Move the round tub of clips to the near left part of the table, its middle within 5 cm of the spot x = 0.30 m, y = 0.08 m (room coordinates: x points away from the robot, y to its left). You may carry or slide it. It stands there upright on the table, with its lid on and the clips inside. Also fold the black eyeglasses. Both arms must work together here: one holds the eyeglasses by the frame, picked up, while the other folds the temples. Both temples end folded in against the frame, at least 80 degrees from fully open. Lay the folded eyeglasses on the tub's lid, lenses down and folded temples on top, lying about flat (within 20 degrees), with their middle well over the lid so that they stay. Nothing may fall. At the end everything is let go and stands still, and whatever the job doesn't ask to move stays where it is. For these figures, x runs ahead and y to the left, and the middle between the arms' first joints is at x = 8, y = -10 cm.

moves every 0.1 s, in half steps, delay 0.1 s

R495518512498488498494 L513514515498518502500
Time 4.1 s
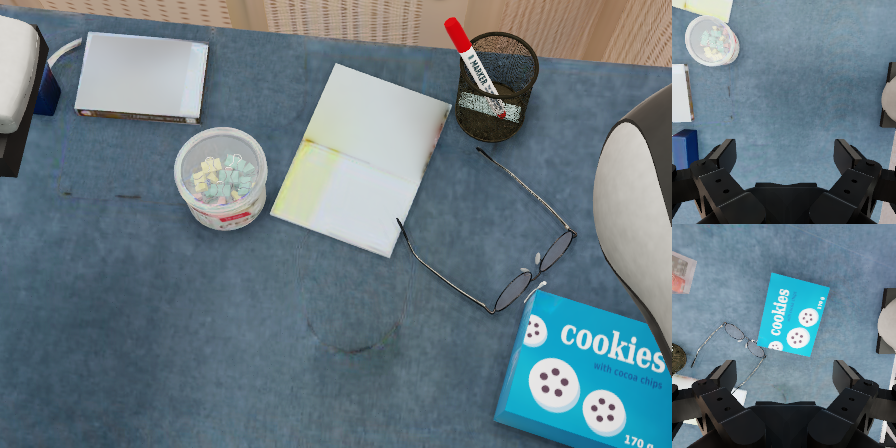C567 R567653306499600497491497400085e556565190 L438650316499600499493499400085e431567198

R492536527498478496494 L524528530496536502500
R485568549494464494484 L544552557490558505491
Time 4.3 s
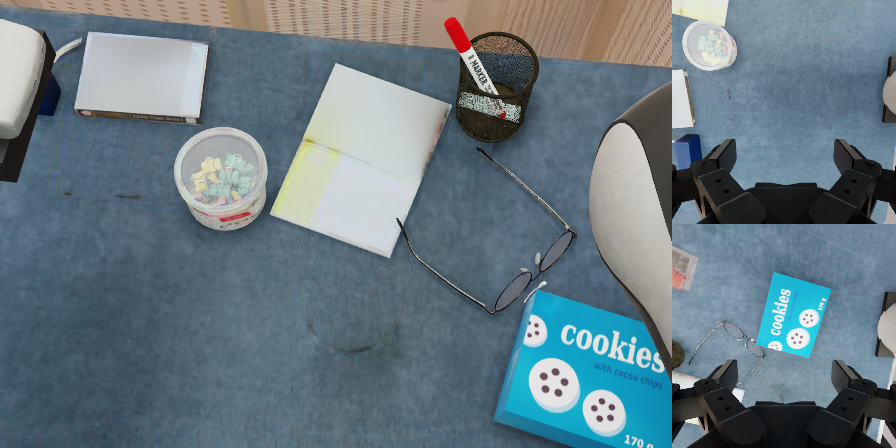C567 R566655307500600496497496400081e556564193 L440652318499600499483499401085e431566201

R482582561492452495488 L553562572488572505491
R481586568490450495479 L558566580486576505488
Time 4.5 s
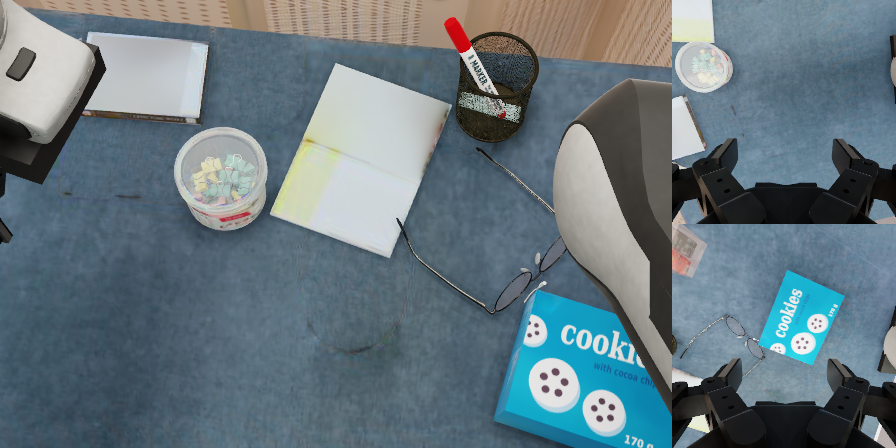C567 R564663312503600494512494401071e558561202 L445658323496600496460494408079e430562211

R483580567492450495488 L556564578486576503494
R484576561492454497479 L551562575484576501490
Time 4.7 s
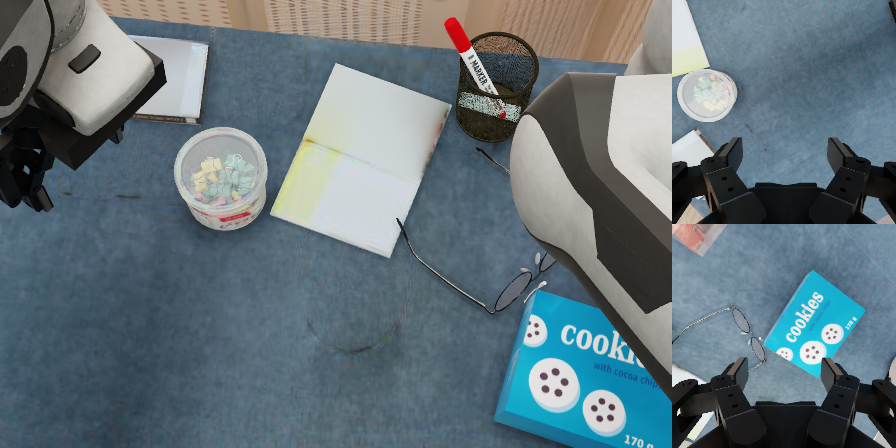C567 R562672318506599491530490405060e559558216 L451665331493599492436489424072e432559226

R484576557490456497489 L553562576482576499494
R486576551490462497483 L555564576480576499490
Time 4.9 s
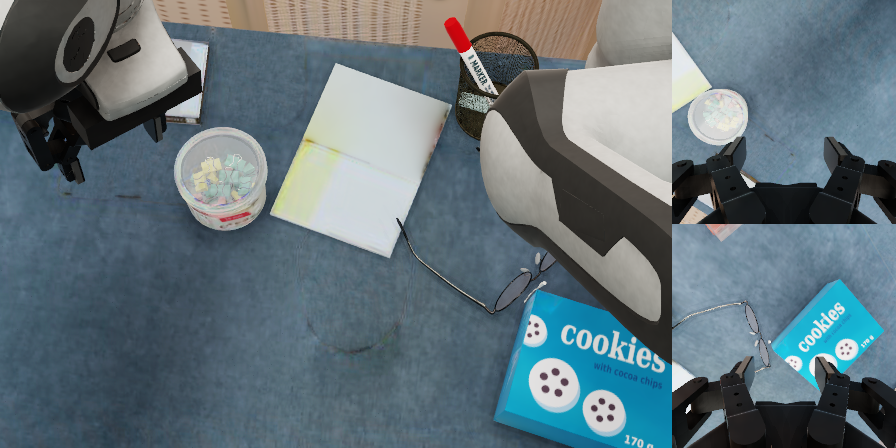C567 R560680324509599489546486412050e559558228 L457672338490599489417485446066e435559240

R487574549492466499492 L557562576480576497494
R491568537494476500491 L555564574480574495491
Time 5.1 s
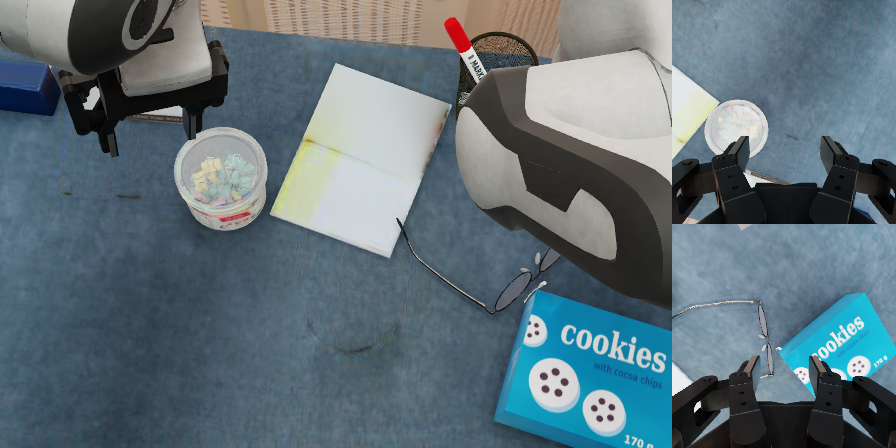C567 R559688329511598487557483420041e558559239 L463679346486598485405483473060e440561253

R494562528496484498500 L553564572480572495495
R495542518498490498500 L549566569480564495493
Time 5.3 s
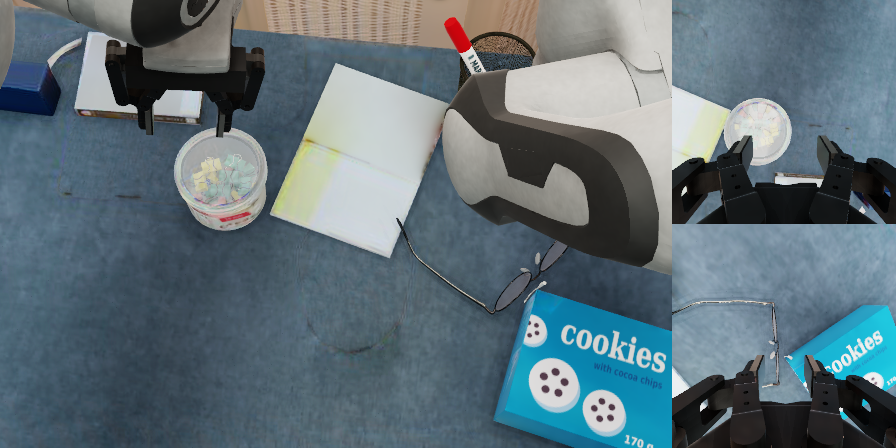C567 R558695332512598486563481425036e557561247 L469685353484597482401484501055e444565265

R495526512500494500500 L549566563480558495500
R498506506 L540560553484544495500
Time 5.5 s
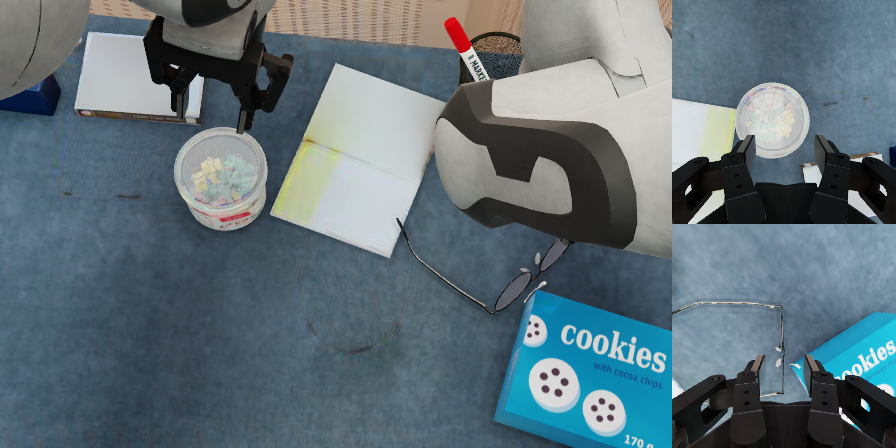C567 R557699334513598485565480427035e557562252 L474693360481596479404486526051e448571275

L531556546488534497500
L518538529492522497500
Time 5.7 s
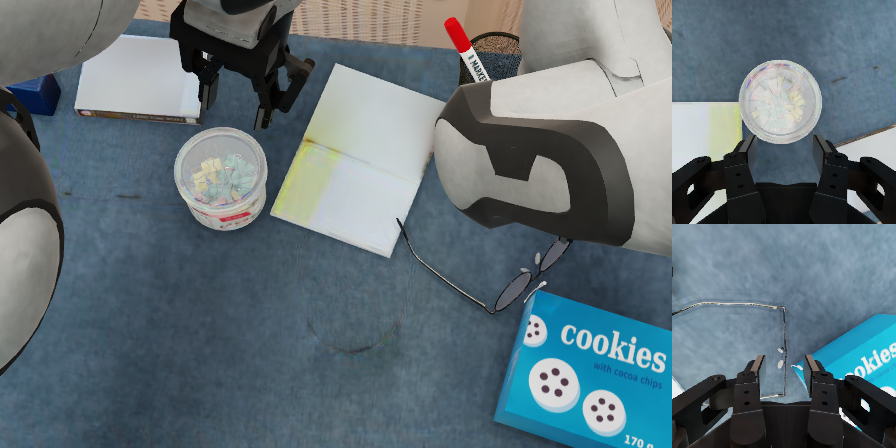C567 R557700334513598486566481427035e557562253 L478699365479595477409490540050e451577283

L513524517496512498500
L505506508
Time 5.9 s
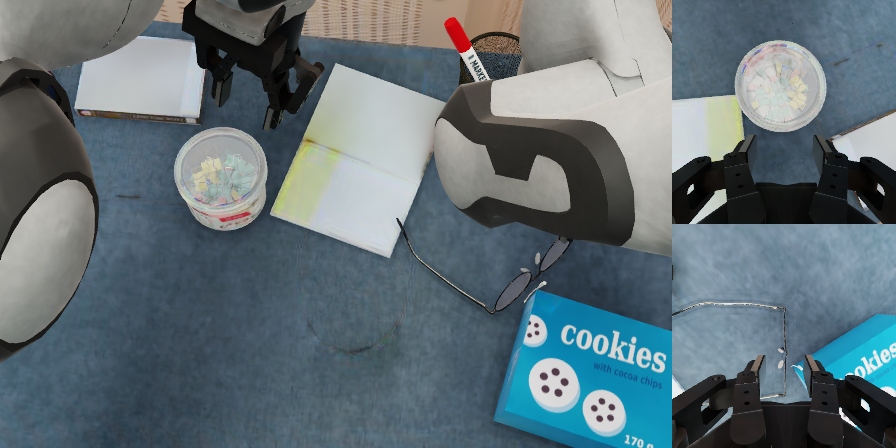C567 R557700334513598486566481427035e557562253 L480703367479595476412492547050e453581287

hold
hold
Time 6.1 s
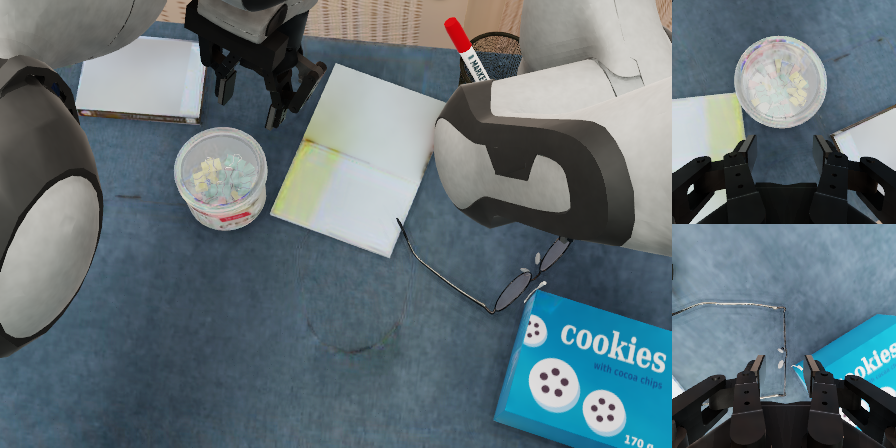C567 R557700334513598486566481427035e557562253 L481703368479595477413492548050e453581288

hold
hold
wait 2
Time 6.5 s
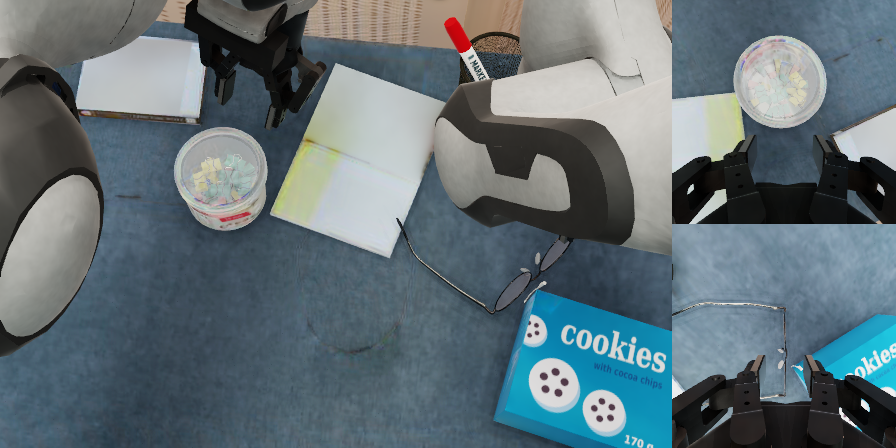C567 R557700334513598486566481427035e557562253 L480703368478595477413492548050e453581288

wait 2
R506516502498498500500 L500512500
R512532503 L500522500
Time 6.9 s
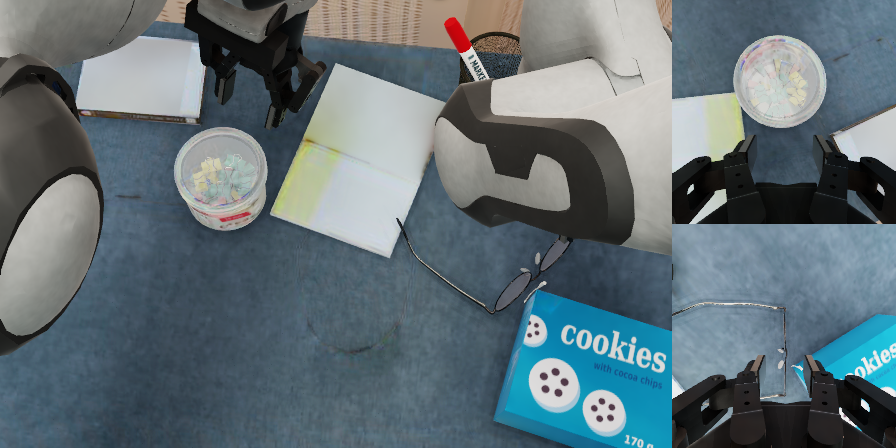C567 R557700334513598485566480428035e557563253 L480704368478595476413492548050e453582288

R520556503500498498495 L500540500
R522566502502498498495 L500548502
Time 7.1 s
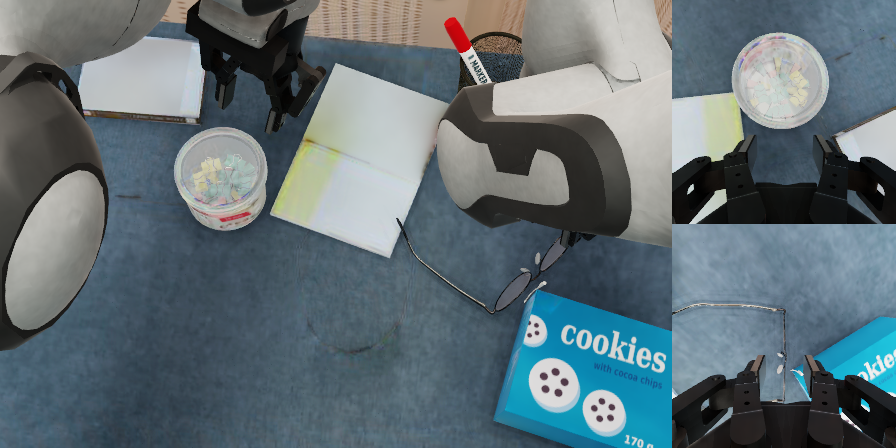C567 R559704334513598484567480428034e557564256 L480706368478595476413492548050e453583289

R514556497 L500548500
R508538497 L500544498500502500500
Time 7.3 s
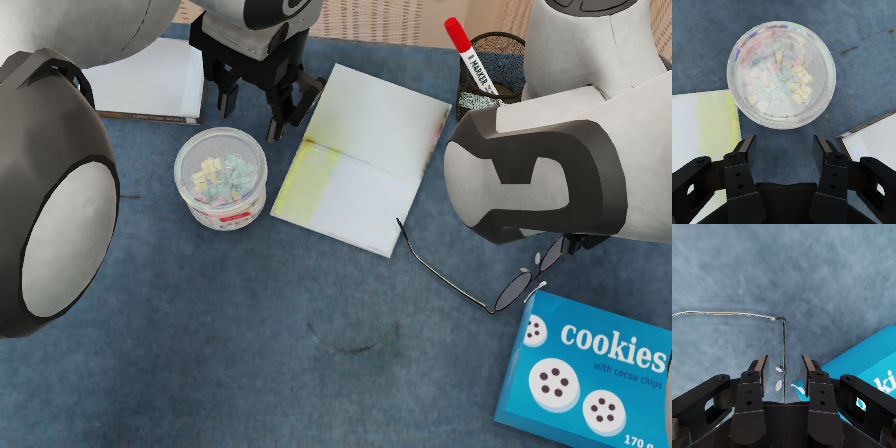C567 R561711334514598485567480429030e557566261 L480712368478595476413492548050e454585291

R504516498 L498534494
R504508498 L495528492
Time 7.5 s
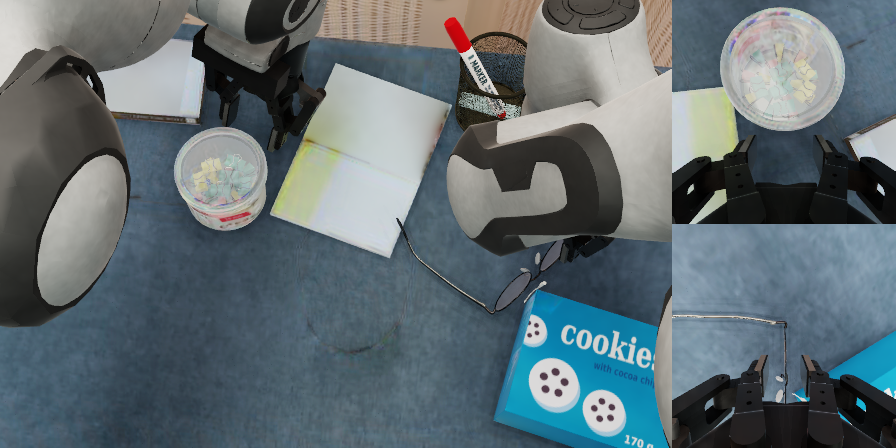C567 R561714334513598485567480429030e558567264 L480716367478594476413492549050e454586293

R502504500 L496518494
L496510496
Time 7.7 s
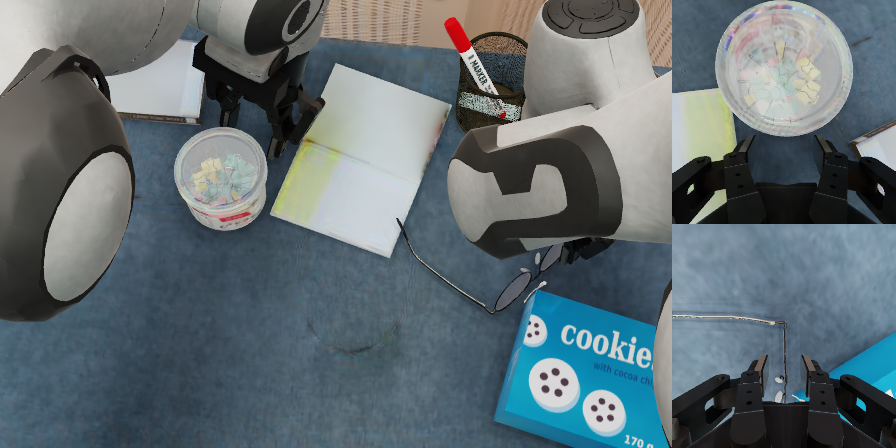C567 R561715334513598485567480429030e558567264 L480718366478594476413492549050e454587293

R502500500500500500470
R502500500500500500470
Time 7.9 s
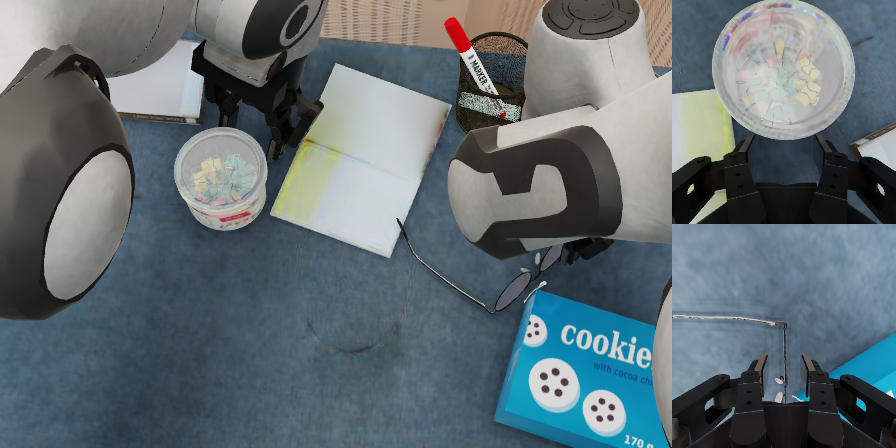C567 R561715334513598485567480429028e558568264 L480719366478595476413492549050e454587293

R500500500500500500474
R500500500500500500484
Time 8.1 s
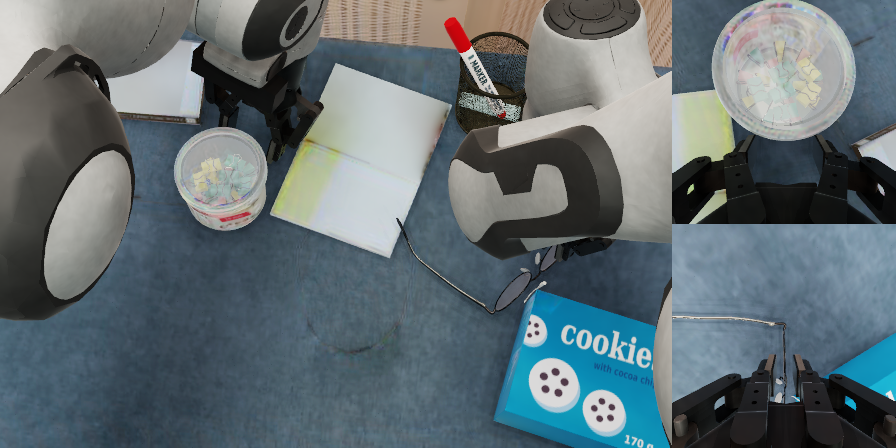C567 R561715334513598485567480429011e558568264 L480719366478595476413492549050e454587293

R500500500500500500494
hold
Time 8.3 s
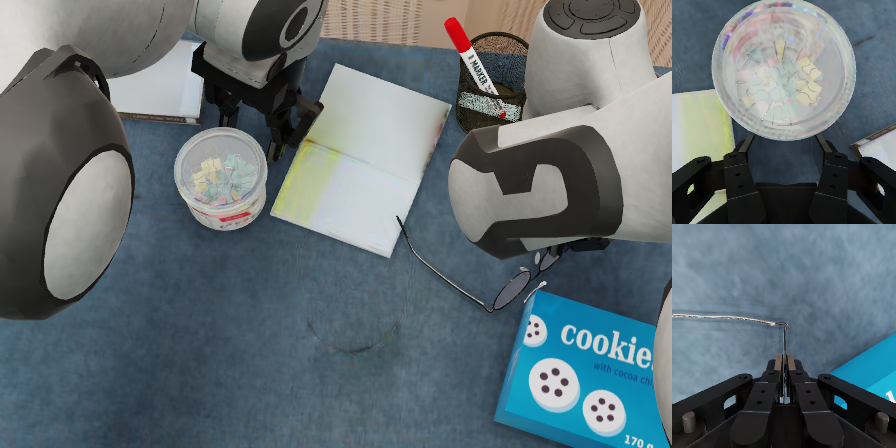C567 R561715334513598485567480429003e558568264 L480719366478595476413492549050e454587293

hold
hold
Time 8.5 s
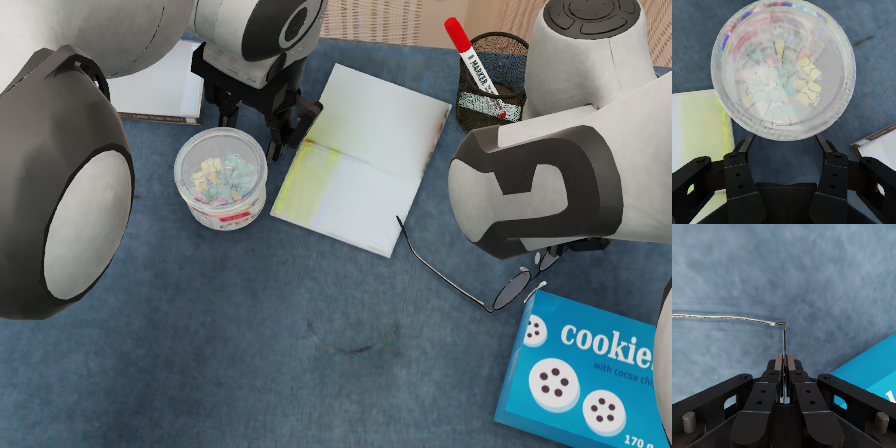C567 R561715334513598485567480429003e558568264 L480719366478595476413492549050e454587293

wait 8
R496484500 L495498490
R492470501 L491498481500498500500
R484444501502500504498 L475498454500490500500
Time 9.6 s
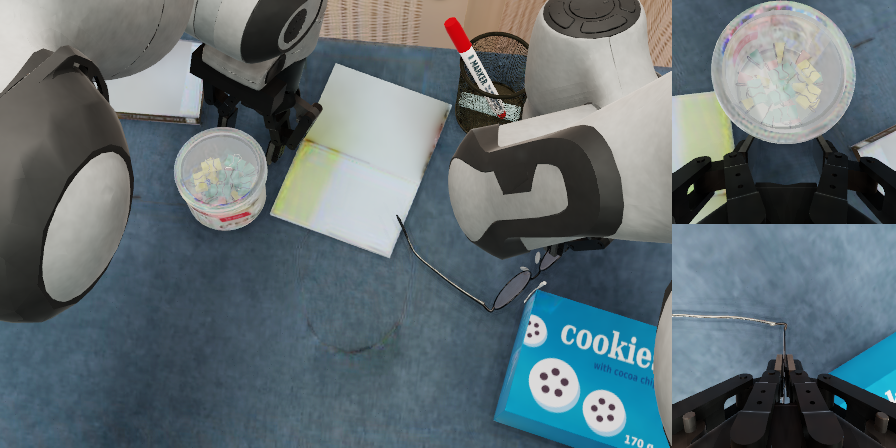C567 R561714334514598485567480429002e558567263 L479719365478595476413492549050e454586293

R480432499502498506498 L463498434498484500500
R480428497501498508498 L451498407492480499500
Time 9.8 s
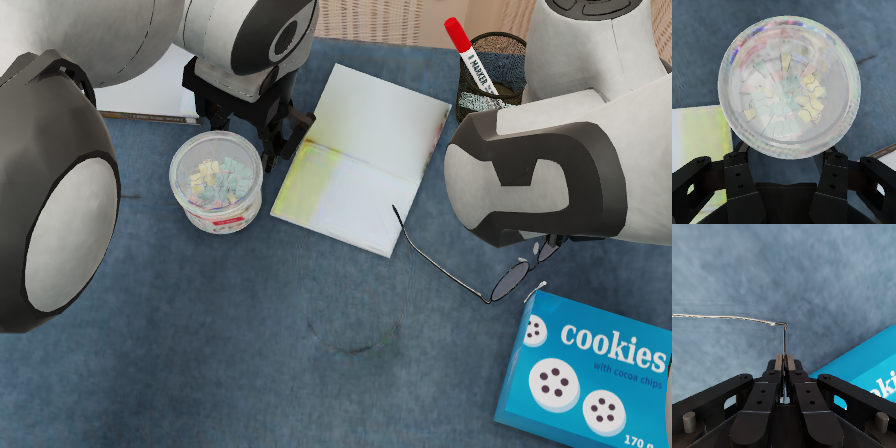C567 R559708335512598486567481429002e557565259 L476719360478594475411492545050e453584290

R480432497501498508498 L449498397490478497500
R468438496505496518498 L454500389488478495500
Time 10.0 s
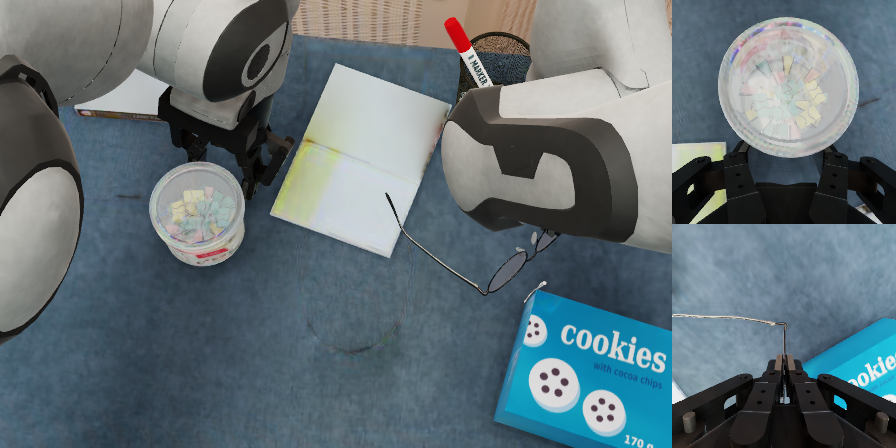C567 R557700334510599487568483429002e557562252 L471719350481593470408493538050e450579286

R457440491508492526498 L458500389488478495500
R445454482513490539498 L466498386488478495500
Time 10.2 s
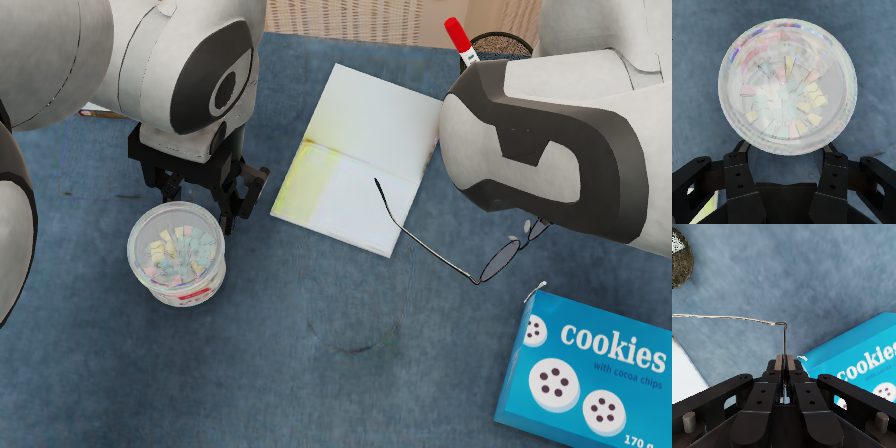C567 R554694334503599489571490430002e557561247 L466719339485592464405496530050e447575282

R436464480517488545498 L470498388490480495500
R432478479521486549498 L474498384494482496500
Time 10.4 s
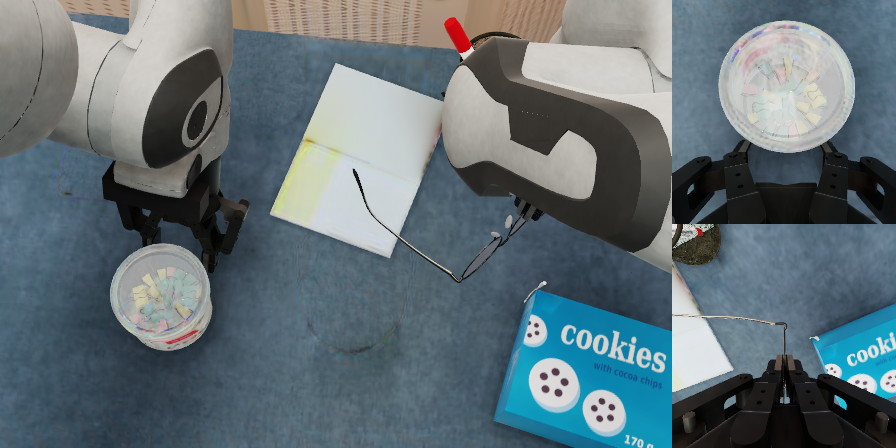C567 R548689333489599494574504433002e558559240 L462719327489591459403498523050e445571277

R434480479521486547498 L476500385498484498500
R434482481523488546498 L483500403500486500500
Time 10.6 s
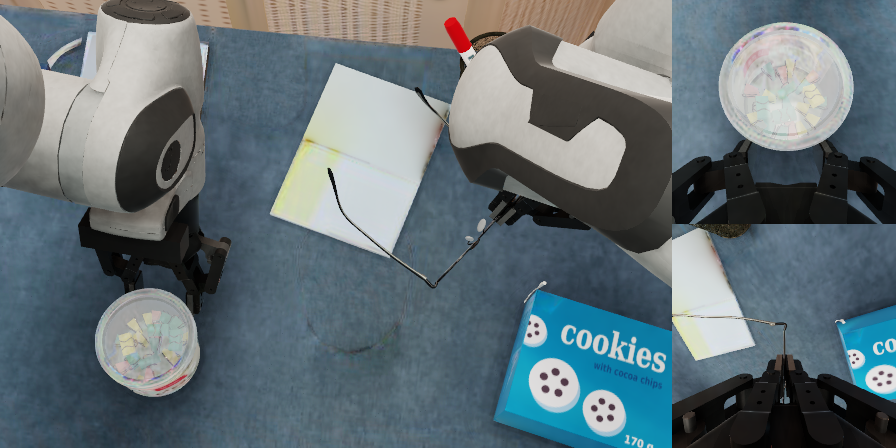C567 R541687331473596500575521438002e558558235 L459719315492590456401499516050e443568272

R437484484525488544498 L488500421500490500500
R435486483527490544498 L497498454
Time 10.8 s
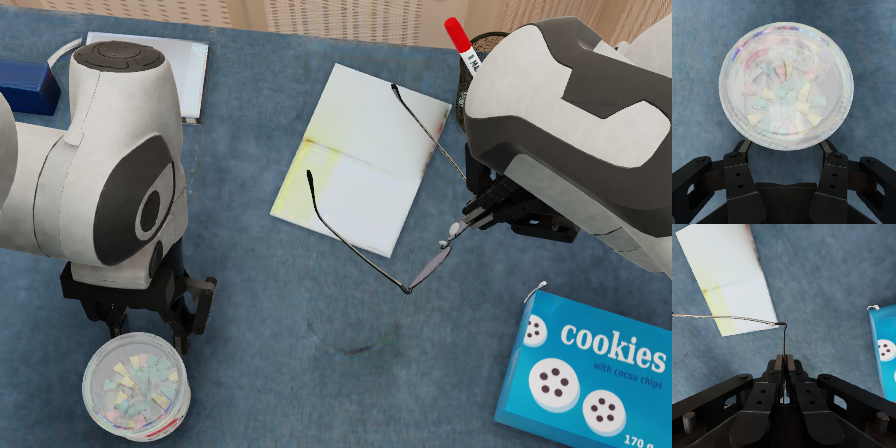C567 R534685329457590506573538444002e559558232 L457719305494590456401499512050e442565266

R433488483527490544498 L498498472500496498500
R435490483529492544498 L503478510
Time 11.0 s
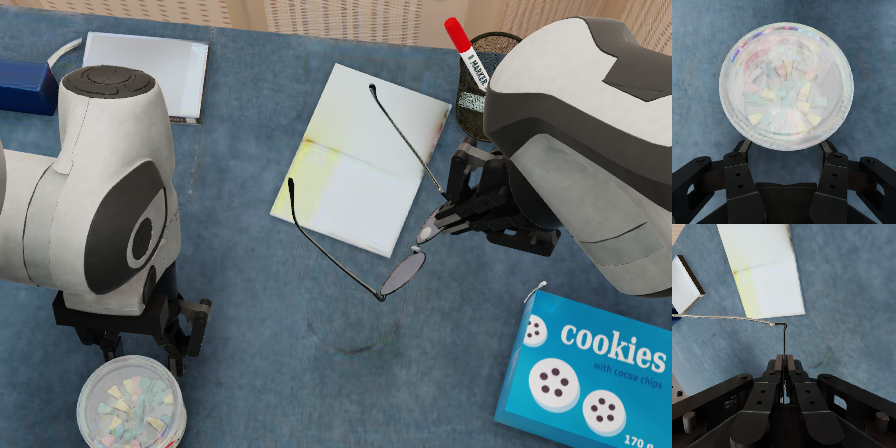C567 R527683327443582512568555451002e560558230 L456719301495590456401499510050e441564263

R437492482531492544498 L504458534500496498500
R437494482531494542498 L506420532495472486487
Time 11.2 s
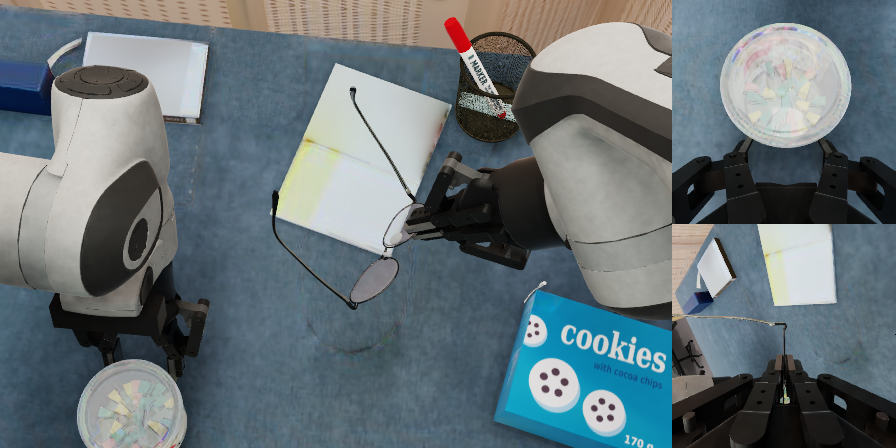C567 R520682325431570518559569460002e560558230 L457716302496590456400500509050e441563261

R439498484531494542498 L505400510488446475487
R439500486533496542498 L503400488482438467479
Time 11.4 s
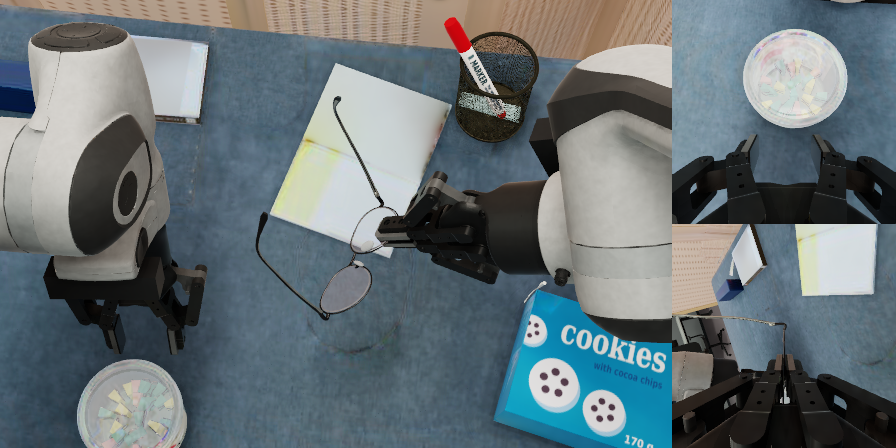C567 R514681323420556523549582469002e560558232 L458708305507589454400505495042e439562256

R439502484533498542498 L507410483478440469489
R443504484531500536498 L523428482472442472481
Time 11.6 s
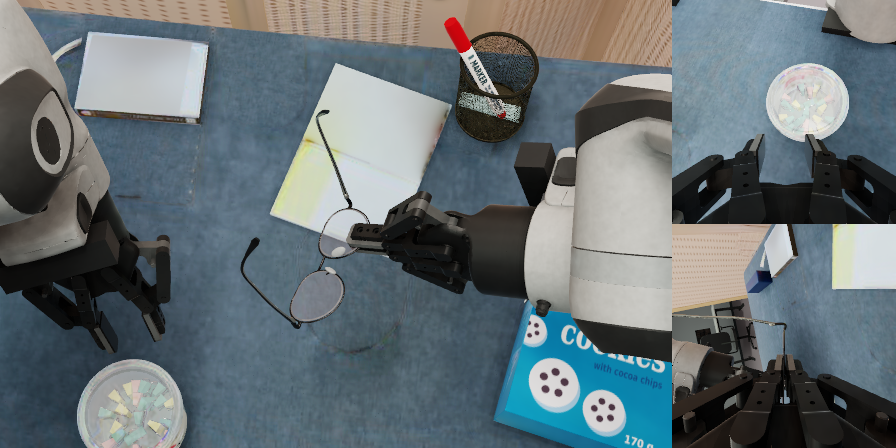C567 R508681321413540527536591480002e559559237 L457697303528584453405515471031e435560248

R445502486528500534498 L523432482470442470491
R463500493522502525498 L527436480468446470485
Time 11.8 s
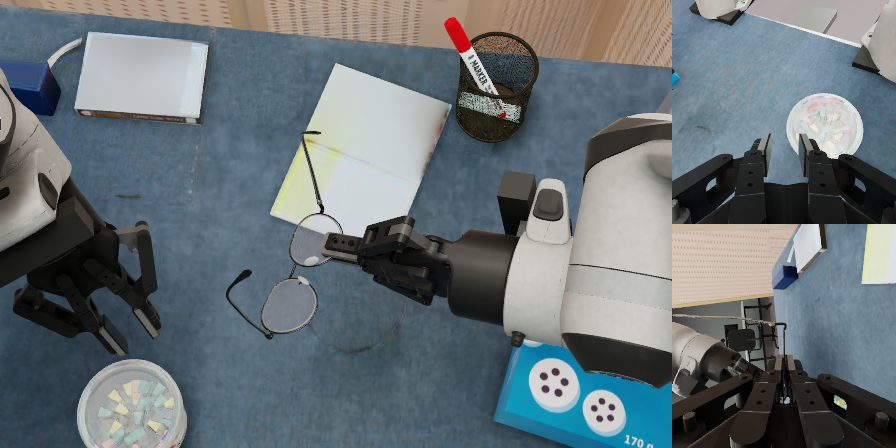C567 R502681319408525531524597490002e558560245 L460690301546575452416520449021e433559245

R480502495513502515498 L531442480466448470494
R492498499506500504498 L535448478462454471490
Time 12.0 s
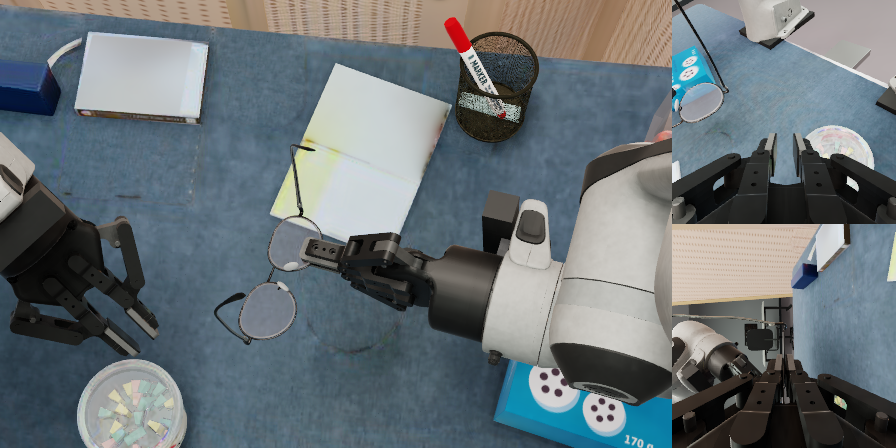C567 R498682318407516533516599497002e556562251 L462684299563563455431520431013e432559243

R496494500 L537450479458456471495
L533454482458462471490
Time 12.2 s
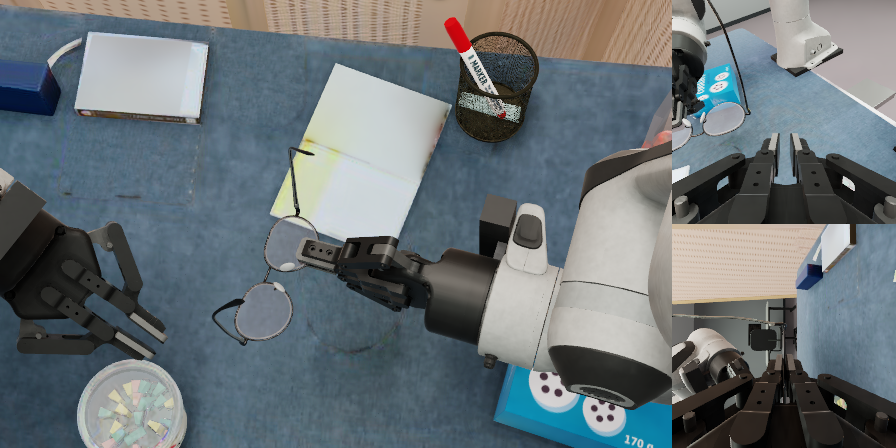C567 R498682318407514533515599499002e556562252 L466679297577549459446515418009e430559242

L529458486462466473495
L519472491473478480494
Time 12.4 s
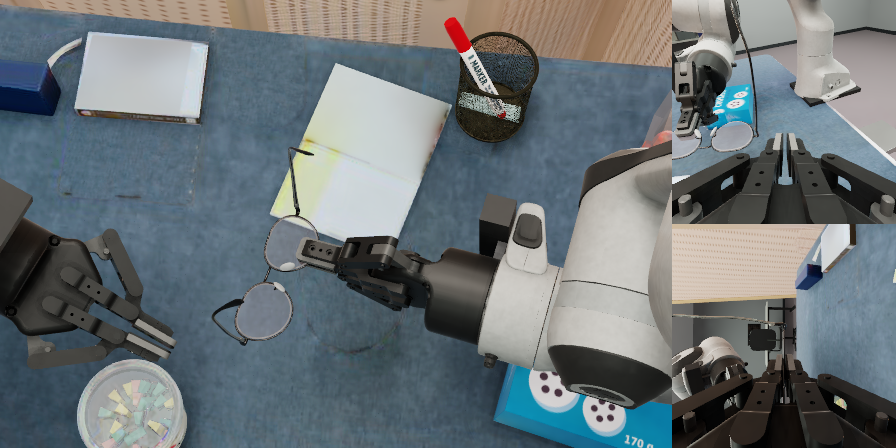C567 R498682318407514533515599499002e556562252 L469674294586535463459507409003e429559243

L512482495485486487500
L506490502494496494500
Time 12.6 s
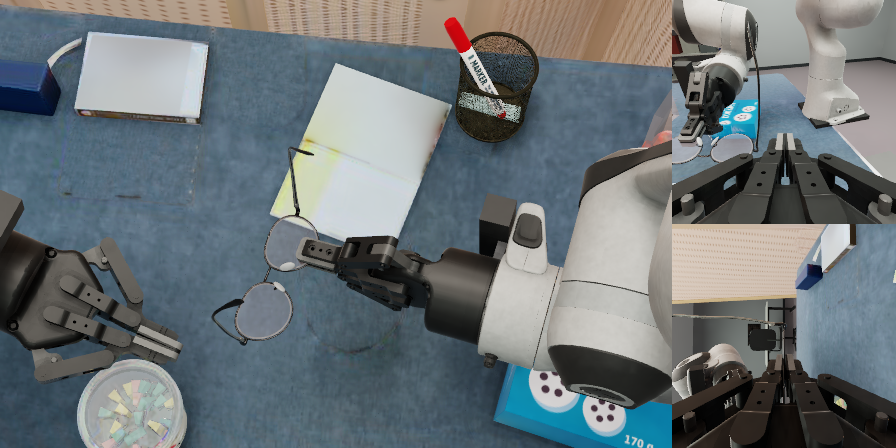C567 R498682318407514533515599499002e556562252 L471672293591526467466501406001e429559243

L500496502
hold
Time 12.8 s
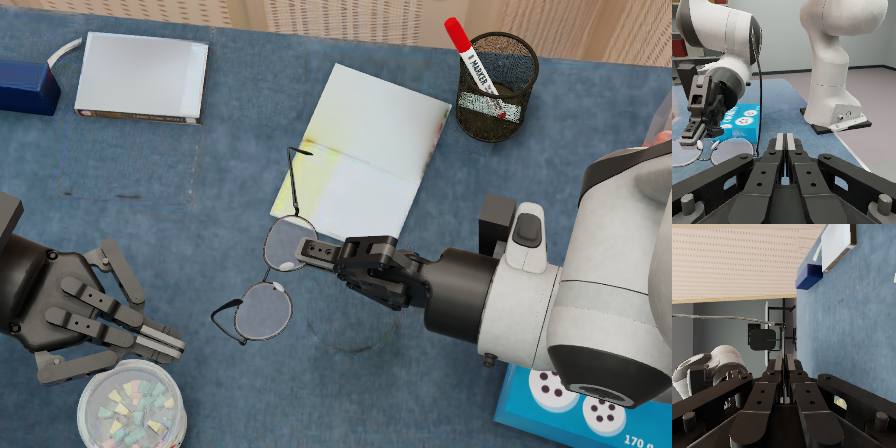C567 R498682318407514533515599499002e556562252 L472671293592525468467500406001e429559243

hold
L510496497
L522494494
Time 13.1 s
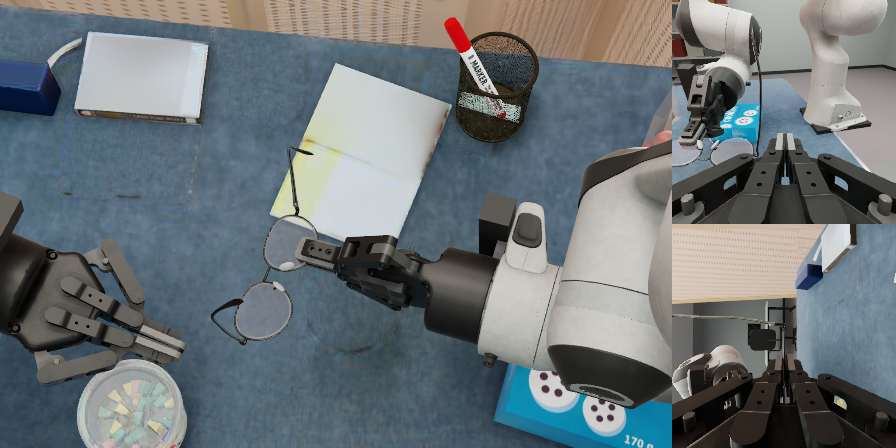C567 R498682318407514533515599499002e556562252 L472671293592525468467500406001e429559243

L541492487
L553492484
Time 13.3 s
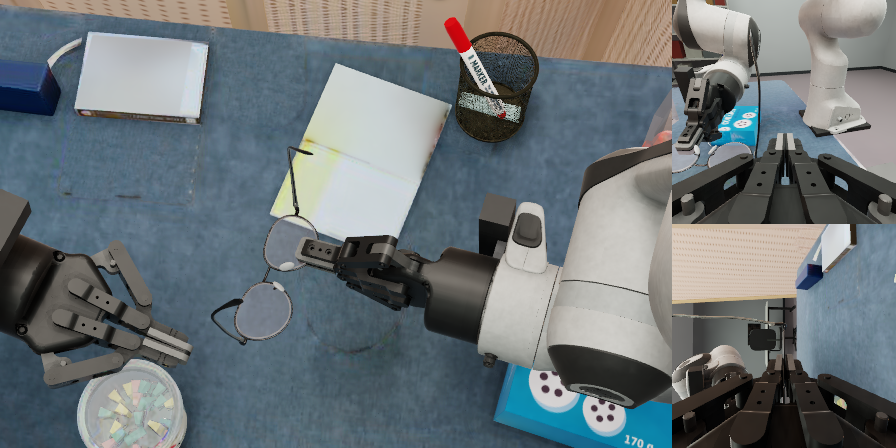C567 R498682318407514533515599499002e556562252 L474670292591524467466500406001e429559242

L551494514
L544496549
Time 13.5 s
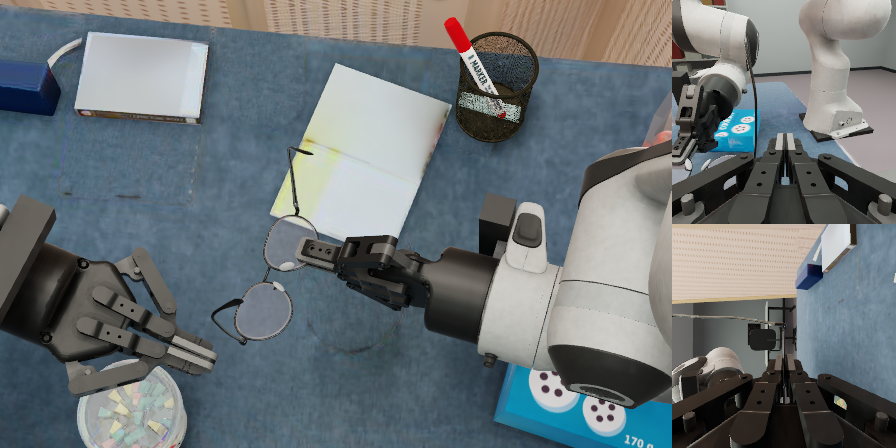C567 R498682318407514533515599499002e556562252 L480669291592524468467500406001e430559240

L531502574
L527508574
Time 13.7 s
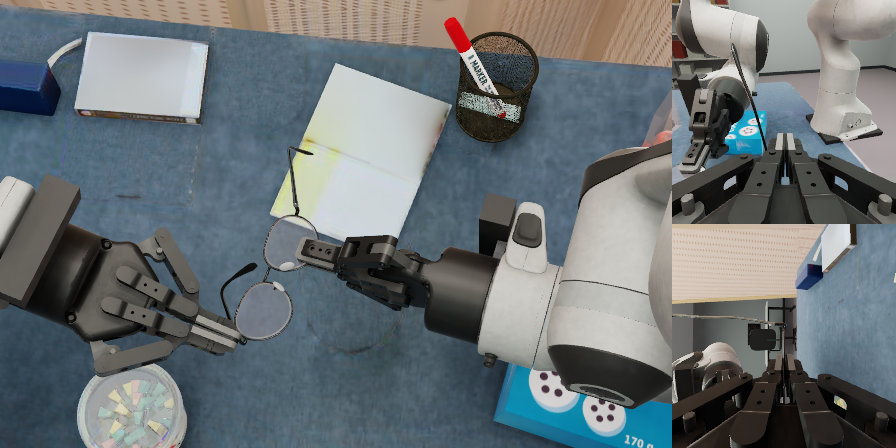C567 R498682318407514533515599499002e556562252 L484669297592524468467500406001e431559243

L523516565
L522520557
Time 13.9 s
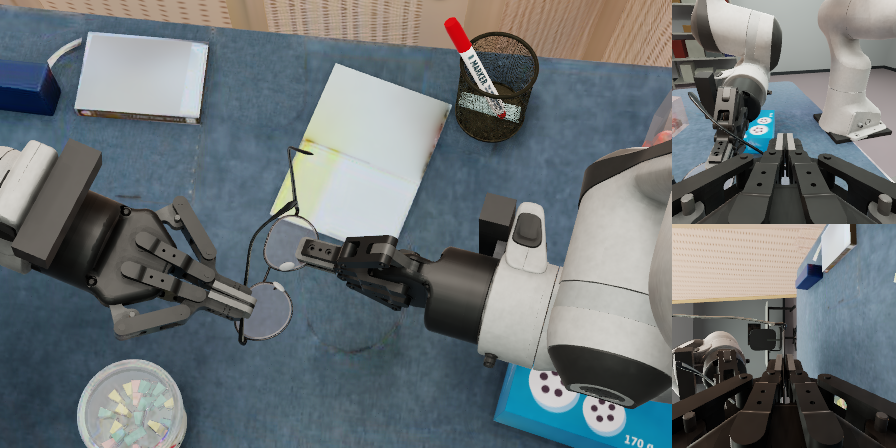C567 R498682318407514533515599499002e556562252 L486670304591524468467500406001e432560250

L519522545
L517522539
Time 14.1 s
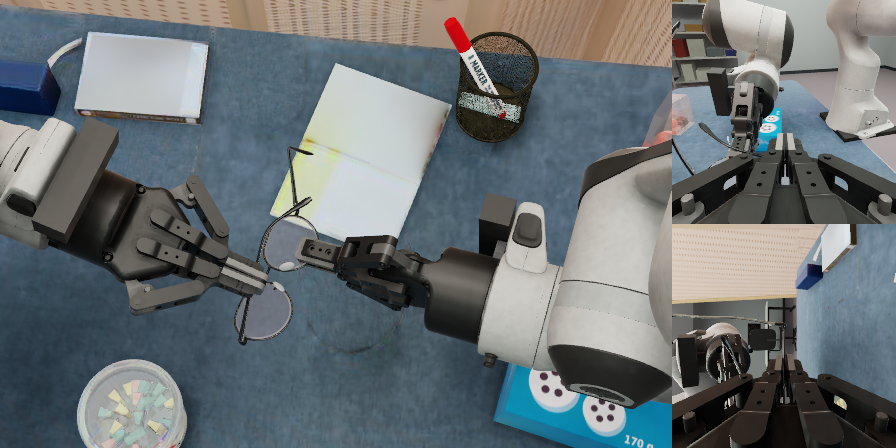C567 R498682318407514533515599499002e556562252 L488672309591524468467500406001e433561256

L512516527
L509510517
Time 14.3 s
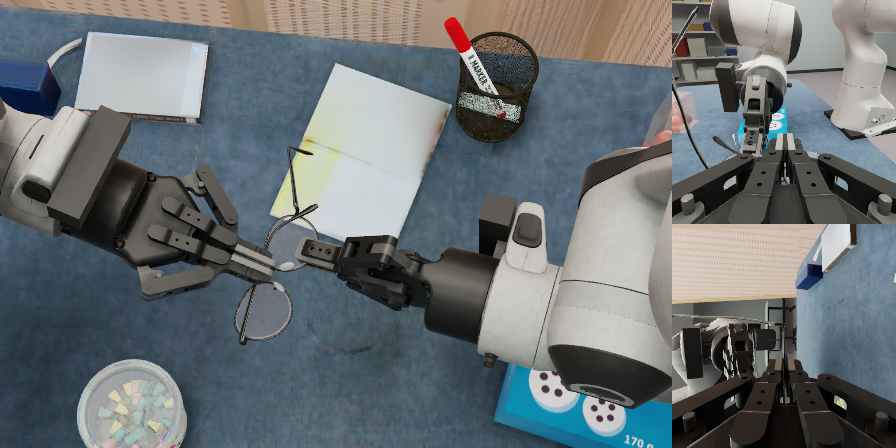C567 R498682318407514533515599499002e556562252 L489674312591524468467500406001e433563260

L505504508
L502500506
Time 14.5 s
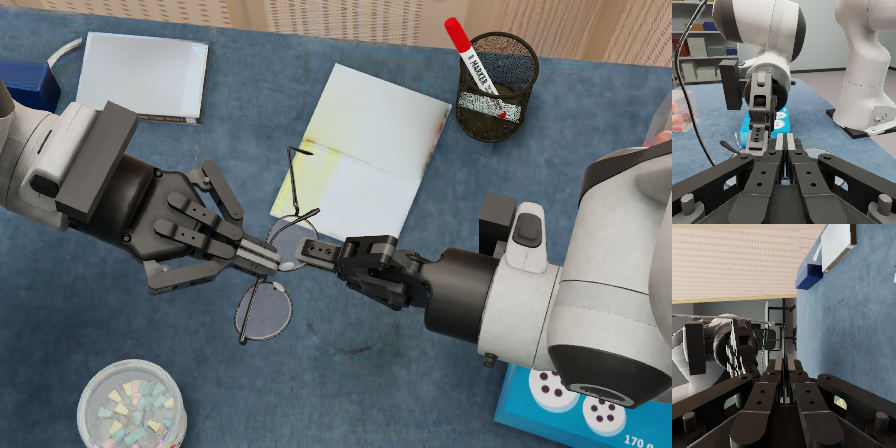C567 R498682318407514533515599499002e556562252 L490675313591524468467500406001e434563262

L489486521
L477472538
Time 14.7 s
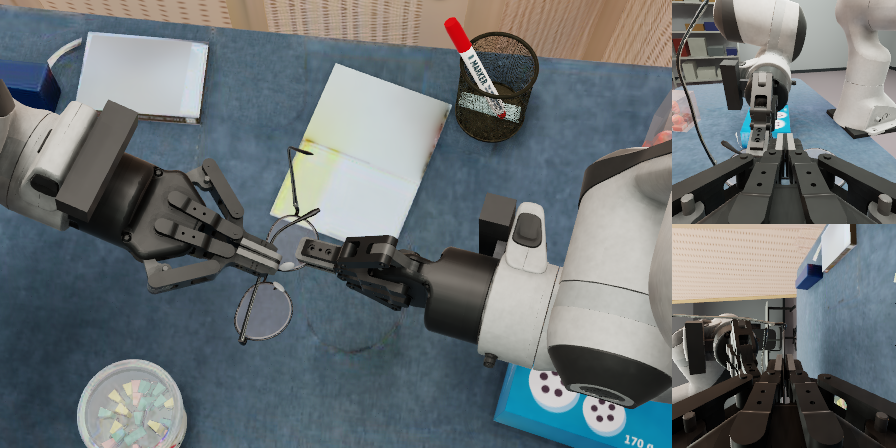C567 R498682318407514533515599499002e556562252 L490675314591524468467500406001e433563262

L469470576
L473482602
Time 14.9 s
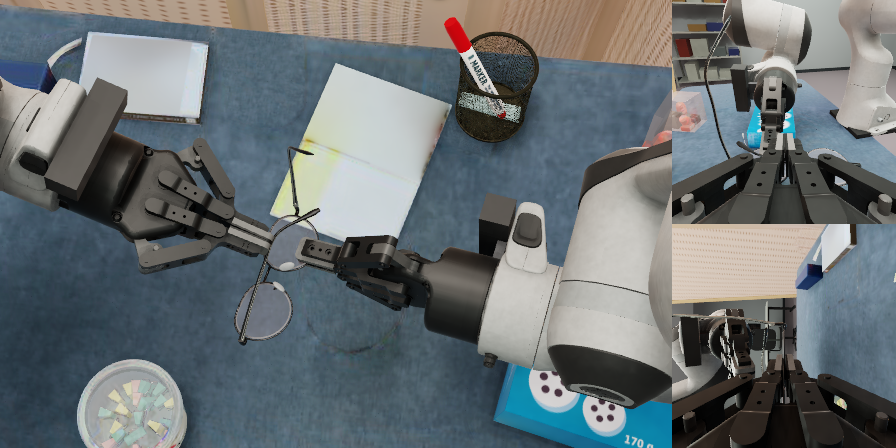C567 R498682318407514533515599499002e556562252 L487671319592525469467501405001e433564263

L508498614
L538500608
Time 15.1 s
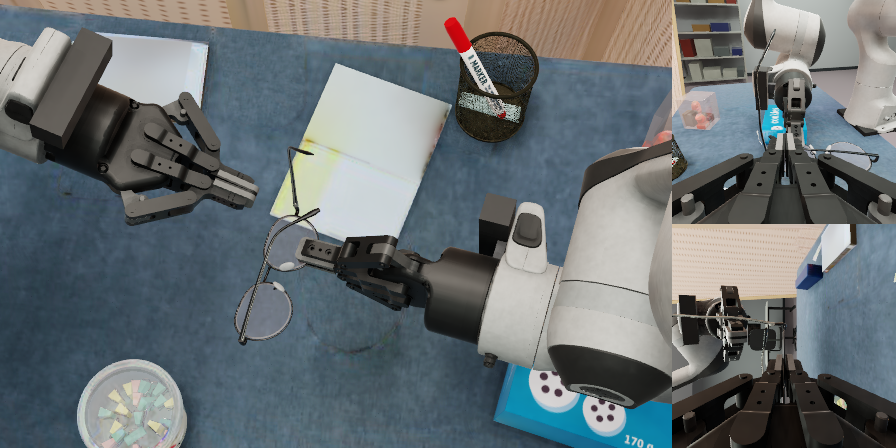C567 R498682318407514533515599499002e556562252 L485670330592525469468500405001e433566269

L558494552
L558490502
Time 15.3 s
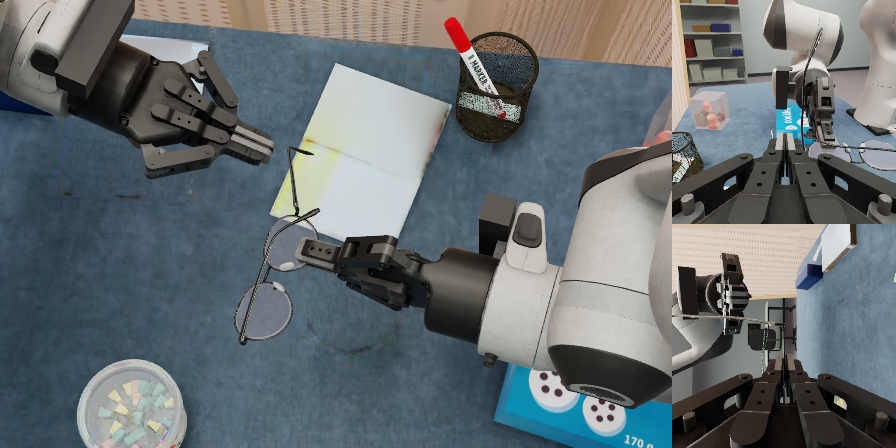C567 R498682318407514533515599499002e556562252 L490670339591524468466500406001e434569275

L533492452
L512492439
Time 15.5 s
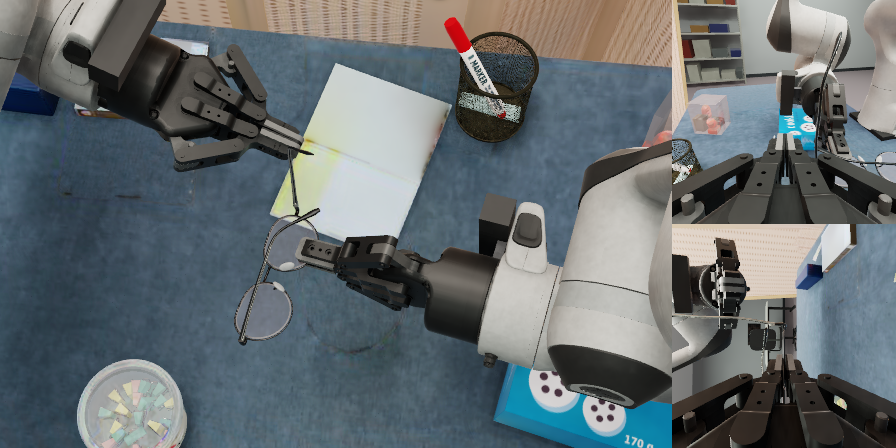C567 R498682318407514533515599499002e556562252 L495670338591524467466500406001e435569274

L487498431
L477504427
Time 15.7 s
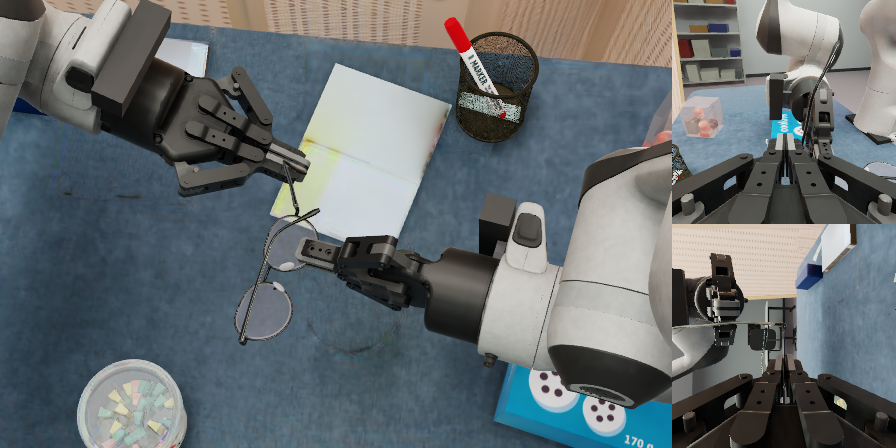C567 R498682318407514533515599499002e556562252 L496669331591524467466500406001e435566269

L475514434
L480518441
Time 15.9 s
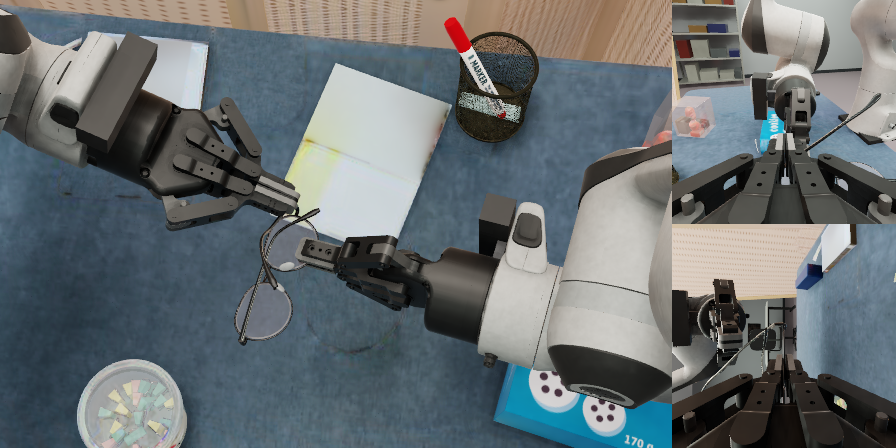C567 R498682318407514533515599499002e556562252 L493670324592524468467500406001e434564265

L487522453
L489522461
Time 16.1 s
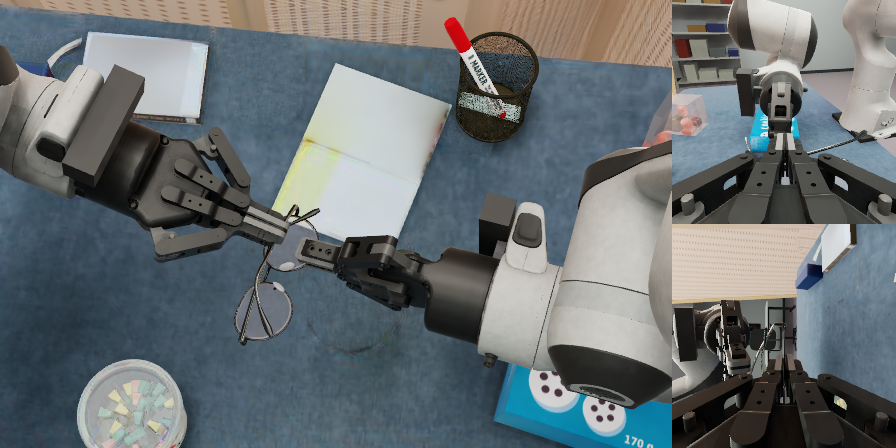C567 R498682318407514533515599499002e556562252 L491672318592524468467500406001e434563263

L492514474
L495508484
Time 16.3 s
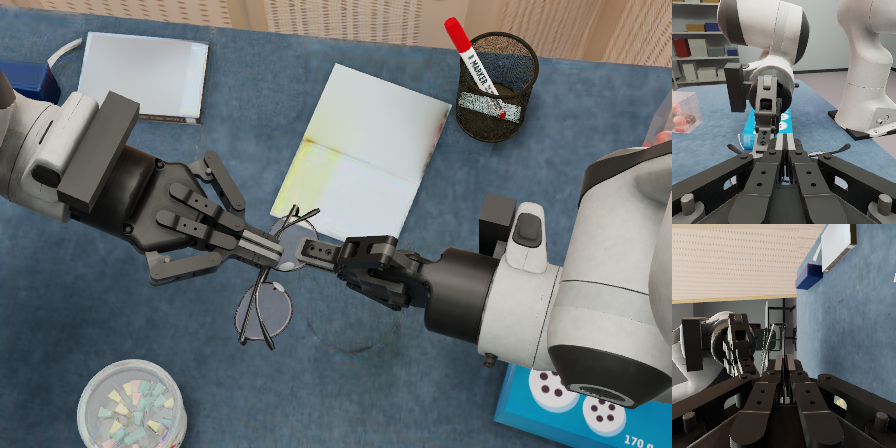C567 R498682318407514533515599499002e556562252 L490674314592524468467500406001e434563262

L498502494
hold
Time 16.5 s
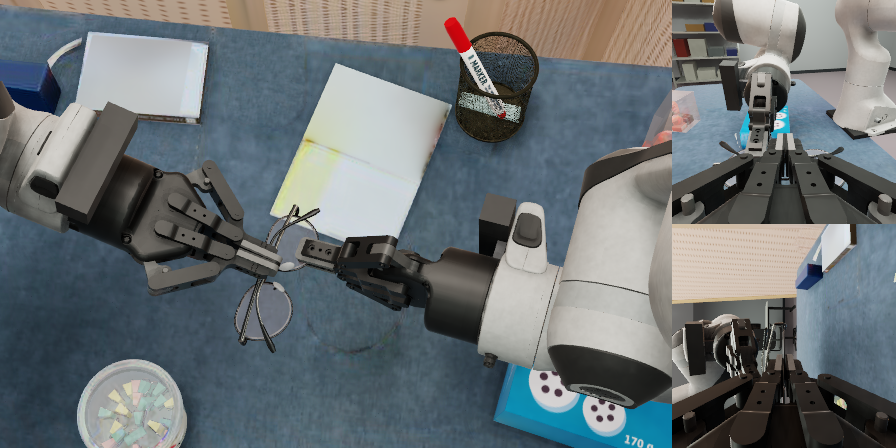C567 R498682318407514533515599499002e556562252 L490675313592524468467500406001e433563262

L482484507
L467468516
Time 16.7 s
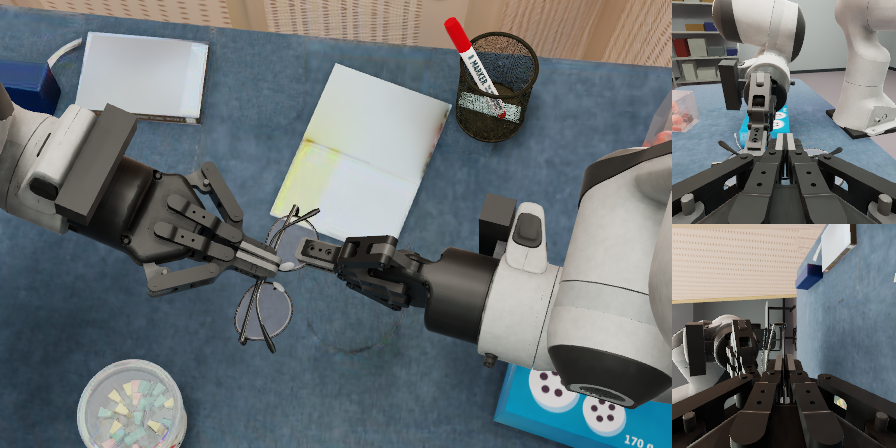C567 R498682318407514533515599499002e556562252 L490675313591524468467500406001e433563261

L438466526
L420478528
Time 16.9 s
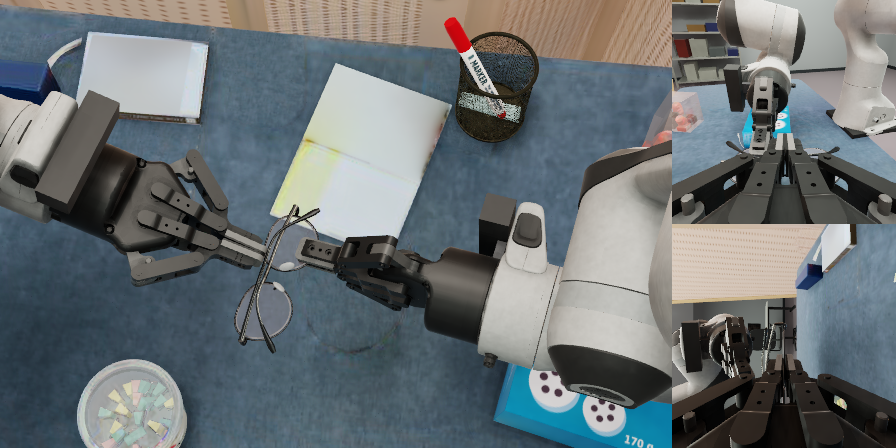C567 R498682318407514533515599499002e556562252 L485671315592525468467501406001e432563260

L435494521
L461496513
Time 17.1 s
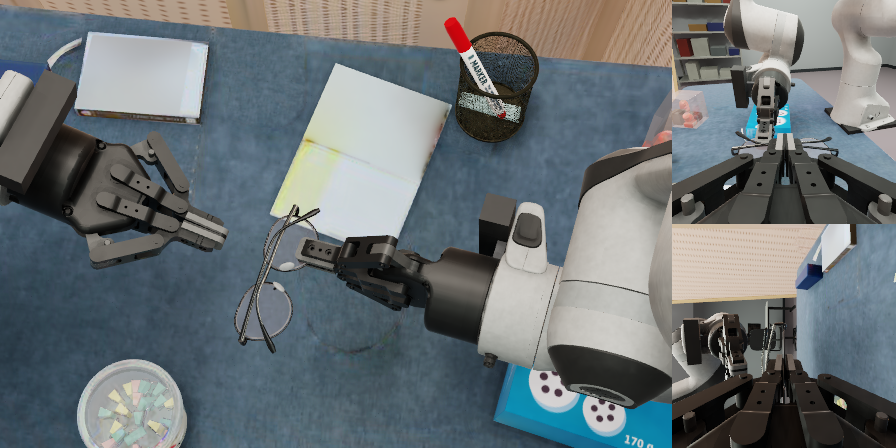C567 R498682318407514533515599499002e556562252 L477670318592525469468500405001e430563260

L494498504
hold
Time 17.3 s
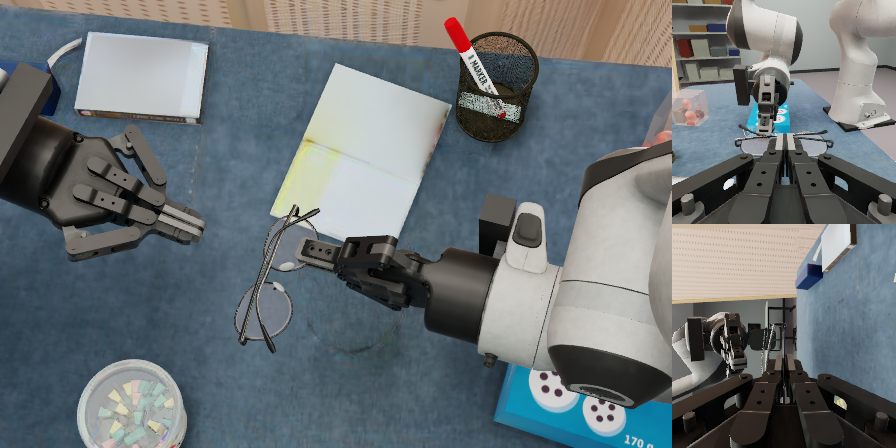C567 R498682318407514533515599499002e556562252 L474669319592525468467500406001e429563262

hold
hold
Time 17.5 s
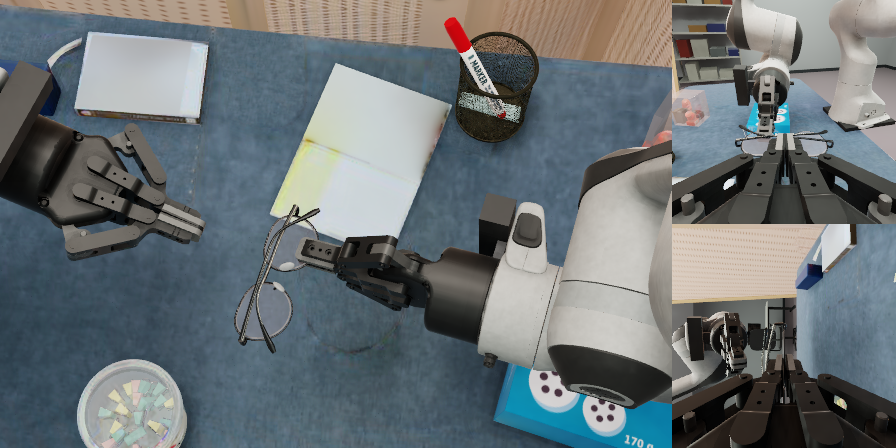C567 R498682318407514533515599499002e556562252 L474669319592525468467500406001e429563262

R483504489498500494498 L475496510500500498516
R464510478495498486498 L451492517500500498516
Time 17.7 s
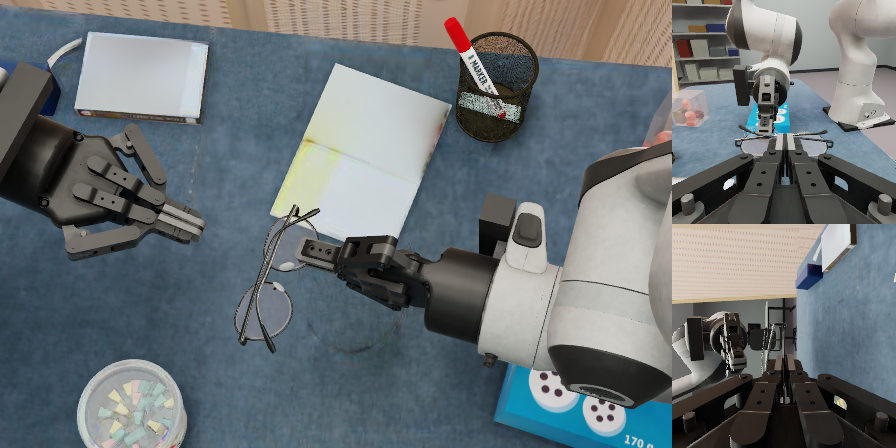C567 R497682318407515533515599499002e556562251 L474669319592524468467500406001e429563262

R435516462492496474498 L410486530500500498540
R423518455490494469498 L392482536500502500540
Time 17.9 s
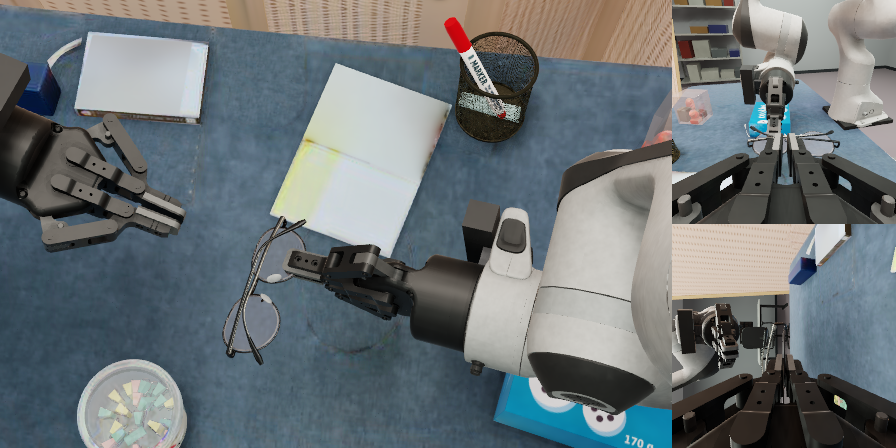C567 R493683315407521531522598497002e555561247 L468668321592524468467500405011e428564264

R418520452490494467498 L393482540500502500540
R421520453492494467498 L402484535500502500540
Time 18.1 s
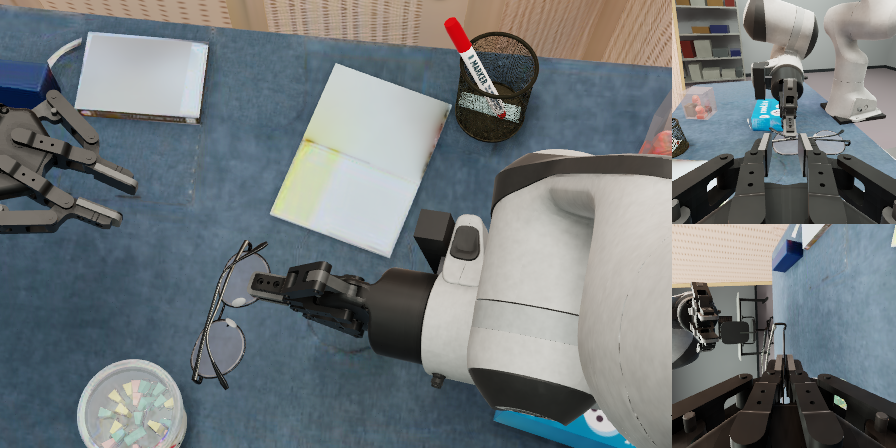C567 R485685310410533527533594494002e553559241 L456667325592524469467500405029e425566267

R423524455492494467498 L437492522500502498540
R421522453490492467498 L459494515500502498540
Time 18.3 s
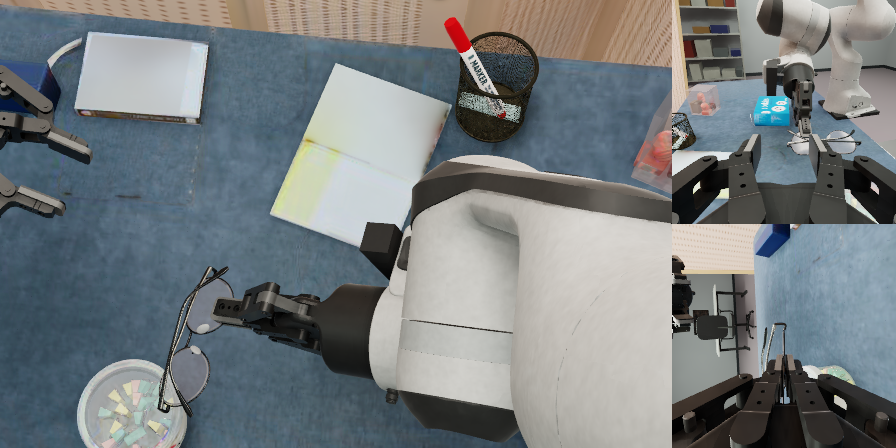C567 R477687305414545524544589493002e551559237 L447665328592524468467500406048e422568270

R423524455490494469498 L488498505500500500533
R427526461490494469498 L496498502500500500523
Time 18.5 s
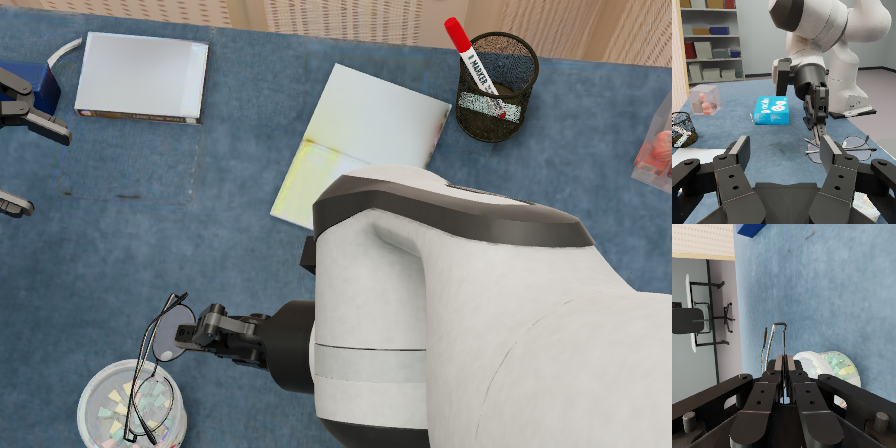C567 R469689299419555519555583491002e548559235 L444665329592524468467500406066e421569272

R446540476492496478498 L500498498500500500514
R463546489495498488498 L500498500500500500505
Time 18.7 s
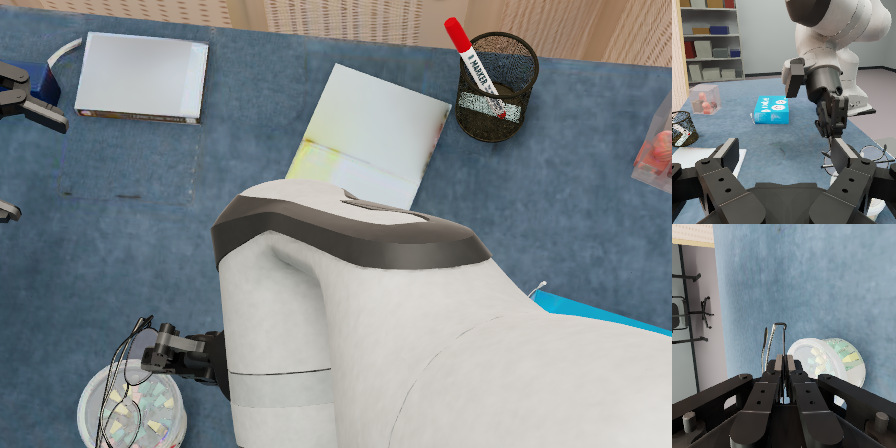C567 R462692295425564516563577490002e544560237 L444665330592524468467500406082e421569272

R488544503
R496532502
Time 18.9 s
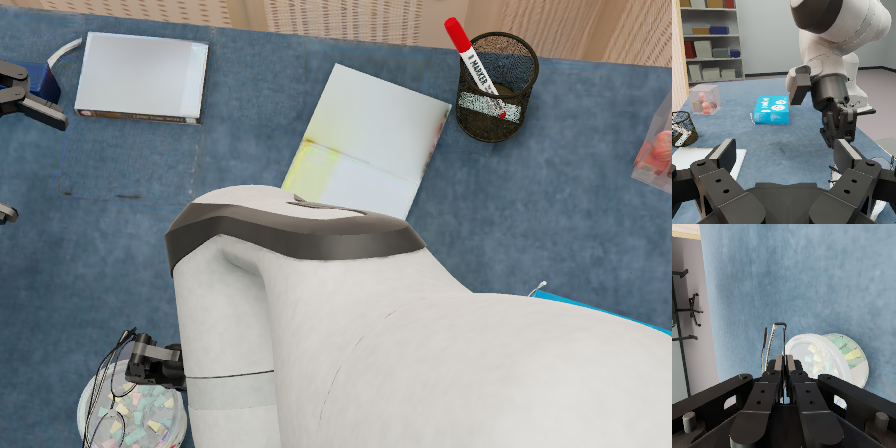C567 R459697294427567514566574489002e540561240 L444665330592524468467500406085e421569272

R496512502
R500508500
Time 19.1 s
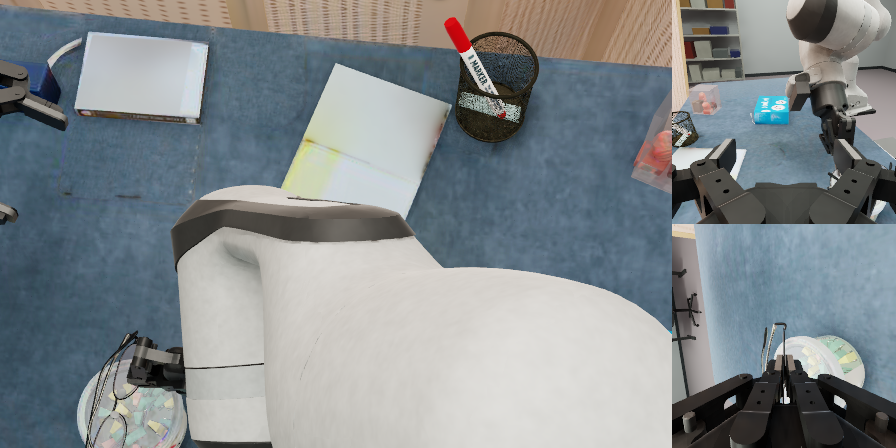C567 R459700294427567514566574489002e539562243 L444665330592524468467500406085e421569272

R498506500
hold
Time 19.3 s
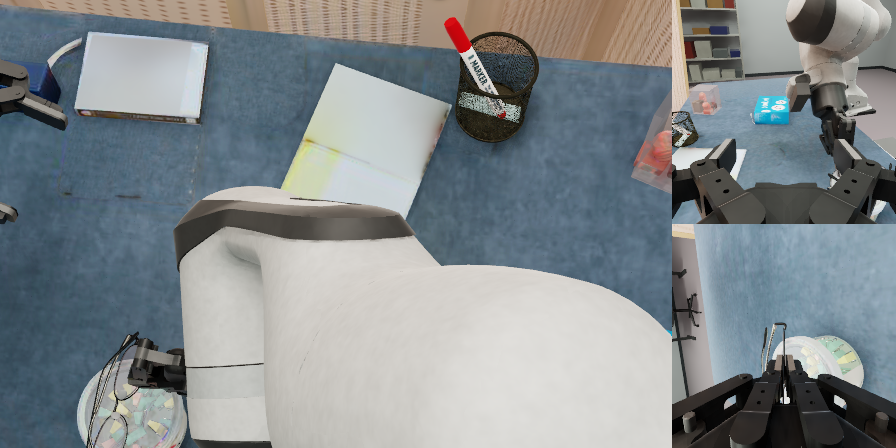C567 R459700294427567514566574489002e538562243 L444665330592524468467500406085e421569272

hold
hold
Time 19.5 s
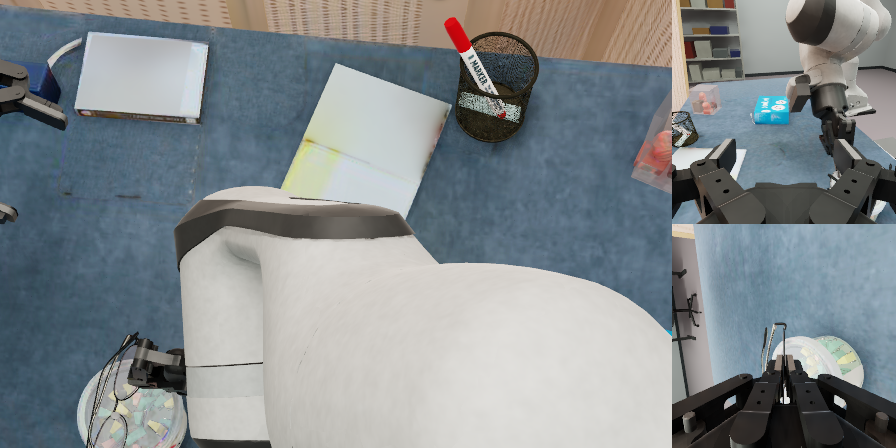C567 R458700294427567514566575489002e538562244 L444665330592524468467500406085e421569272

hold
R502502500500500500514
R504500500500500500514
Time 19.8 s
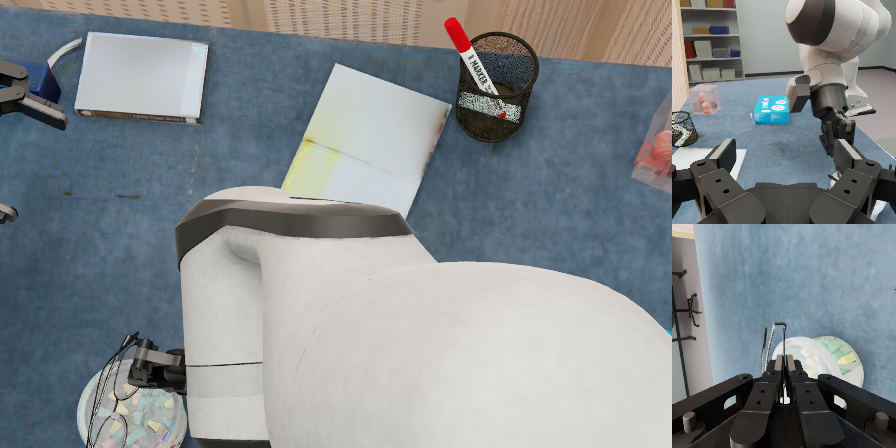C567 R458700294427567514566575489004e538562244 L444665330592524468467500406085e421569272

R510498497500500500512
R514496497
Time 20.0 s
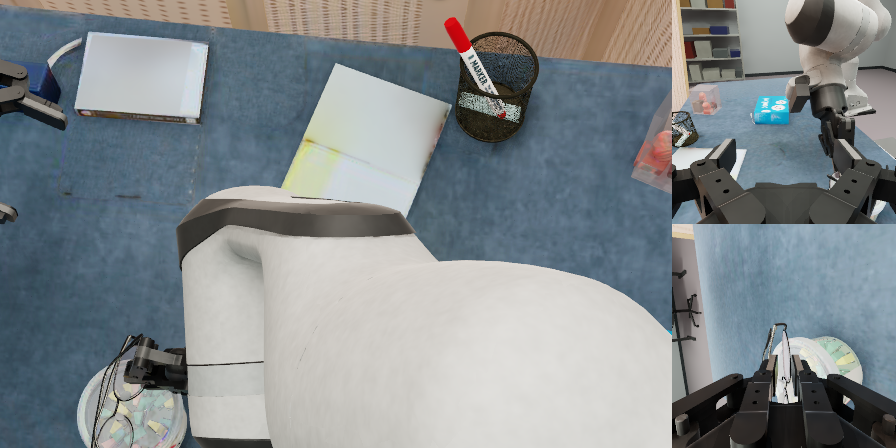C567 R459701295427567515566574489015e538562244 L444665330592524468467500406085e421569272

R520494495
R524492494
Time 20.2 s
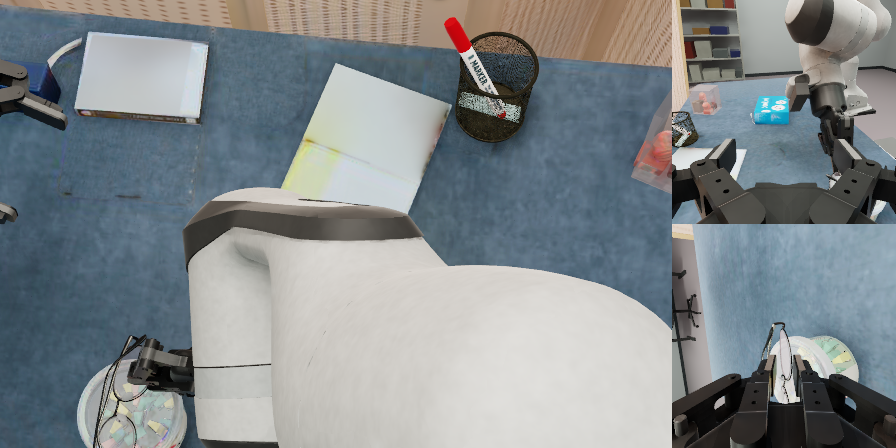C567 R460700294427567515566574489016e539562243 L444665330592524468467500406085e421569272

R533482492500500500508
R541472491500500500508
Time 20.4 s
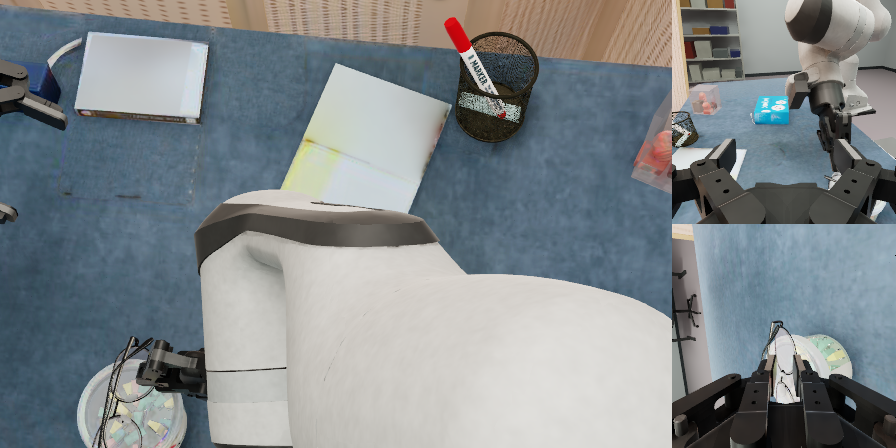C567 R463700294427567515566574489018e541561241 L444665330592524468467500406085e421569272

R549448489500500502530
R551434486500498502524
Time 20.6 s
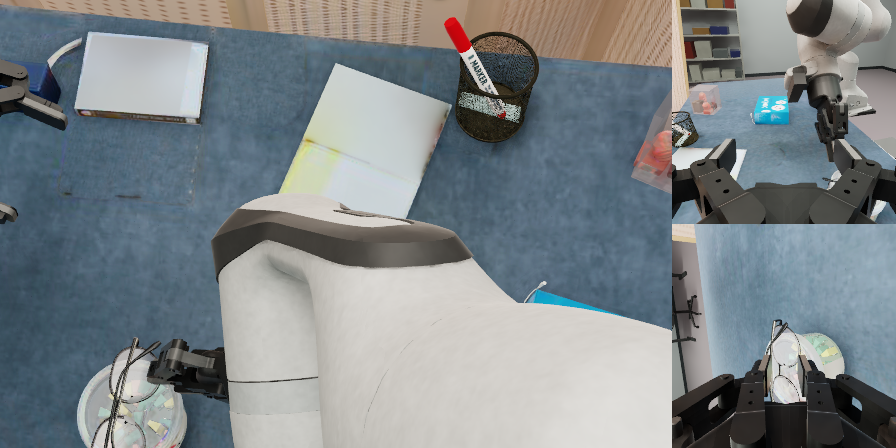C567 R467696293427567515566575489026e545560236 L444665330592524468467500406085e421569272

R549424487500498500540
R545426487498500498539
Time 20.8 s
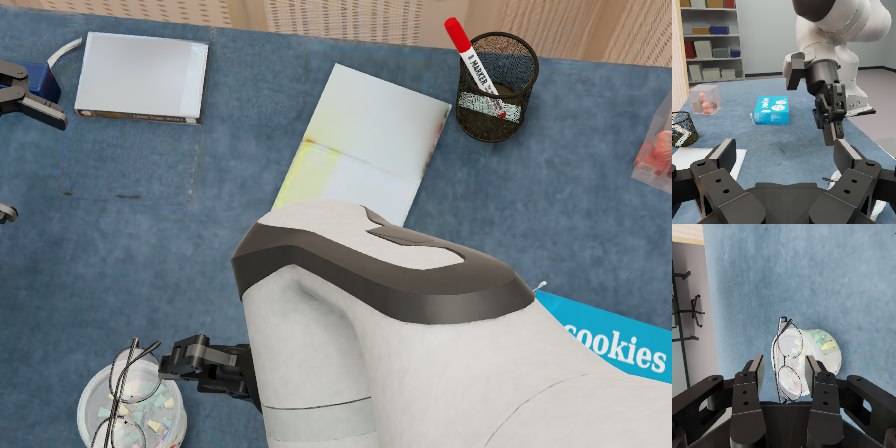C567 R472689292426566515565575490042e552558227 L444665330592524468467500406085e421569272

R531450490498500498539
R522468492498500500530
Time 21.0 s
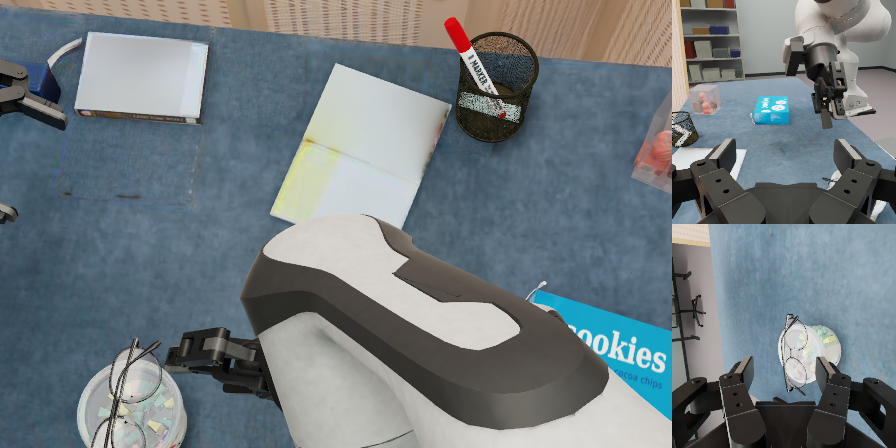C567 R476682291427566515565575490060e559558218 L444665330592524468467500406085e421569272

R510492495498500500520
R504498500500498500511
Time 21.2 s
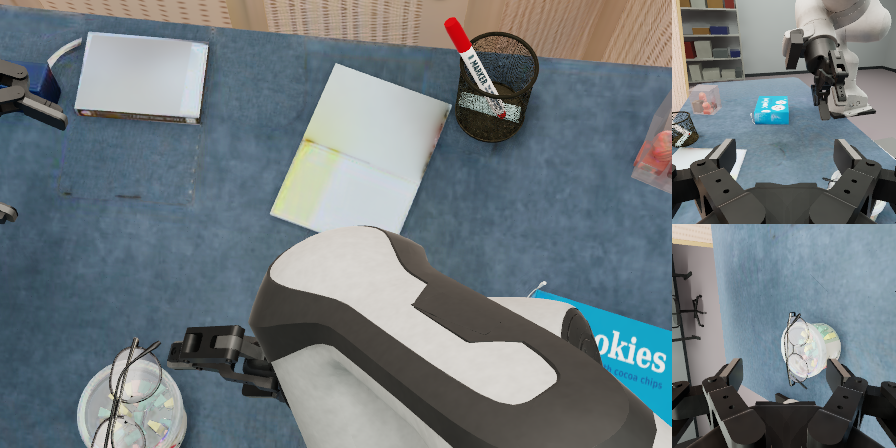C567 R478679291426566515565575489079e562558214 L444665330592524468467500406085e421569272

hold
hold
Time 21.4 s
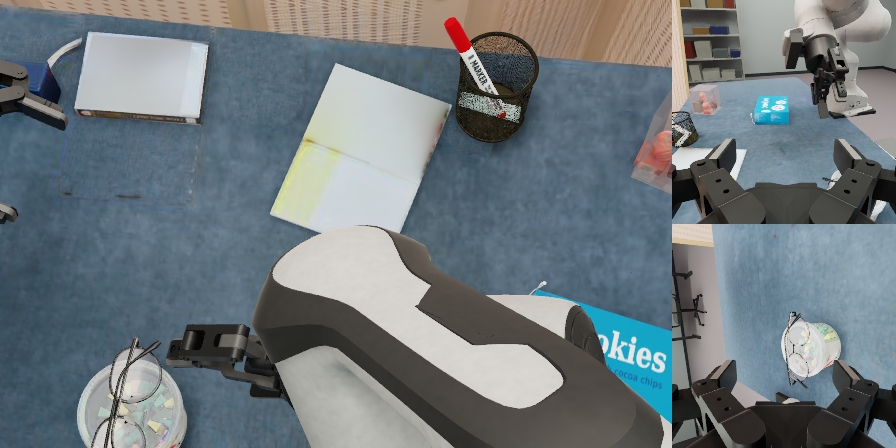C567 R478679291426566515565575490085e563558213 L444665330592524468467500406085e421569272

hold
hold
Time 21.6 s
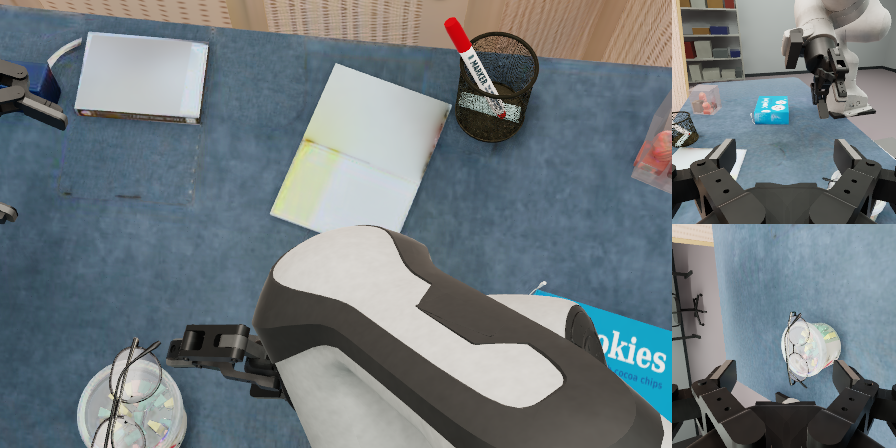C567 R478679291426566515565575490085e563558213 L444665330592524468467500406085e421569272

hold
hold
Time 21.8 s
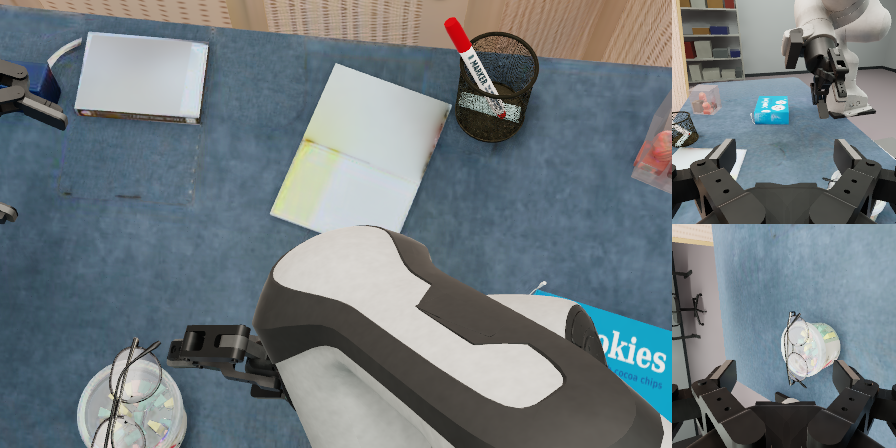C567 R478679291426566515565575490085e563558213 L444665330592524468467500406085e421569272

hold
hold
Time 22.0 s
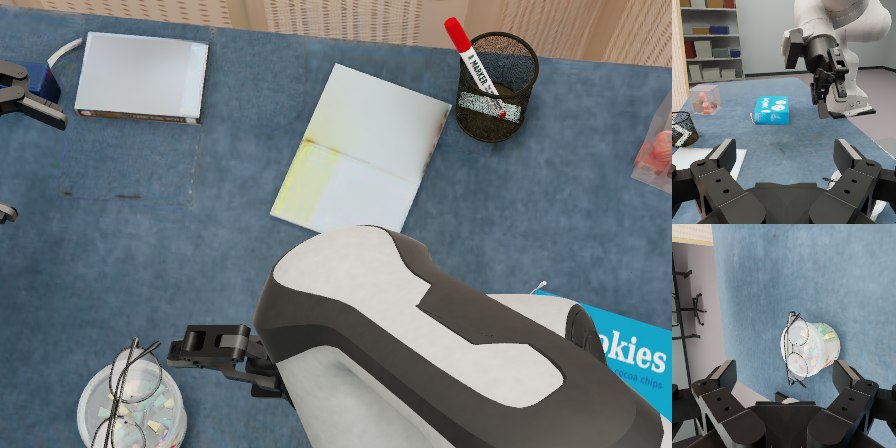C567 R478679291426566514565575490085e563558213 L444665330592524468467500406085e421569272

hold
hold
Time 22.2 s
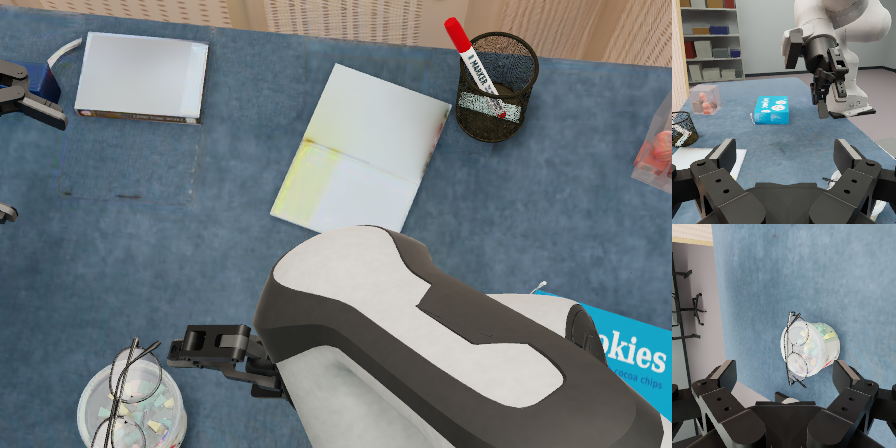C567 R478679291426566514565575490085e563558213 L444665330592524468467500406085e421569272

hold
hold
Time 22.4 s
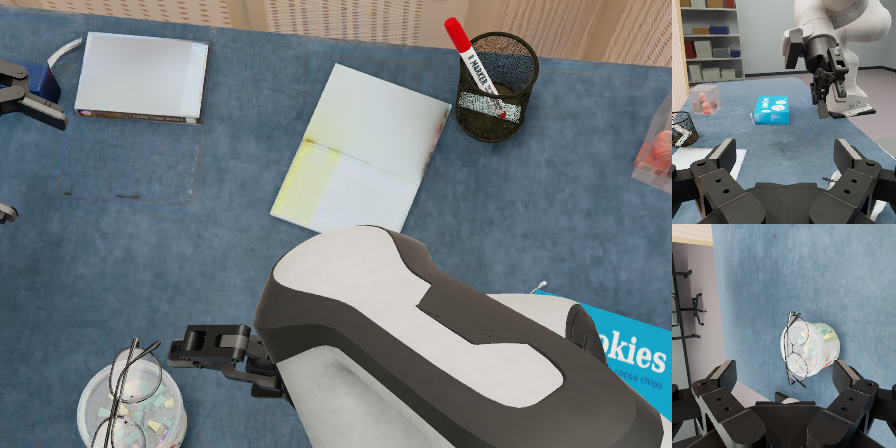C567 R478679291426566514565575490085e563558213 L444665330592524468467500406085e421569272

hold
hold
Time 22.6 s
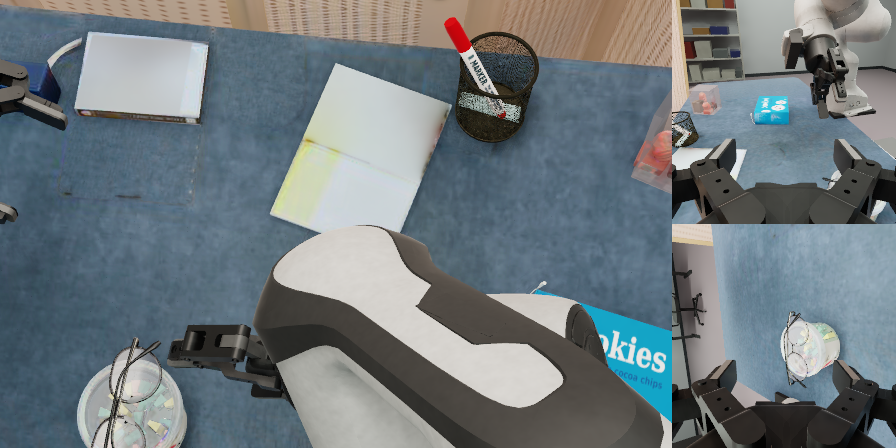C567 R478679291426566514565575490085e563558213 L444665330592524468467500406085e421569272

done
